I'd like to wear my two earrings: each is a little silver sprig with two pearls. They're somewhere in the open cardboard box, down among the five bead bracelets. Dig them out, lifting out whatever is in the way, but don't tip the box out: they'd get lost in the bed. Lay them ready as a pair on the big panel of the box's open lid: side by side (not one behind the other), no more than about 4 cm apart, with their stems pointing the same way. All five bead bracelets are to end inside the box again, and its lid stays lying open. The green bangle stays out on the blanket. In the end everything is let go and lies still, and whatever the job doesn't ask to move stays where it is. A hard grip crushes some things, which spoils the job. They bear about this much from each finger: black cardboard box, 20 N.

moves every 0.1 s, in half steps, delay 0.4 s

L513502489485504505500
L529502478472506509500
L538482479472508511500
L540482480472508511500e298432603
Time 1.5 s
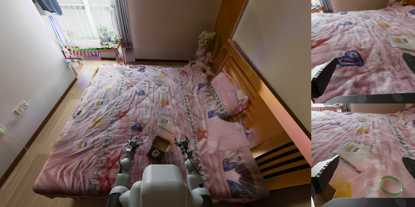C549 R558791393488527596599499513101e574786232 L457794394519528594598498481100e430785234

L540484480472508511500e224374654
L537506466460512520500e228328696
L537518454452514525500e295320710
L524522449449512527500e357320708
L516516454450510528500e411332691
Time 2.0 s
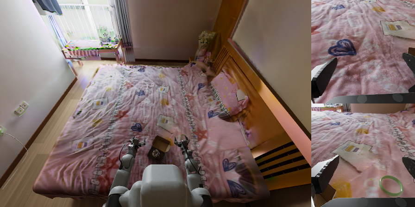C549 R558791393488527596599499513101e574786232 L464793390521548585597497478100e417781245

L515508460456510527500e454350673
L516496473462510524500e488370652
L520490486470510519500
L528490489470508515500
L532494486470508515500e536400603
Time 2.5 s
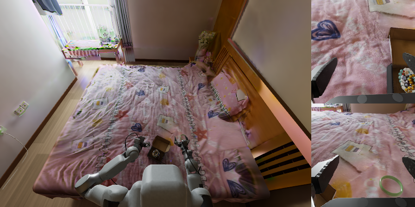C549 R558791393488527596599499513101e574786232 L475796381521576562595498469100e384752283

L514492499485504510500e522420564
L508494502488504509500
L514502488480504509500
L517496494483504509500
L506496501490502505500e522434534
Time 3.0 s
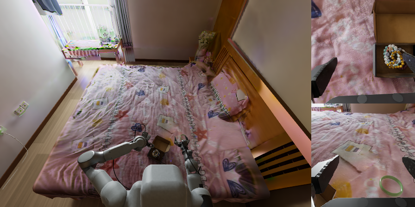C549 R558791393488527596599499513101e574786232 L482796374514593534592500462100e387726312

L503498502492502505500e520444526
L507500497490502505500
L510500495490502505500
L508498498490502505500
L509500496490502505500e536424526
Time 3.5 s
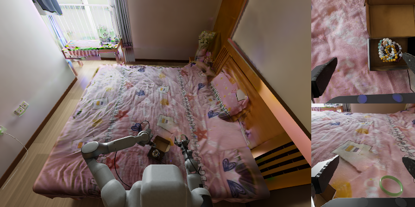C549 R558791393488527596599499513101e574786232 L486796371510597521591500459100e393712323

L502498501494502506500
L495498504
Le505484503
Le503486502
hold
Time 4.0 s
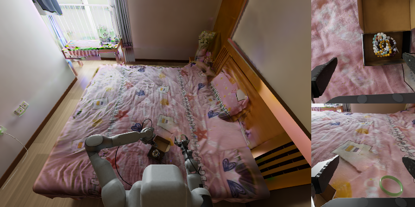C549 R558791393488527596599499513101e574786232 L489796369506599511590499457100e400699329

hold
hold
hold
hold
L513514487497496501484
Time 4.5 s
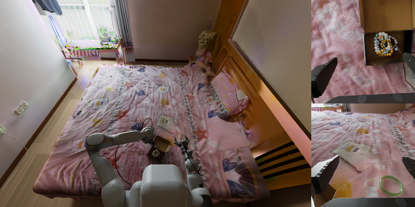C549 R558791393488527596599499513101e574786232 L489796369505599510590500457100e402696330

L525528473495492501484
L534542460493490503463
L536546456493488503471e543512526
L528538461493490503481e534510521
L524532468493492503470
L522530471495492501474
L521528473495494501482
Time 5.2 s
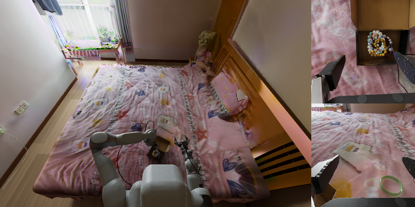C549 R558791393488527596599499513101e574786232 L493800365504600508593499462078e406697333

L516524477496494502495
L512518484e507534504
L508514486497498501485e502536501
L510512487496496500485
L508510491497496501490
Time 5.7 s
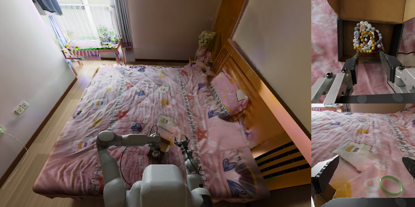C549 R558791393488527596599499513101e574786232 L500808357502600503595499470035e414701337

L510510492
L509510489500498500500
L508510491e503526499
L503508490497498501500e499528497
L505504491
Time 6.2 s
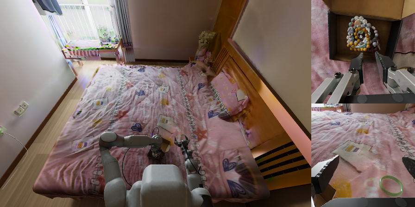C549 R558791393488527596599499513101e574786232 L503812354501600501596499473020e416707338

hold
hold
hold
hold
L501512522500490500500
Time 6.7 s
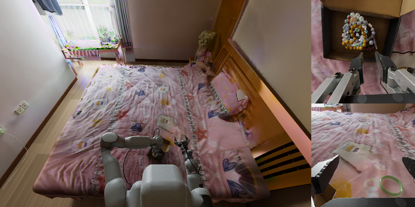C549 R558791393488527596599499513101e574786232 L504813352501600500597499475020e417711338

L504524544500478500500
L505534543500478500500
L505538531500486500500e509548496
L502540515500494500500e504554493
L503542502
L503524499500500500480
L501508498500500500480
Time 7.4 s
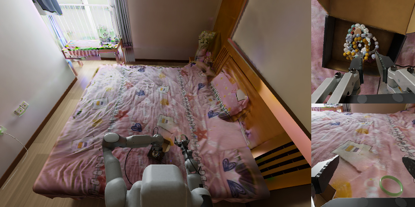C549 R558791393488527596599499513101e574786232 L505818360501600501599500487020e419714339

L500502500500500500490
L500500500500500500495
L500500500500500500495
L500500500500500500495
L500476500
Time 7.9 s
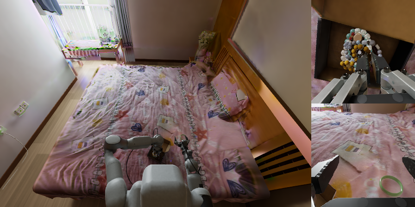C549 R558791393488527596599499513101e574786232 L505824361501600500599499488006e420721338

L500452500
L475438506e465482488
L448440509e443480478
L440460506
L451476503
L458488500
L467492501
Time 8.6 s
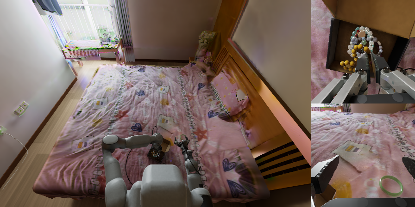C549 R558791393488527596599499513101e574786232 L502816361500600500599500488006e416718337

L476494502
L480494502
L482494503e487480495
L482494503e489478496
L481494500
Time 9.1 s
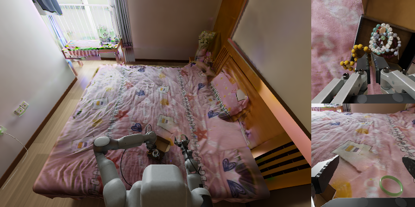C549 R558791393488527596599499513101e574786232 L491811361501600500599499489006e406714332

L484496500
L484496500
L488496500
L493498500
Le500488500
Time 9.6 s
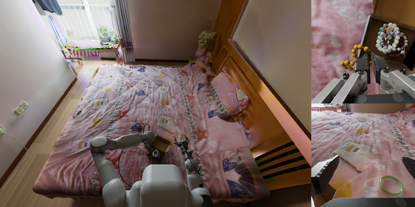C549 R558791393488527596599499513101e574786232 L486810362501600500599499489006e403711330

Le500488500
hold
hold
hold
hold
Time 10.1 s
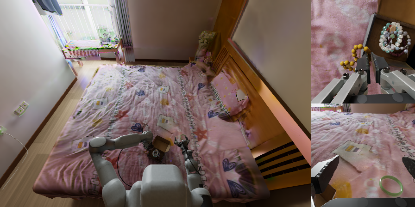C549 R558791393488527596599499513101e574786232 L485810362501600500599499489006e401711329

hold
L489518522
L480538542
L479532534
L484536527
L487540530
L482542526
L487534522
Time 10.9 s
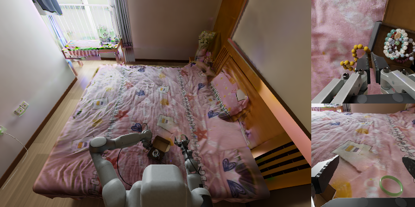C549 R558791393488527596599499513101e574786232 L482813367501600500599499488006e402711329

L490526517
L492524509
L495522504
L500520500
L500518500
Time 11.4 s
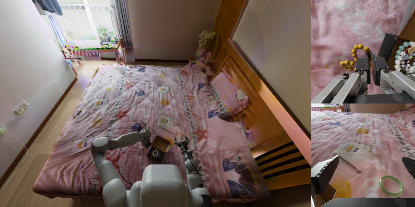C549 R558791393488527596599499513101e574786232 L479822373501600500599499488006e403715330

L499518502
L497518501
L497516501
L499510502500500500515
L499504502500500500515e502492504
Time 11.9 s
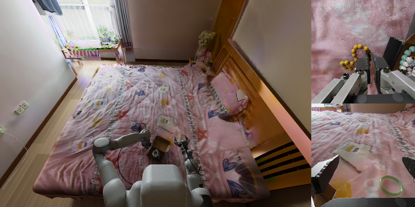C549 R558791393488527596599499513101e574786232 L479826374501600500599499488006e404717330

L500502500500500500512e502492504
hold
hold
hold
hold
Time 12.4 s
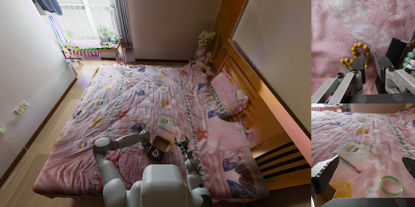C549 R558791393488527596599499513101e574786232 L479828374501600500599499489017e405717330

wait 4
L504472498
L508442495
L532440486503496499500
L549454476503490499500
L557466464500492500500
L558476465500492500500
L562488463500490500500e528528512
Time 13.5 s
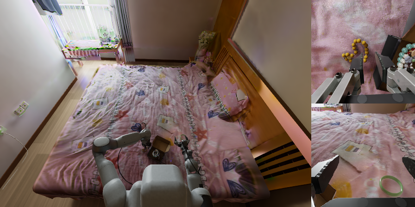C549 R558791393488527596599499513101e574786232 L480822373500600500599500490019e405715331

L564494459498492499500e531538511
L566496456498492496500
L558494462499492497500
L548494466500494500500
L538496472500494500500
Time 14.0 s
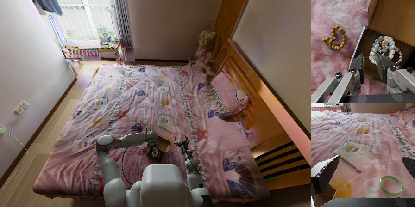C549 R558791393488527596599499513101e574786232 L493815366499600501600501500019e411715334

L526498480e515526502
L519500484498498499500e510528499
L522500483
L520498486498498499500
L516498489
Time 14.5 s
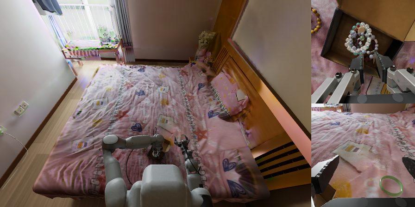C549 R558791393488527596599499513101e574786232 L505814359500600502600500507019e418719337

L513500489500498500500
L513500489500496500500
L513500489
L512498488e508516498
L505500491e504516498
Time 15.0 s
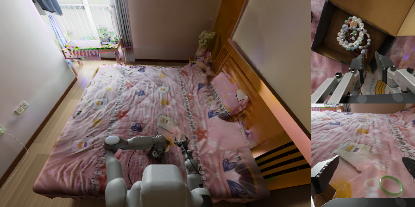C549 R558791393488527596599499513101e574786232 L510814356501600501600499509019e421722338

L504500493
hold
hold
hold
L495516516500502500500
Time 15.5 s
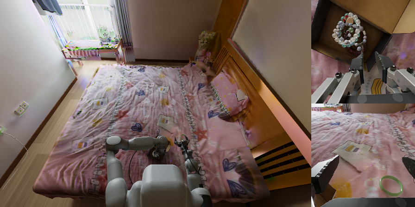C549 R558791393488527596599499513101e574786232 L512814355501600501599499511019e422724338

L491532534500506500500
L488542532
L489542522499502502500
L495542509
L495542504e505532491
L498526499499500502481e502526492
L499510497497498501481
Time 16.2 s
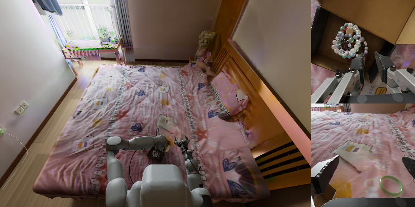C549 R558791393488527596599499513101e574786232 L511819360501600501600499508019e423726337

L502500501498500499490
L499502502500500500495
L497502501500500500495
hold
L498470499
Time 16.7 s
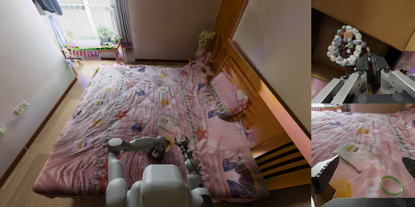C549 R558791393488527596599499513101e574786232 L511825360500600501600500507006e424730336

L497438501
L467428504
L433436502
L419462498
L436478499
L448488494
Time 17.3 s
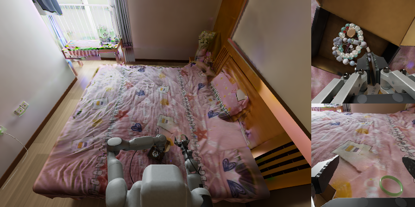C549 R558791393488527596599499513101e574786232 L509818360500600500600500507006e421727336

L458490496
L473492498
L479494499
L479494499
L479494499e482478491
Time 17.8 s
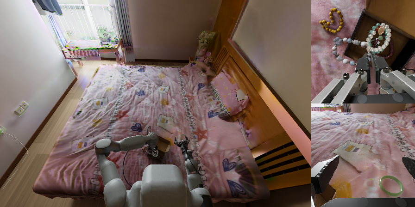C549 R558791393488527596599499513101e574786232 L493811359500600500600500507006e407722331

L484494500e484476495
L483496501
L484496500
L484496500
L487496499
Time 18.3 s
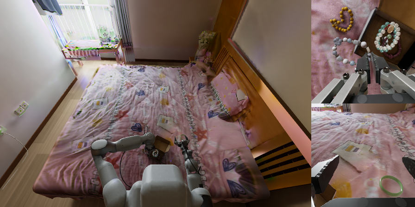C549 R558791393488527596599499513101e574786232 L487810359500600500600500507006e402719328

L491498499
hold
hold
hold
L478518498
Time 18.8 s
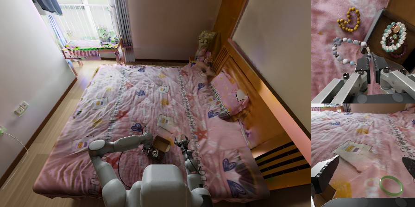C549 R558791393488527596599499513101e574786232 L484810359500600500600500507006e399718326

L455538497
L461534491
L471536490
L474540496
L467544492
L473534495
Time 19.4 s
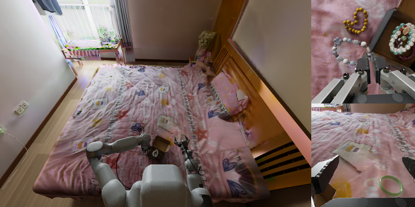C549 R558791393488527596599499513101e574786232 L478814359500600501600500507006e396718324

L479526497
L488524497
L494522499
L496520500
L498518499
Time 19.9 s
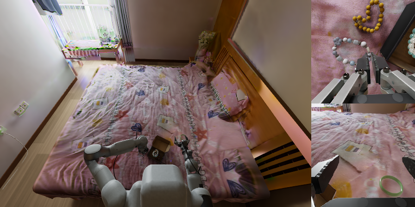C549 R558791393488527596599499513101e574786232 L472822358500600501600499507006e392721320

L499518497
L499518497
L500514500
L500508500500500500515
L500504500500500500515
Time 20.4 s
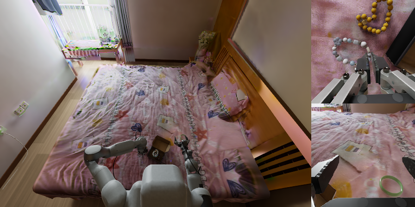C549 R558791393488527596599499513101e574786232 L471827358500600501600500507006e392723319

L500502500500500500512
hold
hold
hold
hold
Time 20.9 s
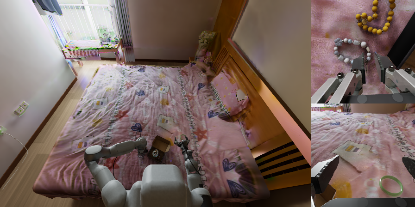C549 R558791393488527596599499513101e574786232 L471829358500600501600500507017e392723319

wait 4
L504474500
L507448500
L541434506501506498500
L567436505503512499500
L582458503503514499500
L578478502501514498500
L566488502500510500500
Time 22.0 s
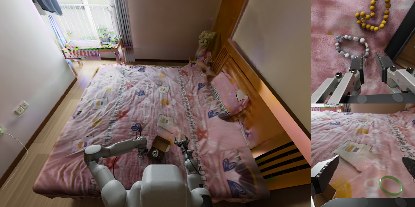C549 R558791393488527596599499513101e574786232 L472823357500600500600500506019e393722320

L560488505500510500500
L556490503501510498500
L547492503501506498500
L537492504502506501500
L526492504
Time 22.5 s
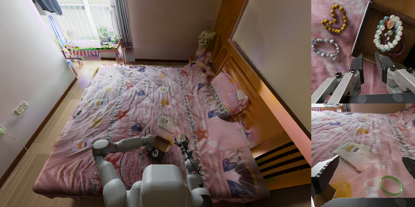C549 R558791393488527596599499513101e574786232 L490816357500600500600500496019e404721329

L521494503
L520496502500502500500e518484513
L518494501e518482513
L513494505500504500500
L514496504
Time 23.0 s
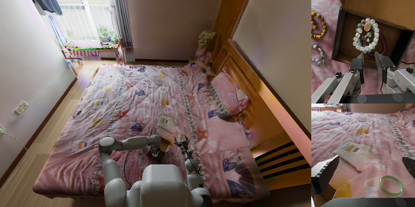C549 R558791393488527596599499513101e574786232 L500815357500600501599500490019e412721334

L515496502
L516496500500502500500
L508496502
L503496502
L499496502
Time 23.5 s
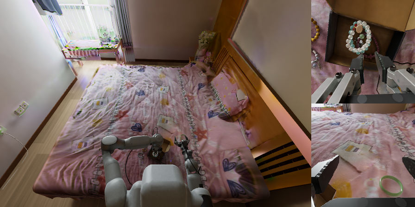C549 R558791393488527596599499513101e574786232 L504814357501600500599499488019e416719336

L499496502
L501496503
L501496503
hold
hold
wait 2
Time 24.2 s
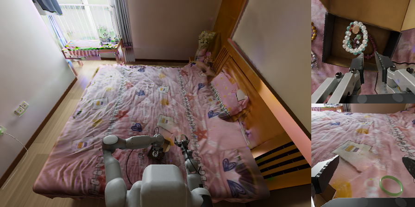C549 R558791393488527596599499513101e574786232 L506814357501600500599499487019e417720337

L481510505500492500500
L460520509500484500500
L443532510500478500500
L441536509500476500500
L457538505499484502500
L477538500499492502500
L489540498
L492540498e499532490
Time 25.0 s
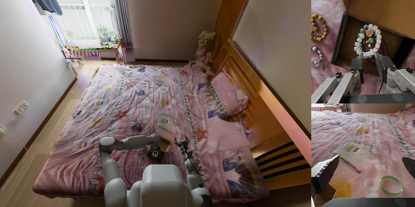C549 R558791393488527596599499513101e574786232 L498817360501600501600499499019e412721334

L495526497498500499481e498526492
L499510495498500499481
L500502500500500500490
hold
hold
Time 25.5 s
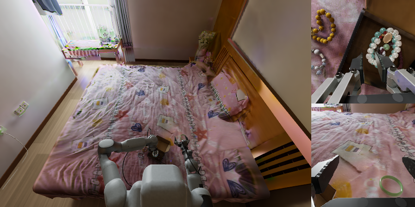C549 R558791393488527596599499513101e574786232 L493826361500600501600500504015e410725332

hold
L500476500
L500450500
L490428489
L480422474
L473448460
L474474459
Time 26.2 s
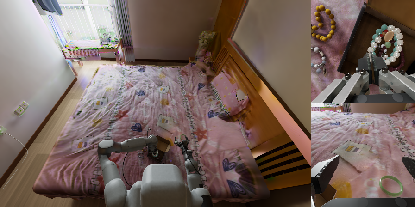C549 R558791393488527596599499513101e574786232 L493824360500600500600500504002e409725331

L473488460
L477490468
L483494478
L485496482
L487496483
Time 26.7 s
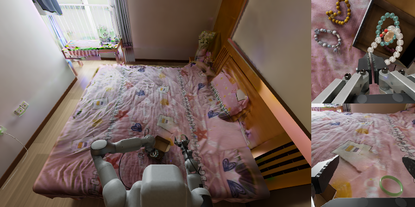C549 R558791393488527596599499513101e574786232 L488812353500600500600500504002e401719328

L489496484e489480496
L489496487e492478498
L488496488
L489496487
L492496486
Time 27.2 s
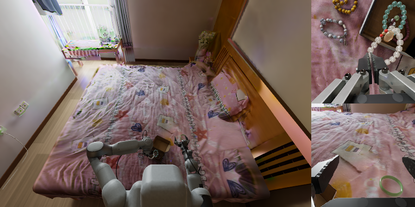C549 R558791393488527596599499513101e574786232 L484811348501600500600499504002e396718324

L495498492
L498500496
hold
hold
L480520486
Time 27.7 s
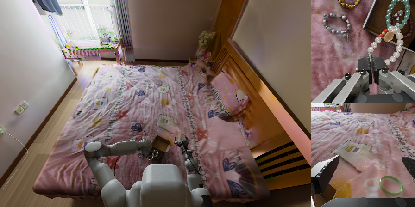C549 R558791393488527596599499513101e574786232 L482810346500600501600499504002e394716323

L462538475
L468534472
L473536475
L475540480
L473544475
L480534479
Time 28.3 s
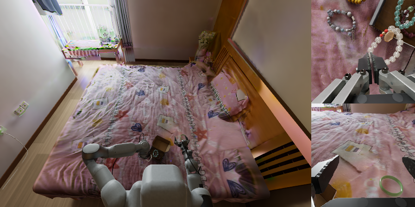C549 R558791393488527596599499513101e574786232 L477814343500600501600500504002e391716320

L484526484
L490522489
L497522493
L498520496
L498518496
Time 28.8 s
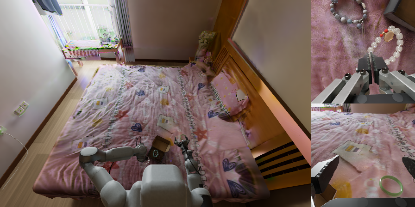C549 R558791393488527596599499513101e574786232 L472822340500600501600500504003e387719315

L499516497
L501518498
L501516498
L501510498500500500518
L501504498500500500518
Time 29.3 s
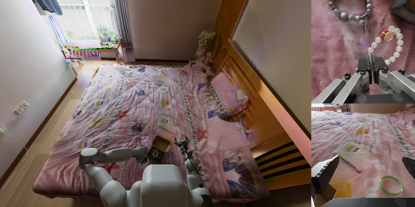C549 R558791393488527596599499513101e574786232 L470827339500600501600500504003e387721314

L501502498500500500513
hold
hold
hold
hold
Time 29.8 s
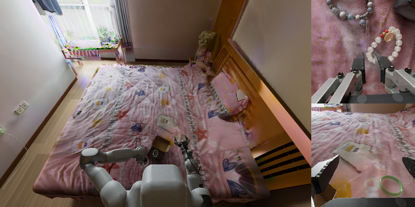C549 R558791393488527596599499513101e574786232 L470829339500600501600500504017e387721314

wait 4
L506474506
L510446511
L528438531501514498500
L537448543501528498500
L543464553503530499500
L546474560503526499500
L539482551502522501500
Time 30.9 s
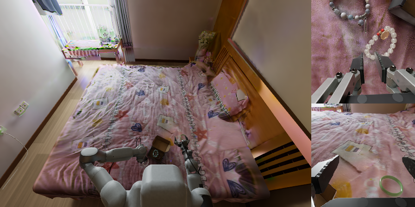C549 R558791393488527596599499513101e574786232 L472823339500600500600500502018e388720316

L537484550502520501500
L536488545500520500500e541472536
L533490543501518498500e539468533
L520492537502514501500
L515494530502510501500
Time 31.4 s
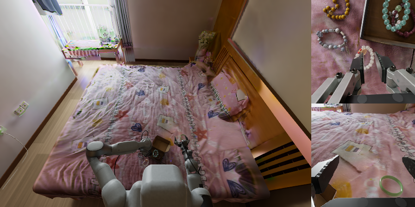C549 R558791393488527596599499513101e574786232 L483816350501600500597499477018e397716325

L514496523502508501500
L511496521502508501500e521474515
L510494518500506500500e521468515
L505494519502506501500
L507496516502506501500
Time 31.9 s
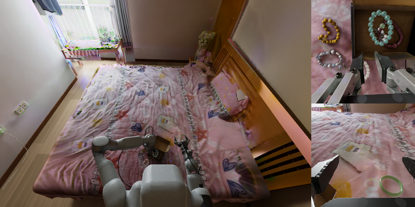C549 R558791393488527596599499513101e574786232 L490815357501600500593499464018e405712331

L508496514502506501500
L506496513e517472510
L504496509e514472508
L495496509
L498498503
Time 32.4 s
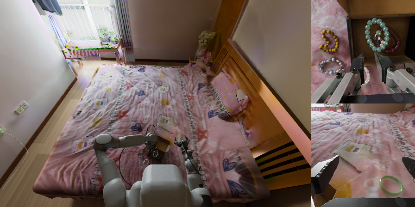C549 R558791393488527596599499513101e574786232 L493814360501600500591499458018e409708334

hold
hold
hold
hold
hold
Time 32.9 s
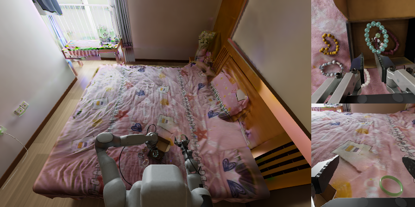C549 R558791393488527596599499513101e574786232 L493814361501600501590500457018e411705336

hold
L507526516
L516550528
L510542515
L505540510e526500511
L508548514e531498514
L500550512
L495548504
L498530496497502501482
L499512495497502501482e510496503
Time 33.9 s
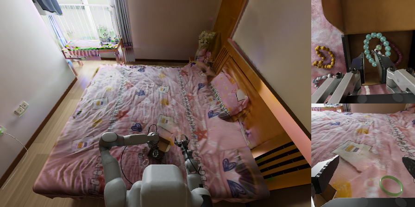C549 R558791393488527596599499513101e574786232 L497823366501600501590499457018e416708338

L502502501500500500490e505490503
L500502500500500500492
L498502499500500500492
L498502499500500500492
L498472499
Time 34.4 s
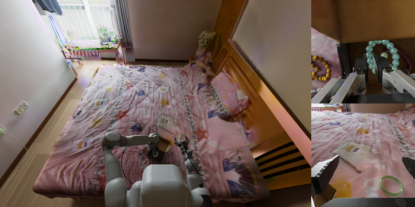C549 R558791393488527596599499513101e574786232 L497830367501600500590500457010e420710339

L500442500
L488414504
L477404503e469420486
L455434501e461432479
L446468500
L443490494
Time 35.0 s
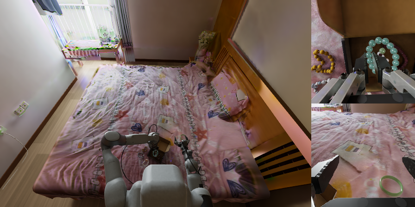C549 R558791393488527596599499513101e574786232 L496823366500600500590500457010e418705339

L459490494
L474492496e492464490
L478494498e500460493
L477494500
L479494499
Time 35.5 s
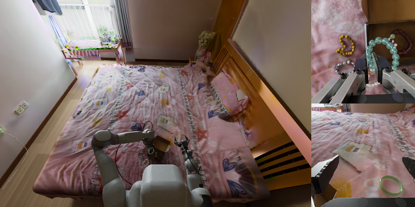C549 R558791393488527596599499513101e574786232 L485812367501600500590500457010e409694334

L483494497
L485496498e508462495
L486496496e514456497
L481494500
L487496499
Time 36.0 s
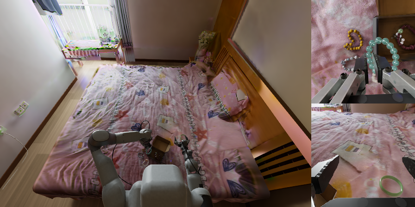C549 R558791393488527596599499513101e574786232 L479810366500600500590500457010e407689332

L495498497e507480497
Le509480501
hold
hold
hold
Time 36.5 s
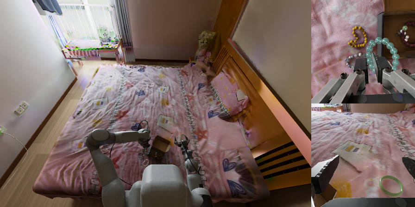C549 R558791393488527596599499513101e574786232 L476810366500600500590500457010e408683331

hold
hold
hold
hold
hold
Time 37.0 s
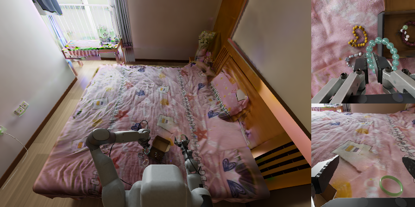C549 R558791393488527596599499513101e574786232 L476810366501600500590500457010e409681331

L482510515
L465518531
L448526544
L445530549e524478507
L448524544
L446522547
L449528546e522498511
L450528540
L459530534
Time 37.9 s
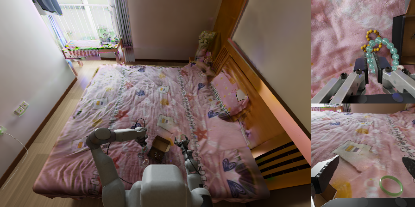C549 R558791393488527596599499513101e574786232 L468815373502600500590498456010e411680332

L471532525e528504515
L475530518e537496515
L474522520
L477516519
L489518507e533494511
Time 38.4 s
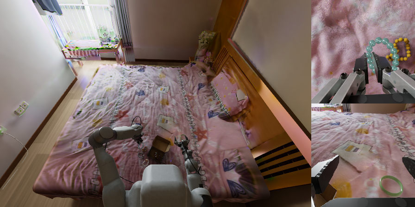C549 R558791393488527596599499513101e574786232 L459821383501600500590499456010e414681334

L495518501e543488514
L491514504
L490512505
L496516502
L497514501e527498509
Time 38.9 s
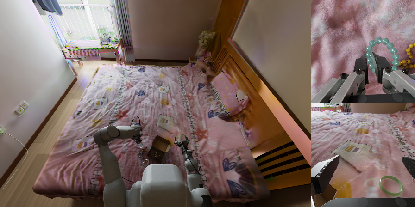C549 R558791393488527596599499513101e574786232 L456827385502600500590498457010e421681337

L497508501500500500514e526494507
L492500505501500503511
L494500506502500501508
L498500503
hold
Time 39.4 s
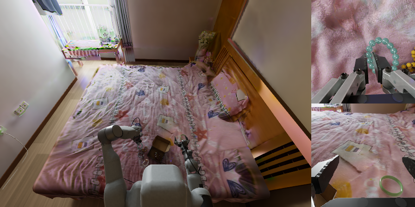C549 R558791393488527596599499513101e574786232 L456830385501600500590499457010e426681339

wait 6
L508470495
L515442490
L536442479500496500500
L553458466500492500500
L562470455498494499500
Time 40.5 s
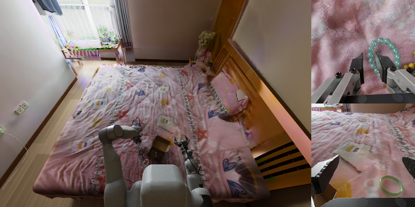C549 R558791393488527596599499513101e574786232 L455829385501600500590500456019e427679338

L563478456499496497500
L563488456500496500500
L565492453498496499500
L545496468e481514500
L541496471500498500500e468522502
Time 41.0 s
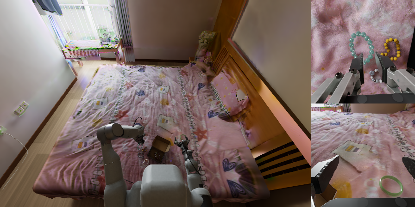C549 R558791393488527596599499513101e574786232 L464818379500600501592500462019e429670336

L557498460498494499500
L573496448498496496500
L544498470e481526505
L539496470500498500500e468538507
L557496460498492499500
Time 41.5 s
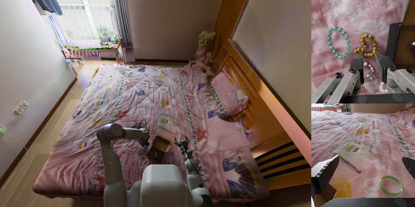C549 R558791393488527596599499513101e574786232 L476816371500600501594501466019e429670336

L574496446497496498500
L545498468e470556508
L547500465498496496500e461572507
L552498464499494497500
L561496457496496495500
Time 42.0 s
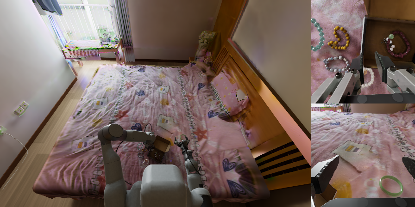C549 R558791393488527596599499513101e574786232 L489815362499600501596501471019e428676337

L546496467e485566505
L532500477498498496500
L528500480499498497500
L522498483e493546500
L523500481498500499500e488558500
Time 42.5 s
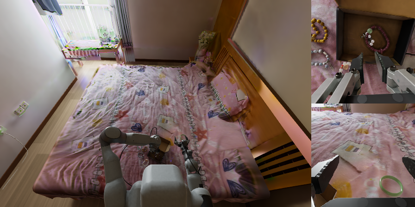C549 R558791393488527596599499513101e574786232 L499814355499600501597501474019e423690339

L522502483
L519500488499498497500
L518498490e497542498
L518500485e495552497
L519502484497498498500
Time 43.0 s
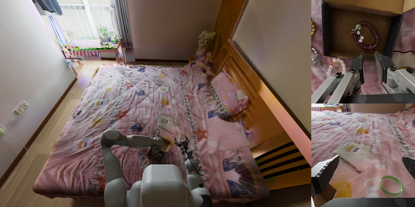C549 R558791393488527596599499513101e574786232 L504814351500600501597500476019e421701340

L511500490
L508500495
L504500498
L504500498
L504500498
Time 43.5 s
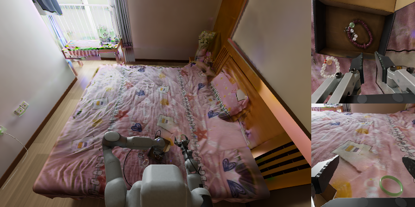C549 R558791393488527596599499513101e574786232 L507814349500600501597500477019e420708340

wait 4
L507526511
L516554524
L510542515e508554498
L504538509e500558493
L510546511
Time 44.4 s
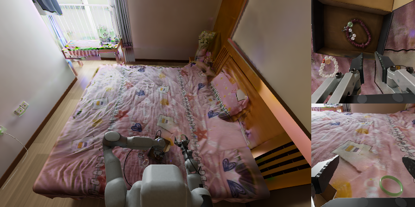C549 R558791393488527596599499513101e574786232 L508814349501600501597499477019e421709340

L503554507
L499550502
L498528499500500500481e498534492
L499510497500500500481e495524492
L501500498500500500490
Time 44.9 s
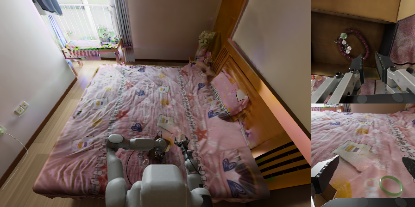C549 R558791393488527596599499513101e574786232 L511825353501600501597499477019e424719339

hold
hold
hold
L500468500
L500434500
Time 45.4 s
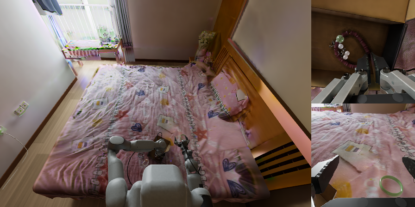C549 R558791393488527596599499513101e574786232 L511830353500600501597500477005e424724339

L484408504
L464404502e447458487
L444436497e434470477
L444470492
L443490489
L453492493
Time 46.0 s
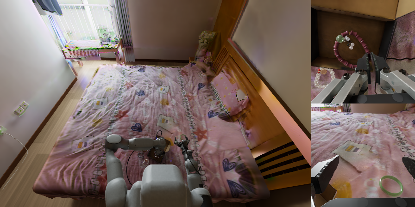C549 R558791393488527596599499513101e574786232 L508818352500600500597500477005e421719338

L471494494
L477494496e482476491
L476496497e482472491
L474494501
L480496498
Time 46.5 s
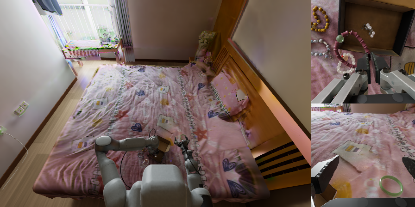C549 R558791393488527596599499513101e574786232 L496811351500600501597500477005e408714333

L483496497
L483498497
L484496500
L485496498e488480493
L489498498e495478497
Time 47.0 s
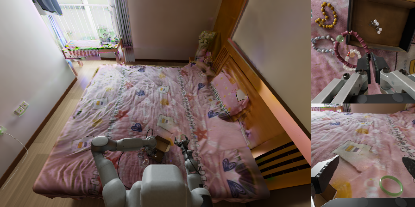C549 R558791393488527596599499513101e574786232 L491810350500600501597500477005e404710331

L493498500
hold
hold
hold
hold
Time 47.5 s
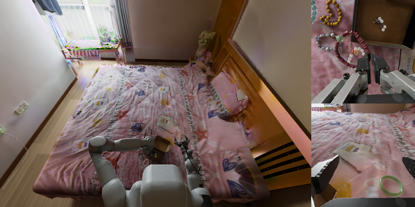C549 R558791393488527596599499513101e574786232 L488810350500600501597500477005e401708329

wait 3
L475512487
L449522476
L456522476
L459522475
L448526474
L436532466
L460522474
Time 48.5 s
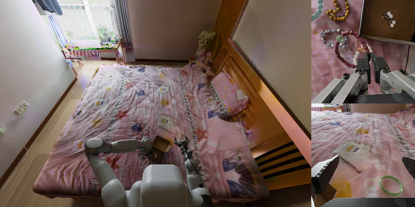C549 R558791393488527596599499513101e574786232 L482812348500600501597500477005e396708325

L465524477
L463530480
L461532476
L470526480
L477520484e489492487
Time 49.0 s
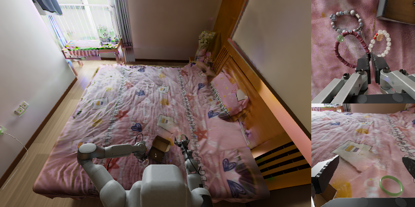C549 R558791393488527596599499513101e574786232 L471817343500600501597500477005e388709317

L486520489e498490499
L492518498
L496518502
L497518501
L498518499
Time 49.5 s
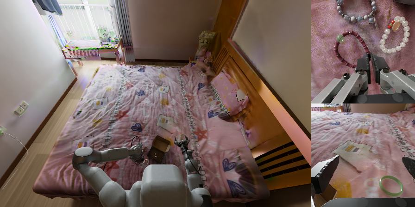C549 R558791393488527596599499513101e574786232 L463824338501600501597499477005e383710312

L498518499
L498516499e509492512
L498510499500500500515e507488511
L498504503500500500515
L499502506500500500512
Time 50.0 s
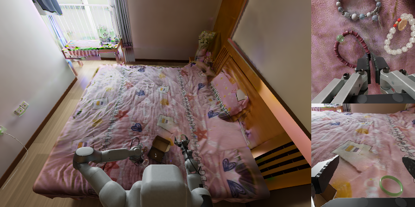C549 R558791393488527596599499513101e574786232 L462827338501600501597500477005e383710312

L498500503
hold
hold
hold
hold
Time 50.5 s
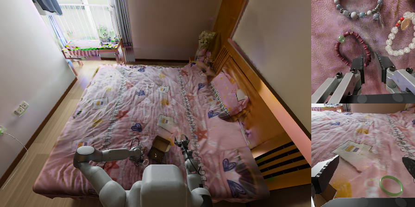C549 R558791393488527596599499513101e574786232 L462829338501600500597499477018e384709313

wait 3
L507478504
L512456507
L525454513503488499500
L531468514503474499500
L540478515501468498500
L544482520500466500500
L550488525500466500500
L557494525501466498500e535540531
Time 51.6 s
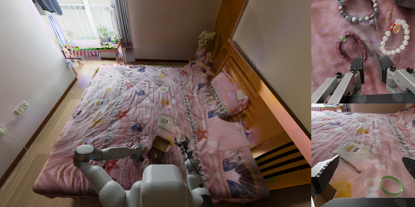C549 R558791393488527596599499513101e574786232 L464823339500600500599500484018e385707315

L557498525501464498500e536552526
L560500520499464497500
L558500523500464500500
L553500525500464500500e540552522
L553500525500464500500e538562514
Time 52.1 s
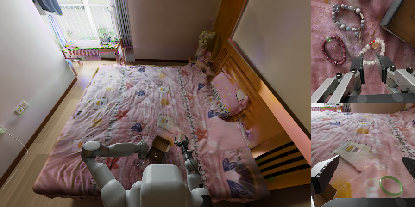C549 R558791393488527596599499513101e574786232 L476819345500600501599500516018e393711322

L556502520499464497500
L537502513499480497500
L526502511500482500500
L528502512500476500500e525542501
L533500511499478497500e526548499
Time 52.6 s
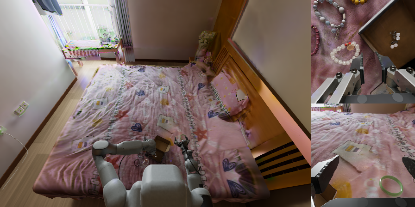C549 R558791393488527596599499513101e574786232 L489819351499600501588500547018e403722328

L523502504499486497500
L518500509500490500500
L516500508500488500500
L516502508500488500500e515526498
L514502504498490499500e512528496
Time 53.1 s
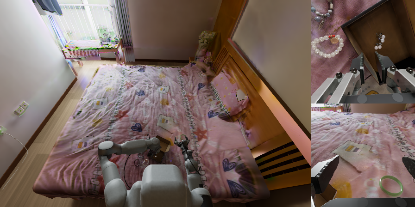C549 R558791393488527596599499513101e574786232 L496819354500600501578500562018e410730330

L517502503498490499500
L515500507500488500500
L511500504500492500500
L505502503
Le499510495
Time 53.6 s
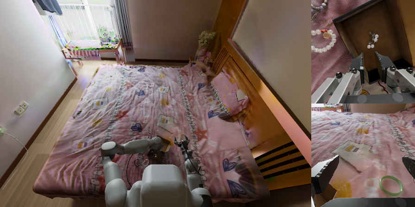C549 R558791393488527596599499513101e574786232 L500819356500600501572500569018e414734331

hold
hold
hold
hold
L497522501
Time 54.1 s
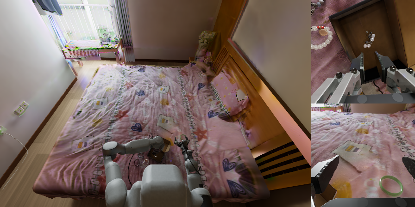C549 R558791393488527596599499513101e574786232 L502819356499600501569500572018e416735331

L496544502501498498500
L493554500
L492550498
L493536500e504530486
L497526498e504526489
L502512497497498501482
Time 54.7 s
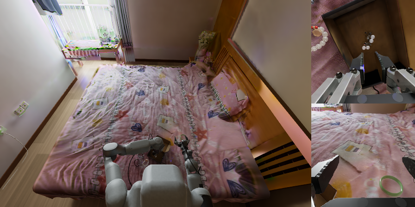C549 R558791393488527596599499513101e574786232 L502823357500600502569499573018e416737330

L500504500500500500482
L499500502500500500487
L498500499500500500487
L498500499500500500487
L501492491
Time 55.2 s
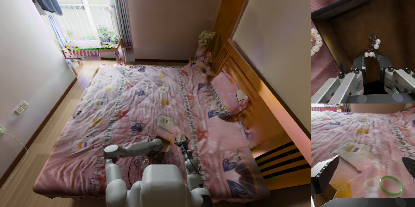C549 R558791393488527596599499513101e574786232 L501831357500600501568500573014e416742328

L506486483
L507462485
L503440495
L502432504
L502436504
L502462504
L502484504
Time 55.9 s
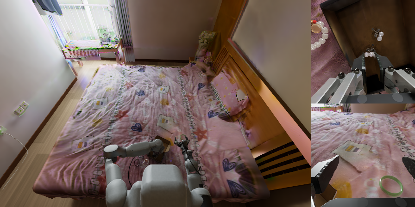C549 R558791393488527596599499513101e574786232 L502826354500600500568500573014e416741328

hold
hold
L509496528500512500490
L518492555500526500490
L516492551502516501490
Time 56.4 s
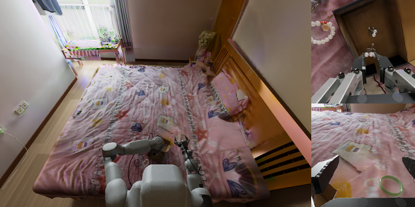C549 R558791393488527596599499513101e574786232 L502817354500600501568499573014e416736331

L516494551502512501490
L520494561500520500490
L522492572501522498490
L512494547500512500490
L511502537500514500490
L514506539500520500490
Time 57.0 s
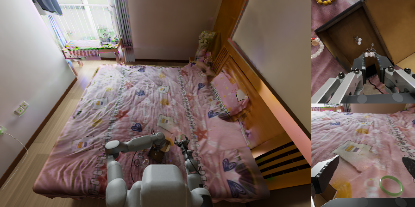C549 R558791393488527596599499513101e574786232 L506815364500600500580500560014e421734334

L512506542502518501490
L509504531502514501490
L505512519500508500490
L503518514
L500520507500502500490
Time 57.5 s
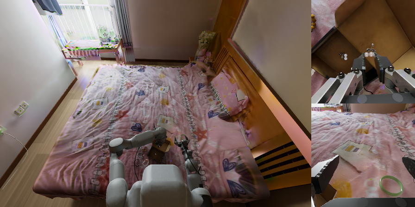C549 R558791393488527596599499513101e574786232 L510815376500600500589499545014e427732337

L502518504
L502514504
L502516501
L500518500
L501516498
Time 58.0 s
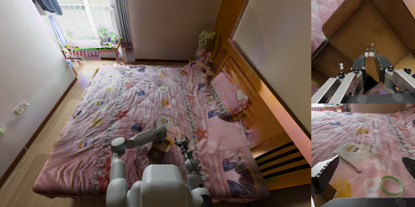C549 R558791393488527596599499513101e574786232 L512818380501600501592499540014e430733338

L501508498500502500514
L501502498500502500505
Le504510498
Le504510498
L504502498
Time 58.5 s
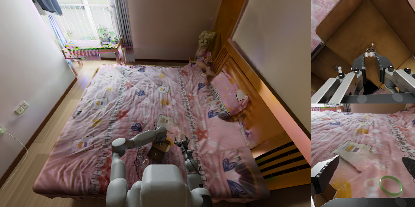C549 R558791393488527596599499513101e574786232 L512821380501600501592499540015e431734337

hold
hold
hold
hold
hold
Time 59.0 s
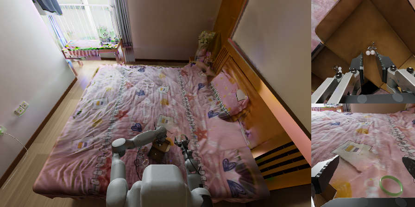C549 R558791393488527596599499513101e574786232 L512822380501600501592499539019e431735337

hold
L495480497
L493460491
L488462486502512501500
L485474479502524501500
L477490465500530500500
L471498459500532500500
L470506456500528500500
L476510462500522500500
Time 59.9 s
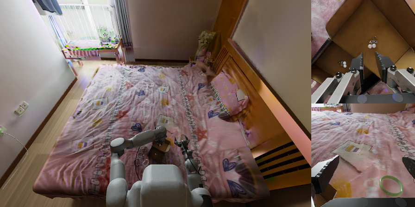C549 R558791393488527596599499513101e574786232 L510816378500600501594500534019e428733337

L480510467500516500500e471482494
L483508474500512500500e476476497
L484504481500512500500
L486504485500510500500
L489504487500508500500
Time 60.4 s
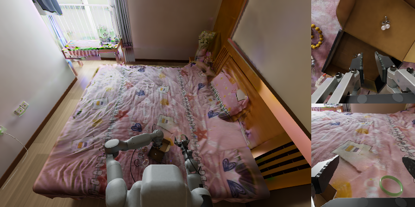C549 R558791393488527596599499513101e574786232 L505817368500600501599500511019e419731334

L491504488500508500500
L491506488500508500500e490478501
L489506487500508500500e489476503
L488502493502506501500
L493500496500544500500
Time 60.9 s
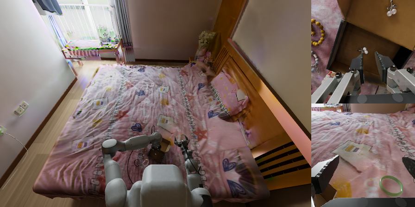C549 R558791393488527596599499513101e574786232 L502818364501600501600499502019e415729334

L497500498500586500500
L495498501502596501500
L494498499500594500500e619206555
L471494510505606508500e663200535
L450496514504622512500e656264507
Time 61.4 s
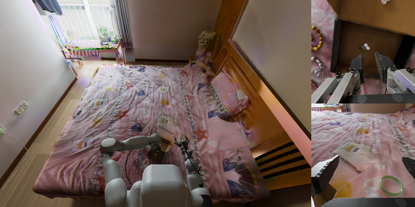C549 R558791393488527596599499513101e574786232 L501819361501600500597499474019e415722334

L437494511502590515500e611342494
L437494509498556515500e569404490
L455494513501518510500e526458492
L486498508
hold
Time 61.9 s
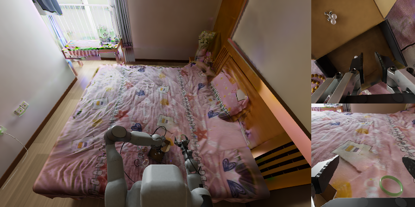C549 R558791393488527596599499513101e574786232 L506820359507600501556497417019e431688341

hold
hold
hold
L503520502
L505542503500504500500
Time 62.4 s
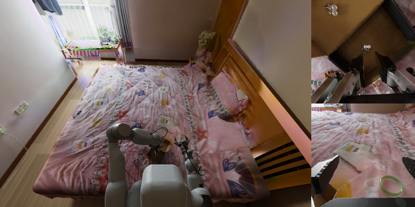C549 R558791393488527596599499513101e574786232 L499819360501600500542500409019e440677341

L503550502e531528511
L502546501e530524509
L498532503
L497524501
L499512502500500500481
L499504502500500500481
L499502502500500500488
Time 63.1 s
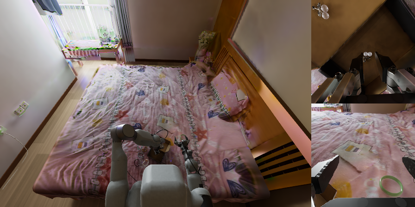C549 R558791393488527596599499513101e574786232 L500828360501600500540499408019e444681342

L499502502500500500488
L499502502500500500488
L499472502
L499444502
L502428504
L503432502
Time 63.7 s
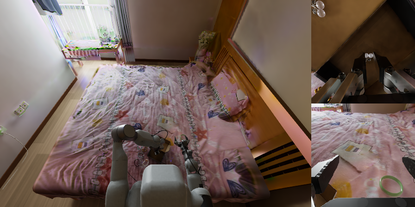C549 R558791393488527596599499513101e574786232 L500830360501600500540499408013e444682342

L503460499e504460486
L503484499e509480493
L497498498
hold
hold
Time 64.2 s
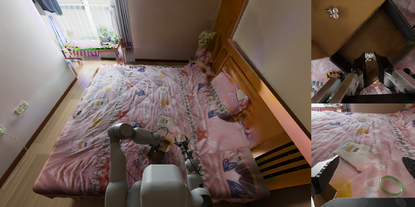C549 R558791393488527596599499513101e574786232 L500817361501600500540499409013e442674340

hold
L499498497500544500490
L499500497500590500490
L499500497499604502490
L496500502501604503490
L496498507502602501490e499504502
L494498506502602501490e477518507
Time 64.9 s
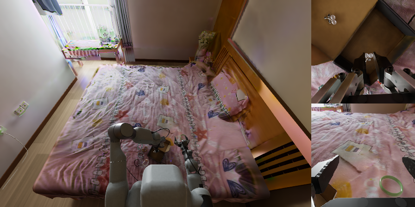C549 R558791393488527596599499513101e574786232 L500816360502600500518500402013e444672339

L513496529498570499490
L521490555498538499490
L522490576503530499490e489540514
L514496569503530499490e475552518
L521500543499520495490
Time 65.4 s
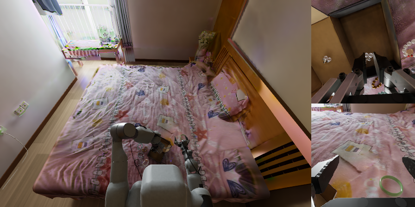C549 R558791393488527596599499513101e574786232 L498816361500600499431499428013e447671339

L516504535499522497490
L512508535500526500490e488544512
L508508526500520500490e477550512
L512514512499506497490
L508516507
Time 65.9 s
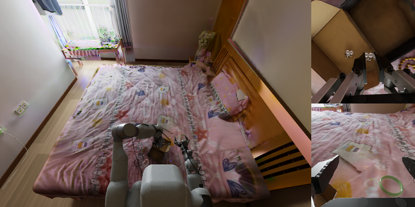C549 R558791393488527596599499513101e574786232 L502815374500600499413500450013e447678341

L504518505e480540507
L503516507e471546506
L507512500
L506512501
L501514503
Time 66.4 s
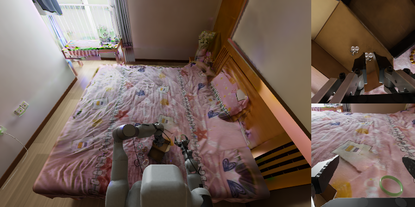C549 R558791393488527596599499513101e574786232 L503817379499600499408499460013e445686343

L499512502e478534501
L500506500500500500514e478530501
L505502499498498496507
L503500502
hold
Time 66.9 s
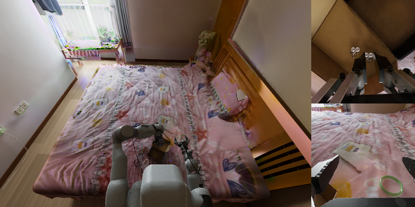C549 R558791393488527596599499513101e574786232 L503821380499600499408499461013e442692344

hold
hold
hold
hold
hold
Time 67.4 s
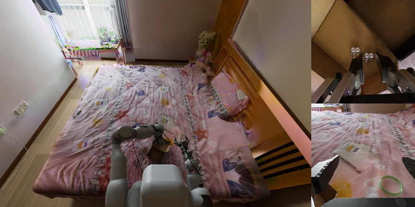C549 R558791393488527596599499513101e574786232 L503821380500600499408499460020e439695344

hold
L493476496
L485454493
L473452491503484499500
L461468484502468501500e435496484
L446484473500466500500e422510482
L443494466499466497500
L461498472498478499500
L464500478498482499500
L463502480500480500500
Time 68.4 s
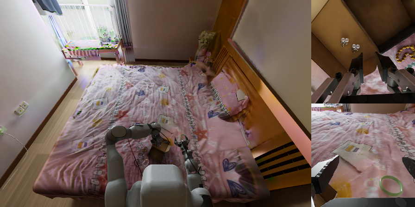C549 R558791393488527596599499513101e574786232 L497813378499600500414499449020e431691342

L457504481500480500500
L473502484498488499500
L477502488500490500500
L480502490500490500500
L484502488500490500500
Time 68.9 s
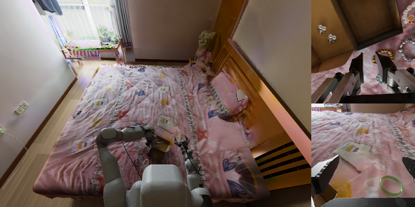C549 R558791393488527596599499513101e574786232 L484813372500600499430500429020e416692337

L485500491500492500500
L487500490500494500500
L485500493500492500500
L488502493500492500500
L490500494
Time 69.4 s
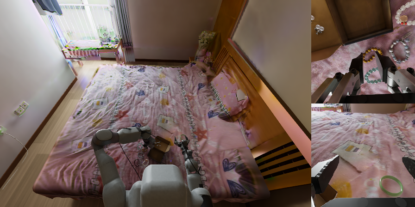C549 R558791393488527596599499513101e574786232 L479814370501600499437500422020e411692334

L496500495499458502500
L499500497499420502500
L504500498500410500500e514468504
L503502495501410498500
L487496506501404505500e600364516
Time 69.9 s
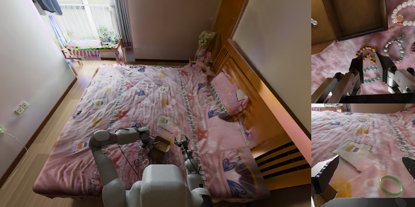C549 R558791393488527596599499513101e574786232 L476814368500600499447500415020e408692333

L473498510502390508500e602378510
L467498513503376511500e586404505
L465498512500366512500e558436500
L463498508499358513500e542456500
L464498502497354512500e529472499
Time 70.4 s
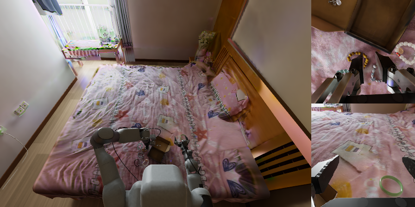C549 R558791393488527596599499513101e574786232 L481814367505600498512497401020e415683334

L466500494496352511500e510488499
L468500488494352510500e415588491
L471500483492394509500
L483502466486438503500e437568492
L505502480494486499500
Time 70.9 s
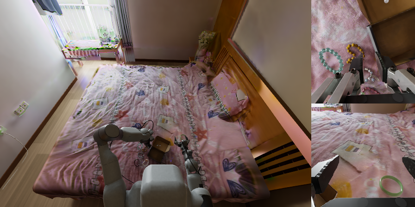C549 R558791393488527596599499513101e574786232 L482814371506600502579497438020e422674335

L508498498
hold
hold
hold
hold
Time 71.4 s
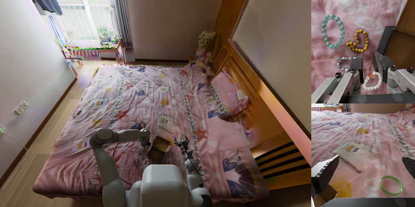C549 R558791393488527596599499513101e574786232 L478814370500600501599500489020e412686334

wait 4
L503524511
L504548524500498500500
L500556523e498568511
L496554519500496500500e488572504
L502548508499494497500
L500544504
L498526503500498500481
L497510501500500500481e492522498
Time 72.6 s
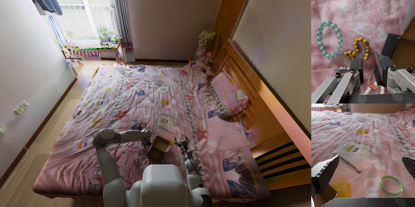C549 R558791393488527596599499513101e574786232 L479822373500600501599500489020e414692336

L498502503500500500490e490516497
L500502500498498499495
L499500502500498500495
L498500503500498500495
L497480501
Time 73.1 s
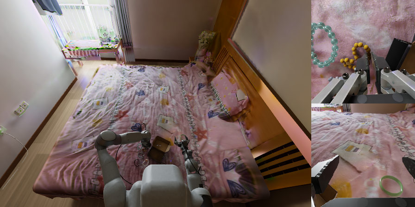C549 R558791393488527596599499513101e574786232 L479829374500600501599500490006e413700336

L497458501
L508434498
L517424494e473490484
L529440487e478508489
L540466480
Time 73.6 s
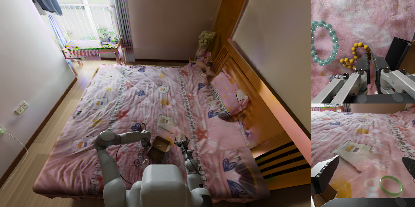C549 R558791393488527596599499513101e574786232 L479827374500600500600500491006e412700336

L527488481
L511496493
hold
hold
L524496484
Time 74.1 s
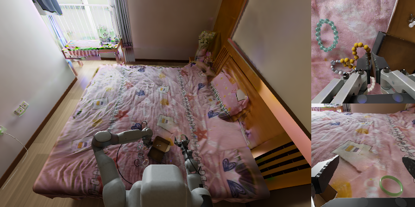C549 R558791393488527596599499513101e574786232 L483814371500600500600500491006e409698334

L543496467
L557500455e515542509
L559510452e514560508
L556514454
L533528473
L510542492e500560496
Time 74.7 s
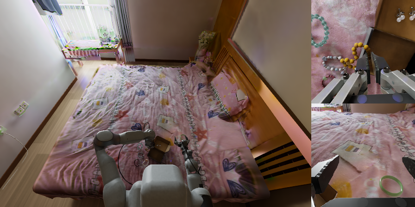C549 R558791393488527596599499513101e574786232 L489813367500600501600500492006e412699336

L500546496e493570491
L501540494
L501528498
L500522500
L500520500e496536491
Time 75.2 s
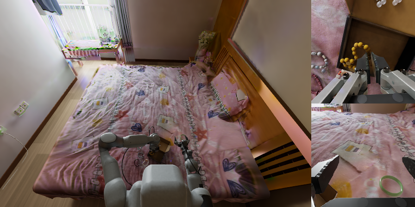C549 R558791393488527596599499513101e574786232 L497819361500600501600500490006e414711337

L497520501e495540490
L499520497
L497518501
L496516502
L497512501500500500515
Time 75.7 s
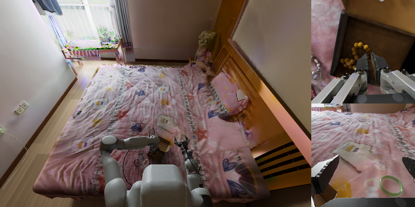C549 R558791393488527596599499513101e574786232 L498825360500600501600500490006e414719336

L498506499500500500515e498514496
L498504499500500500511e498512496
hold
hold
hold
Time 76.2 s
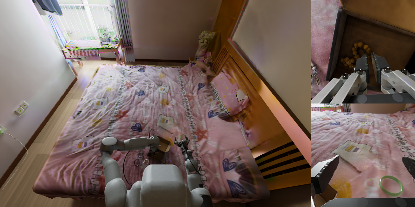C549 R558791393488527596599499513101e574786232 L498828360501600501600499491012e414722335

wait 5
L492474505
L484448507
L465444519502510501500
L450458526503520499500
L445470525500518500500
L442480523500516500500
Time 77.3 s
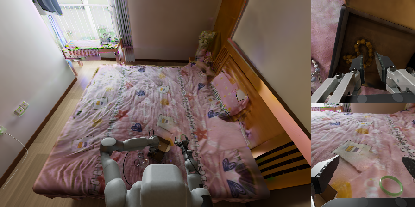C549 R558791393488527596599499513101e574786232 L497828360501600500600499491018e413723334

L439486528500516500500
L435490526502514501500
L440492527502514501500
L444494523500514500500e517356515
L438490530503512507500
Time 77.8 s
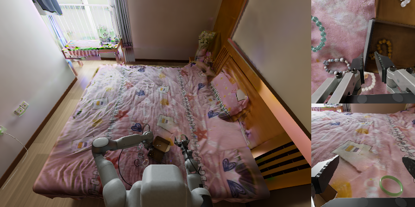C549 R558791393488527596599499513101e574786232 L484818366501600500597499475018e403713330

L442492526503508507500
L464496513501506503500e525436505
L469496512501504503500e525446505
L473496514502506504500
L476496513502504504500
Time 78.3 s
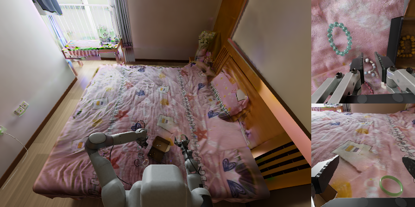C549 R558791393488527596599499513101e574786232 L471816371502600500593498464018e402694329

L483498509500504500500e520468502
L483496509e526462504
L478494513502504504500
L481496512
L491498507
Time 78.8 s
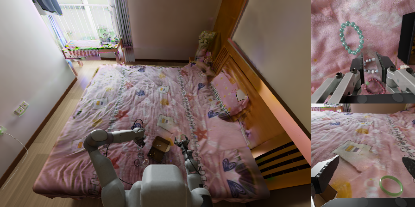C549 R558791393488527596599499513101e574786232 L466816372502600500591498459018e405684330

L495498504e525474505
L496498502e526474507
L492498505
hold
hold
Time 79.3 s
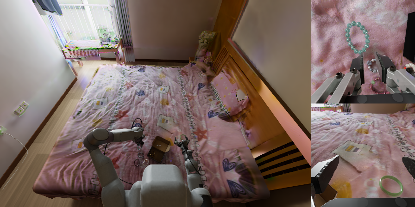C549 R558791393488527596599499513101e574786232 L463815374501600500591499457018e408679330

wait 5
L508522507500508500500
L512546514500516500500
L511556509497512501500e545520529
L507552504497506501500e552510526
L497544505
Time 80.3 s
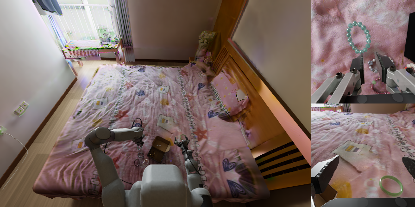C549 R558791393488527596599499513101e574786232 L462816375501600501590500456018e412677331

L493544500
L497528498500500500482e522506511
L499510495500502500482e517494506
L496500500499502502490
L499500497500500500492
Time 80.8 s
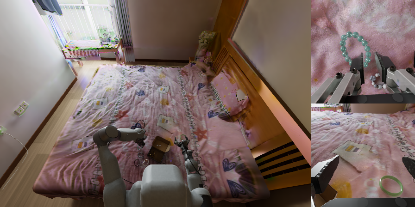C549 R558791393488527596599499513101e574786232 L464827377501600500586500450018e420681336

L498500499500500500492
L499502495500500500492
L499480497
L498458499
L509434501e516438484
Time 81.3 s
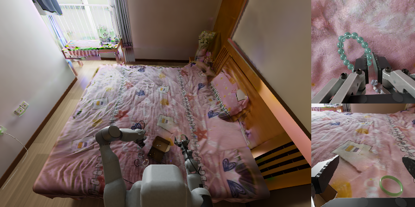C549 R558791393488527596599499513101e574786232 L464829377501600501586500449010e422681337

L517424494e525426482
L527442490
L532466486
L523486486
L510494495e516488500
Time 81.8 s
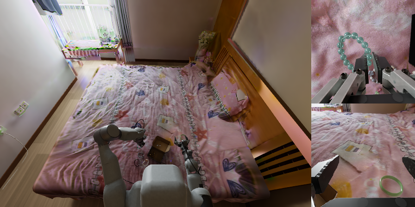C549 R558791393488527596599499513101e574786232 L465821376501600500587499450010e423675336

Le513494501
hold
hold
hold
hold
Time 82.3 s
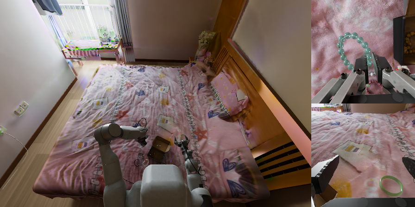C549 R558791393488527596599499513101e574786232 L470814374501600501586499449010e427667334

hold
L520488491
L537476480
L557484471
L562500467
L559510463
L559514463e510528515
L563516461e500540519
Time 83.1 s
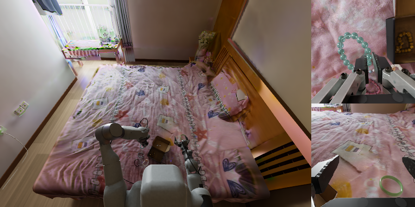C549 R558791393488527596599499513101e574786232 L474812372501600501587500450010e430666334

L566518460
L565518462
L562520463e505550519
L559520463e489564522
L557526464
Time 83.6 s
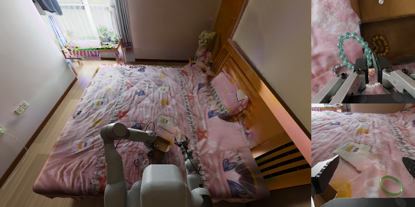C549 R558791393488527596599499513101e574786232 L489814364500600501587500450009e435669337

L547526472
L533524480e493558515
L526520488e477566512
L524516487
L516516493
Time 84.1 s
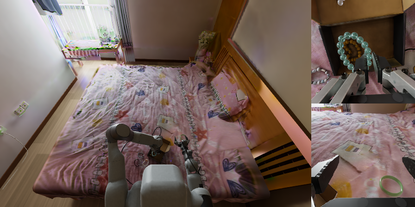C549 R558791393488527596599499513101e574786232 L503819355501600501586500449010e437679341

L504516500e477548503
L502518501e471556501
L505518496
L504516498
L501516503e487534499
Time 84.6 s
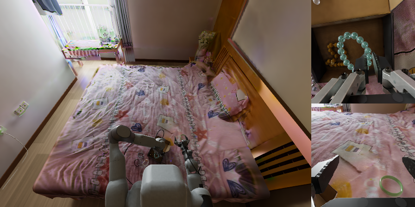C549 R558791393488527596599499513101e574786232 L508823353500600501586500449010e437689343

L499512502e482536499
L501506498498498499514
L502502501498500499511
L499502502500500500508
hold
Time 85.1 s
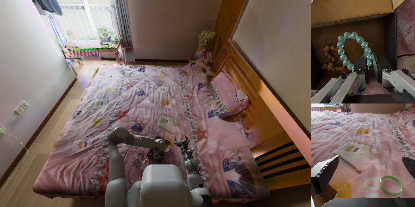C549 R558791393488527596599499513101e574786232 L508827353500600501586500449010e433698343

hold
hold
hold
hold
hold
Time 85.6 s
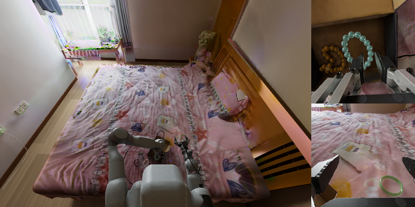C549 R558791393488527596599499513101e574786232 L508827353501600501586500449019e431700343

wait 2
L491474499
L481448496500498500500
L463446496501490498500
L445460490500482500500e428488476
L438472486500482500500e426498472
L443482482499484497500
L436488483500484500500
L433492483500484500500
L436494483500486500500e432510462
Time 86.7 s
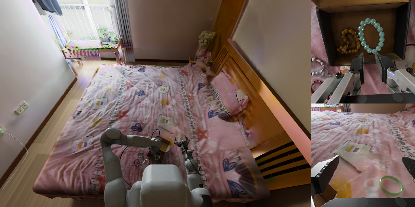C549 R558791393488527596599499513101e574786232 L499818351500600501590500457019e420695339

L441494486500486500500e437514462
L455496485498488499500
L464496490500490500500
L473498495500494500500
L479498497500494500500
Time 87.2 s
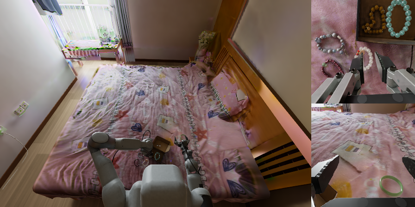C549 R558791393488527596599499513101e574786232 L482816348500600501596500470019e404695331

L481498496
L481496496500496500500e478512482
L483496497e478514482
L489498496500496500500
L489498496500496500500
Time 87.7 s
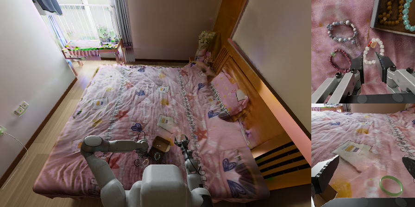C549 R558791393488527596599499513101e574786232 L475815346501600501597499477019e396696325

L489498496500496500500
L490500497
L496500500
hold
hold
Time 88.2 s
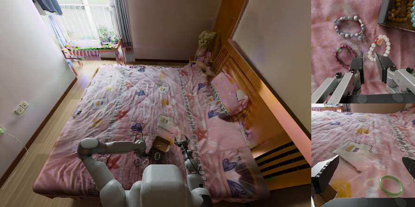C549 R558791393488527596599499513101e574786232 L470815345500600501598500481019e392697322

hold
L501510522500490500500
L504524540500480500500
L507536555500472500500
L509540559500470500500e517552517
L506540545500478500500e509558508
L507542523499488497500
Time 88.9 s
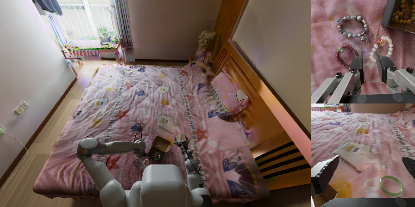C549 R558791393488527596599499513101e574786232 L469816347500600501599500486019e392698322

L505540510
L502538504
L500524500499498502481e501532498
L501510498499498502481e498524496
L504500500501500498490
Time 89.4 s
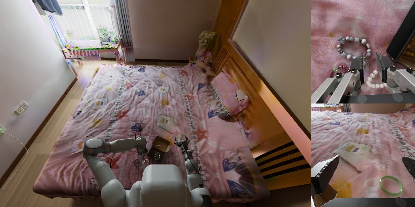C549 R558791393488527596599499513101e574786232 L471826358501600501600499504019e395708325

hold
hold
hold
L503480499
L503458499
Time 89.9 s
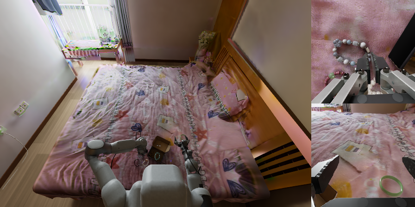C549 R558791393488527596599499513101e574786232 L471830358500600501600500504005e396712325

L510434506
L519422507e489496491
L531440507e500512500
L543466502
L529488499
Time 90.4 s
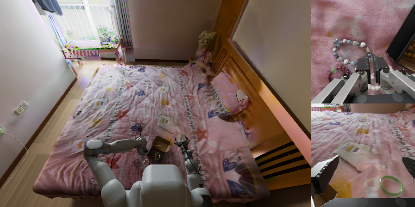C549 R558791393488527596599499513101e574786232 L471826357500600500600500504005e395710324

L511494502
hold
hold
L524494503
L547490503
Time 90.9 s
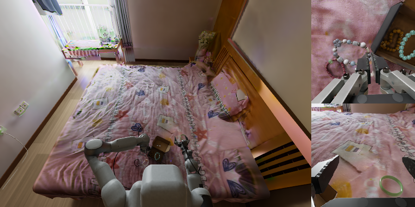C549 R558791393488527596599499513101e574786232 L477814358501600501600499504005e396710325

L567488505
L570488507e550526533
L560488505e544530524
L562504502
L563514503
L551514500
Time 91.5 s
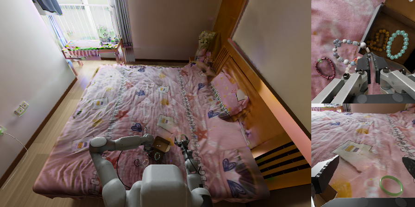C549 R558791393488527596599499513101e574786232 L487813358500600501600500504005e403711330

L521526501e521536503
L503538502e508542495
L500544496
L501534498
L500526500
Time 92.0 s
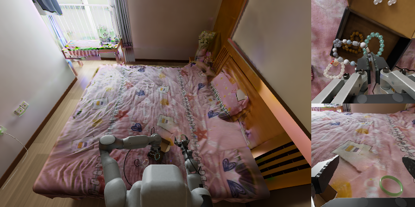C549 R558791393488527596599499513101e574786232 L501814359501600502600499504005e414717336

L500522500
L500518500
L498518499e501522494
L498518499e501524494
L501518498
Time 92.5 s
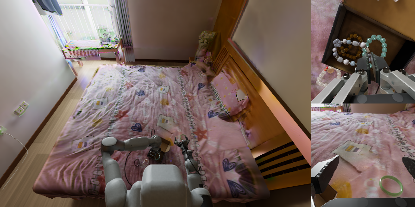C549 R558791393488527596599499513101e574786232 L501822359501600501600499504005e415723335

L499512502
L500506500500500500515
L500504500500500500515
L500502500500500500512
hold
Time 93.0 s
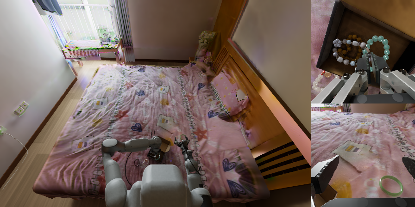C549 R558791393488527596599499513101e574786232 L501826359501600501600499504005e415727334

hold
hold
hold
hold
hold
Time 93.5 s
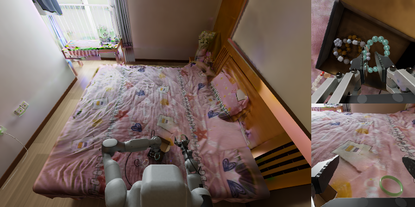C549 R558791393488527596599499513101e574786232 L501826359501600501600499504018e414727334

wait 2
L493476496
L486452492
L466448482500508500500
L451460473500516500500
L447472468500516500500
L446482465500514500500
L442488461500514500500
L444492462500512500500
L444494462500512500500
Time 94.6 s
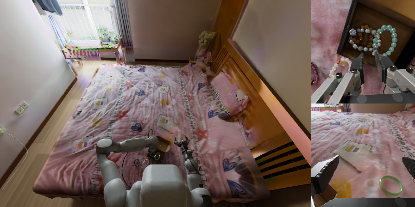C549 R558791393488527596599499513101e574786232 L494818354500600500600500498019e407722331

L441496462500514500500
L444496462500512500500
L447494464500512500500e455466459
L452494467501512498500e460462462
L455496473500510500500
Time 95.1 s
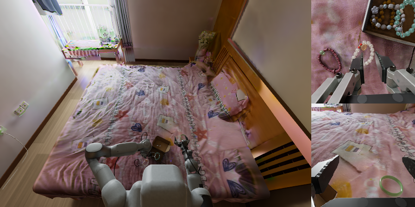C549 R558791393488527596599499513101e574786232 L479816345500600500599500486019e393718321

L465496477500508500500
L479496485
L482496487500504500500
L484498488e492476490
L485498491500504500500e492474493
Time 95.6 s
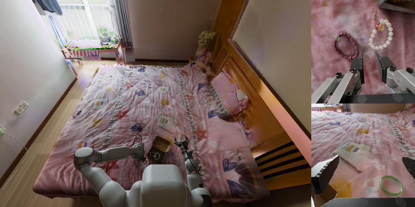C549 R558791393488527596599499513101e574786232 L467816337501600500597499476019e383712312

L484496492
L484496492
L486496492500504500500
L486498492
L492498493e498480499
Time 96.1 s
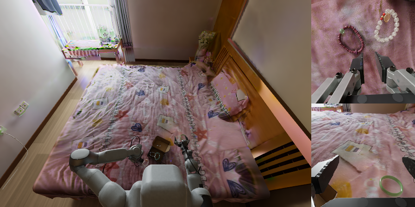C549 R558791393488527596599499513101e574786232 L463815335501600500596499472019e380709308

L498498496e502480504
L499496502
hold
hold
hold
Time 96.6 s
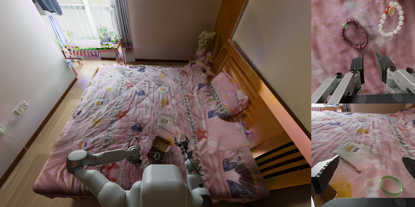C549 R558791393488527596599499513101e574786232 L460815333501600500596499470019e378707305

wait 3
L504526512500492500500
L508552521500486500500
L503562518499486502500
L502556513499490502500
L500550507
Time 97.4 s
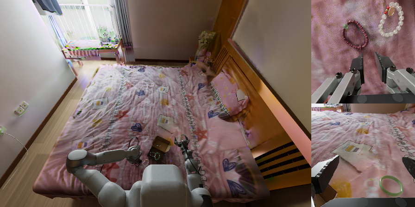C549 R558791393488527596599499513101e574786232 L460816333501600501596499471019e379706306

L497548501
L497530498500498500482
L497512498500500500482
L497504501500500500490e504494505
Le504492505
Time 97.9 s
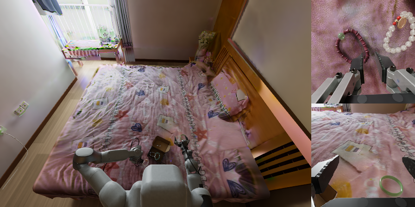C549 R558791393488527596599499513101e574786232 L462828337501600501598500479019e383712311

hold
hold
L497480501
L497458501
L510434511
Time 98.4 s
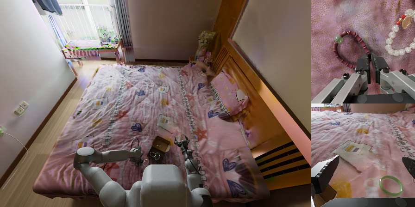C549 R558791393488527596599499513101e574786232 L462831337501600501598499479005e383712312

L520424514
L530440520
L537462524
L523482516
L507492511
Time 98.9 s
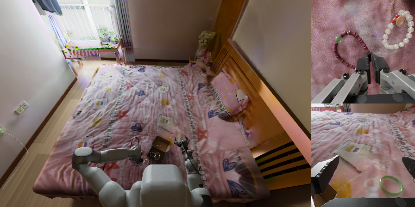C549 R558791393488527596599499513101e574786232 L462822336500600500598500480005e382709311

L500498504
L501498503
L501498503
L501498503
hold
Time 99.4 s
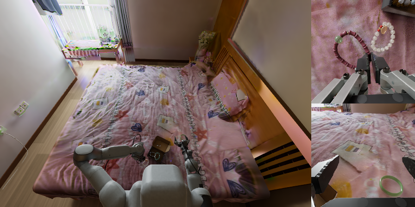C549 R558791393488527596599499513101e574786232 L467816339501600501598499479005e385706314

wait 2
L522502506500514500496
L542504511500530500496
L554504516500536500496
L552506517500536500496
L552506517500536500496
L552506515500536500496e560474548
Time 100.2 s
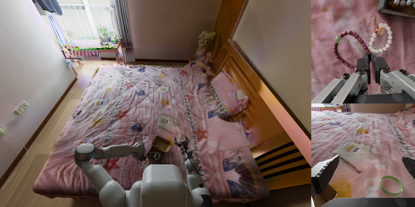C549 R558791393488527596599499513101e574786232 L470816340501600500596499472005e387705317

L554506516500536500496e568462550
L546504521502538504496
L549506520502536501496
L549504523502536501496e610412542
L550508525502534504496e618420536
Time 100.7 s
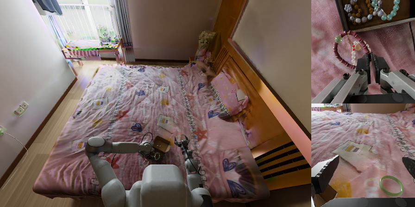C549 R558791393488527596599499513101e574786232 L484817342502600499581498442005e401703329

L551508528504534505496
L530506520503520502496
L525508517502522501496e561472506
L531514514500530500496e575470508
L521508515503520502496
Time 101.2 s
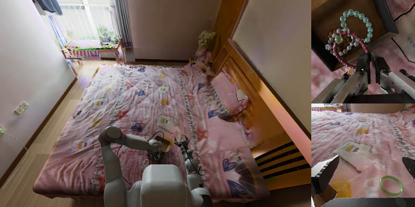C549 R558791393488527596599499513101e574786232 L499819345502600499558498418005e425686339

L513512513502516504496
L516516508500522500496e545494503
L514514504500516500496e544488501
L499514509501506503496
L501516505
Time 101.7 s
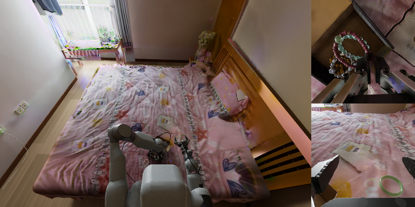C549 R558791393488527596599499513101e574786232 L506821348501600500539499408005e441681342

L499518502
L498518499
L500516500e515504502
L502516501e515504502
L499510502
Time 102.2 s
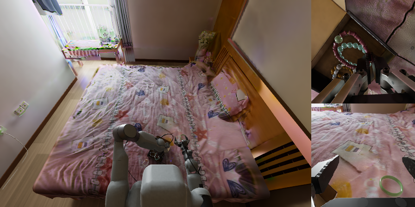C549 R558791393488527596599499513101e574786232 L509825349501600499531499405005e447681342

L499506502500500500515
L499504497500500500515
L498502499500500500512
hold
hold
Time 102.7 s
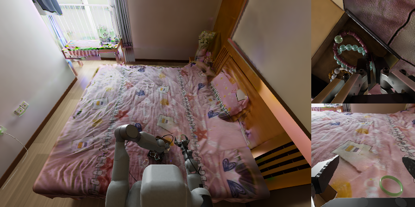C549 R558791393488527596599499513101e574786232 L509828349501600499531499405006e449682343

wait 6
L494476499
L486452496
L466448498503490499500
L448458494503480499500
L448472490500482500500
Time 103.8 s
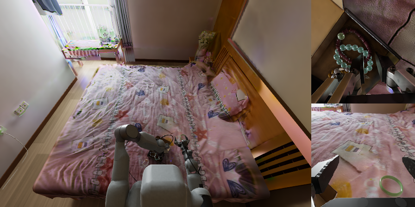C549 R558791393488527596599499513101e574786232 L509828349501600499531499405019e449682343

L445482490500484500500
L435488491500484500500e465466481
L433492490499486502500e472466481
L438492491499486502500
L446494493500484500500
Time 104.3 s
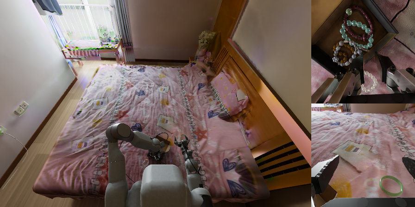C549 R558791393488527596599499513101e574786232 L498818348501600500542500409019e438673339

L452494495502486501500
L462496493500490500500e491478488
L474496496500494500500e503476490
L477496500502494501500
L482498499
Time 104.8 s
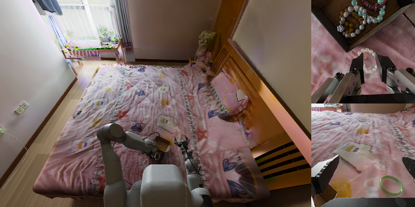C549 R558791393488527596599499513101e574786232 L484817346501600500554499416019e429668335

L482498499500496500500
L484496500500494500500e506486494
L486496501e509484493
L484498500501496503500
L487498499
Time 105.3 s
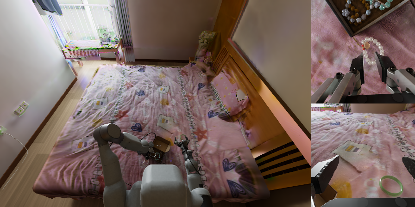C549 R558791393488527596599499513101e574786232 L477816344501600500558499419019e427665333

L493498500
L498498503
hold
hold
hold
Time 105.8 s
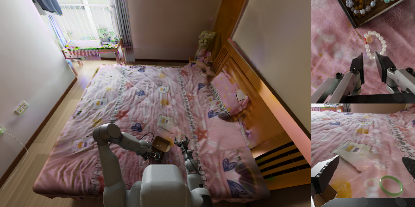C549 R558791393488527596599499513101e574786232 L474816344500600500561499421019e427663332

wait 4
L496520495501484498500
L493542489501470498500
L489554479497474501500
L493554484497480501500
L497550493499490502500
L497548493e488554516
L498528496500500500482e483538509
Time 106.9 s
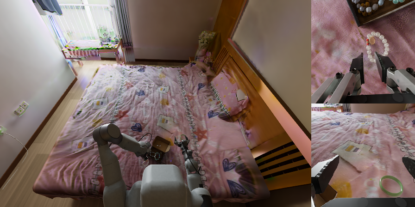C549 R558791393488527596599499513101e574786232 L473821343501600501571500430019e426667333

L500510496498498499482
L502502501500500500490
L502502501500500500495
hold
hold
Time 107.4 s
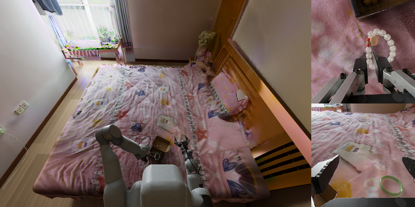C549 R558791393488527596599499513101e574786232 L473830342501600500576500434008e424677337

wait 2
L500478500
L498458499
L509434505
L518424509
L529440517
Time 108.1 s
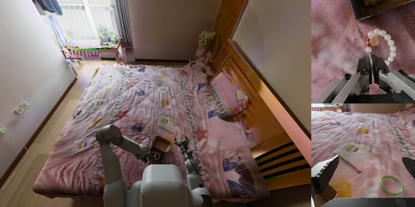C549 R558791393488527596599499513101e574786232 L473830342501600500576500435002e424676336

L534462521
L521484512
L508492510
hold
hold
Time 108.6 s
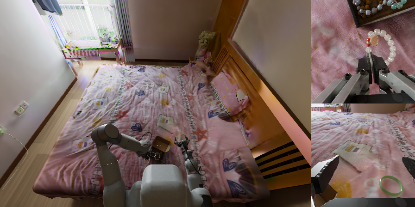C549 R558791393488527596599499513101e574786232 L476817344501600500576499435002e424666332

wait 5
L513500517
L528502535
L542506551
L544508552
L536508545
L528514535
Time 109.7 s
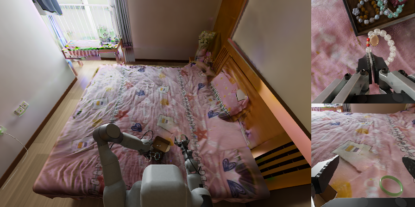C549 R558791393488527596599499513101e574786232 L480815347501600500576500434003e427666333

L522520525
L519522519
L516518516e504528512
L512512512e498524508
L506514506
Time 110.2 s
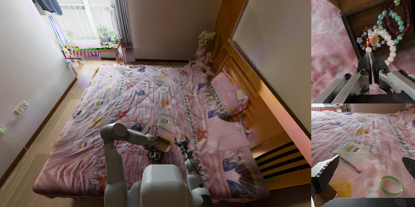C549 R558791393488527596599499513101e574786232 L488817358501600501575500434003e434670337

L499516502
L498518499
L498518499
L498518499
L497512498
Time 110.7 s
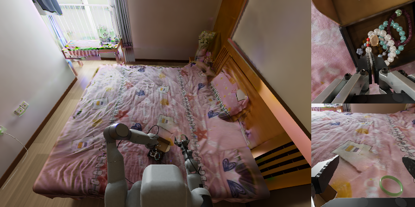C549 R558791393488527596599499513101e574786232 L492820361501600501575500434003e436675339

L499506497500500500518
L499504497500500500518
L499504497500500500513
L498504496
L498504496
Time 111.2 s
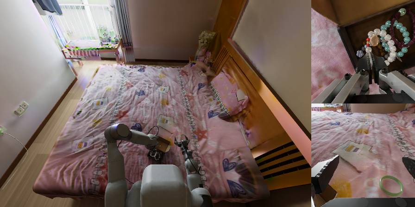C549 R558791393488527596599499513101e574786232 L491823361501600501576500435004e436677340

L498502496
hold
hold
hold
hold
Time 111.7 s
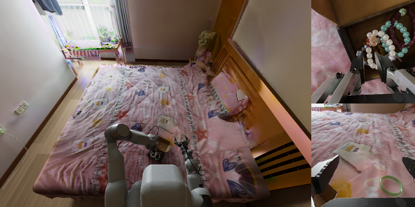C549 R558791393488527596599499513101e574786232 L491824361501600501576500435018e436677340

hold
L503472502
L506444501
L531418507500500500539
L550408507500500500539
L557422511501502498540e511464486
L548440510503502499533e507480492
L529470506501500498522
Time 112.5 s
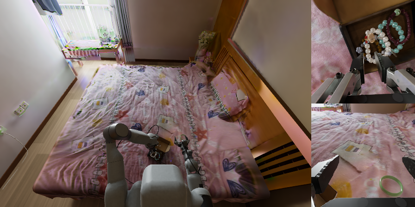C549 R558791393488527596599499513101e574786232 L492817360500600500576500435024e436673338

L515486507501502498510
L503496502
L503498502
L503498502
L503498502
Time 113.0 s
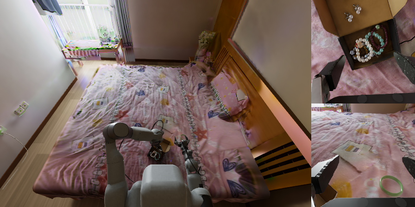C549 R558791393488527596599499513101e574786232 L501803362501600500576500435079e438666336

hold
hold
hold
hold
hold
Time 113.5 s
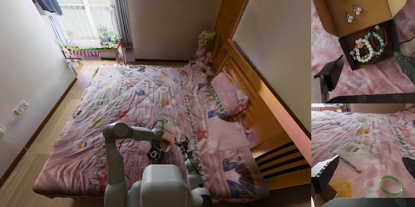C549 R558791393488527596599499513101e574786232 L501803362501600500575499434080e438666336

hold
hold
hold
hold
hold
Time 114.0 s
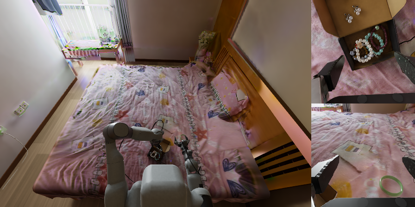C549 R558791393488527596599499513101e574786232 L502803362501600500575499434080e438666336

hold
hold
hold
hold
hold
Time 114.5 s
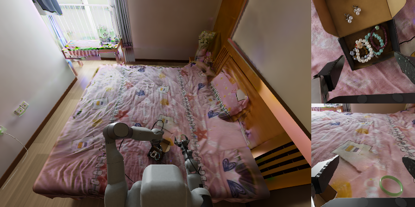C549 R558791393488527596599499513101e574786232 L502803362501600500575499434080e438666336

done
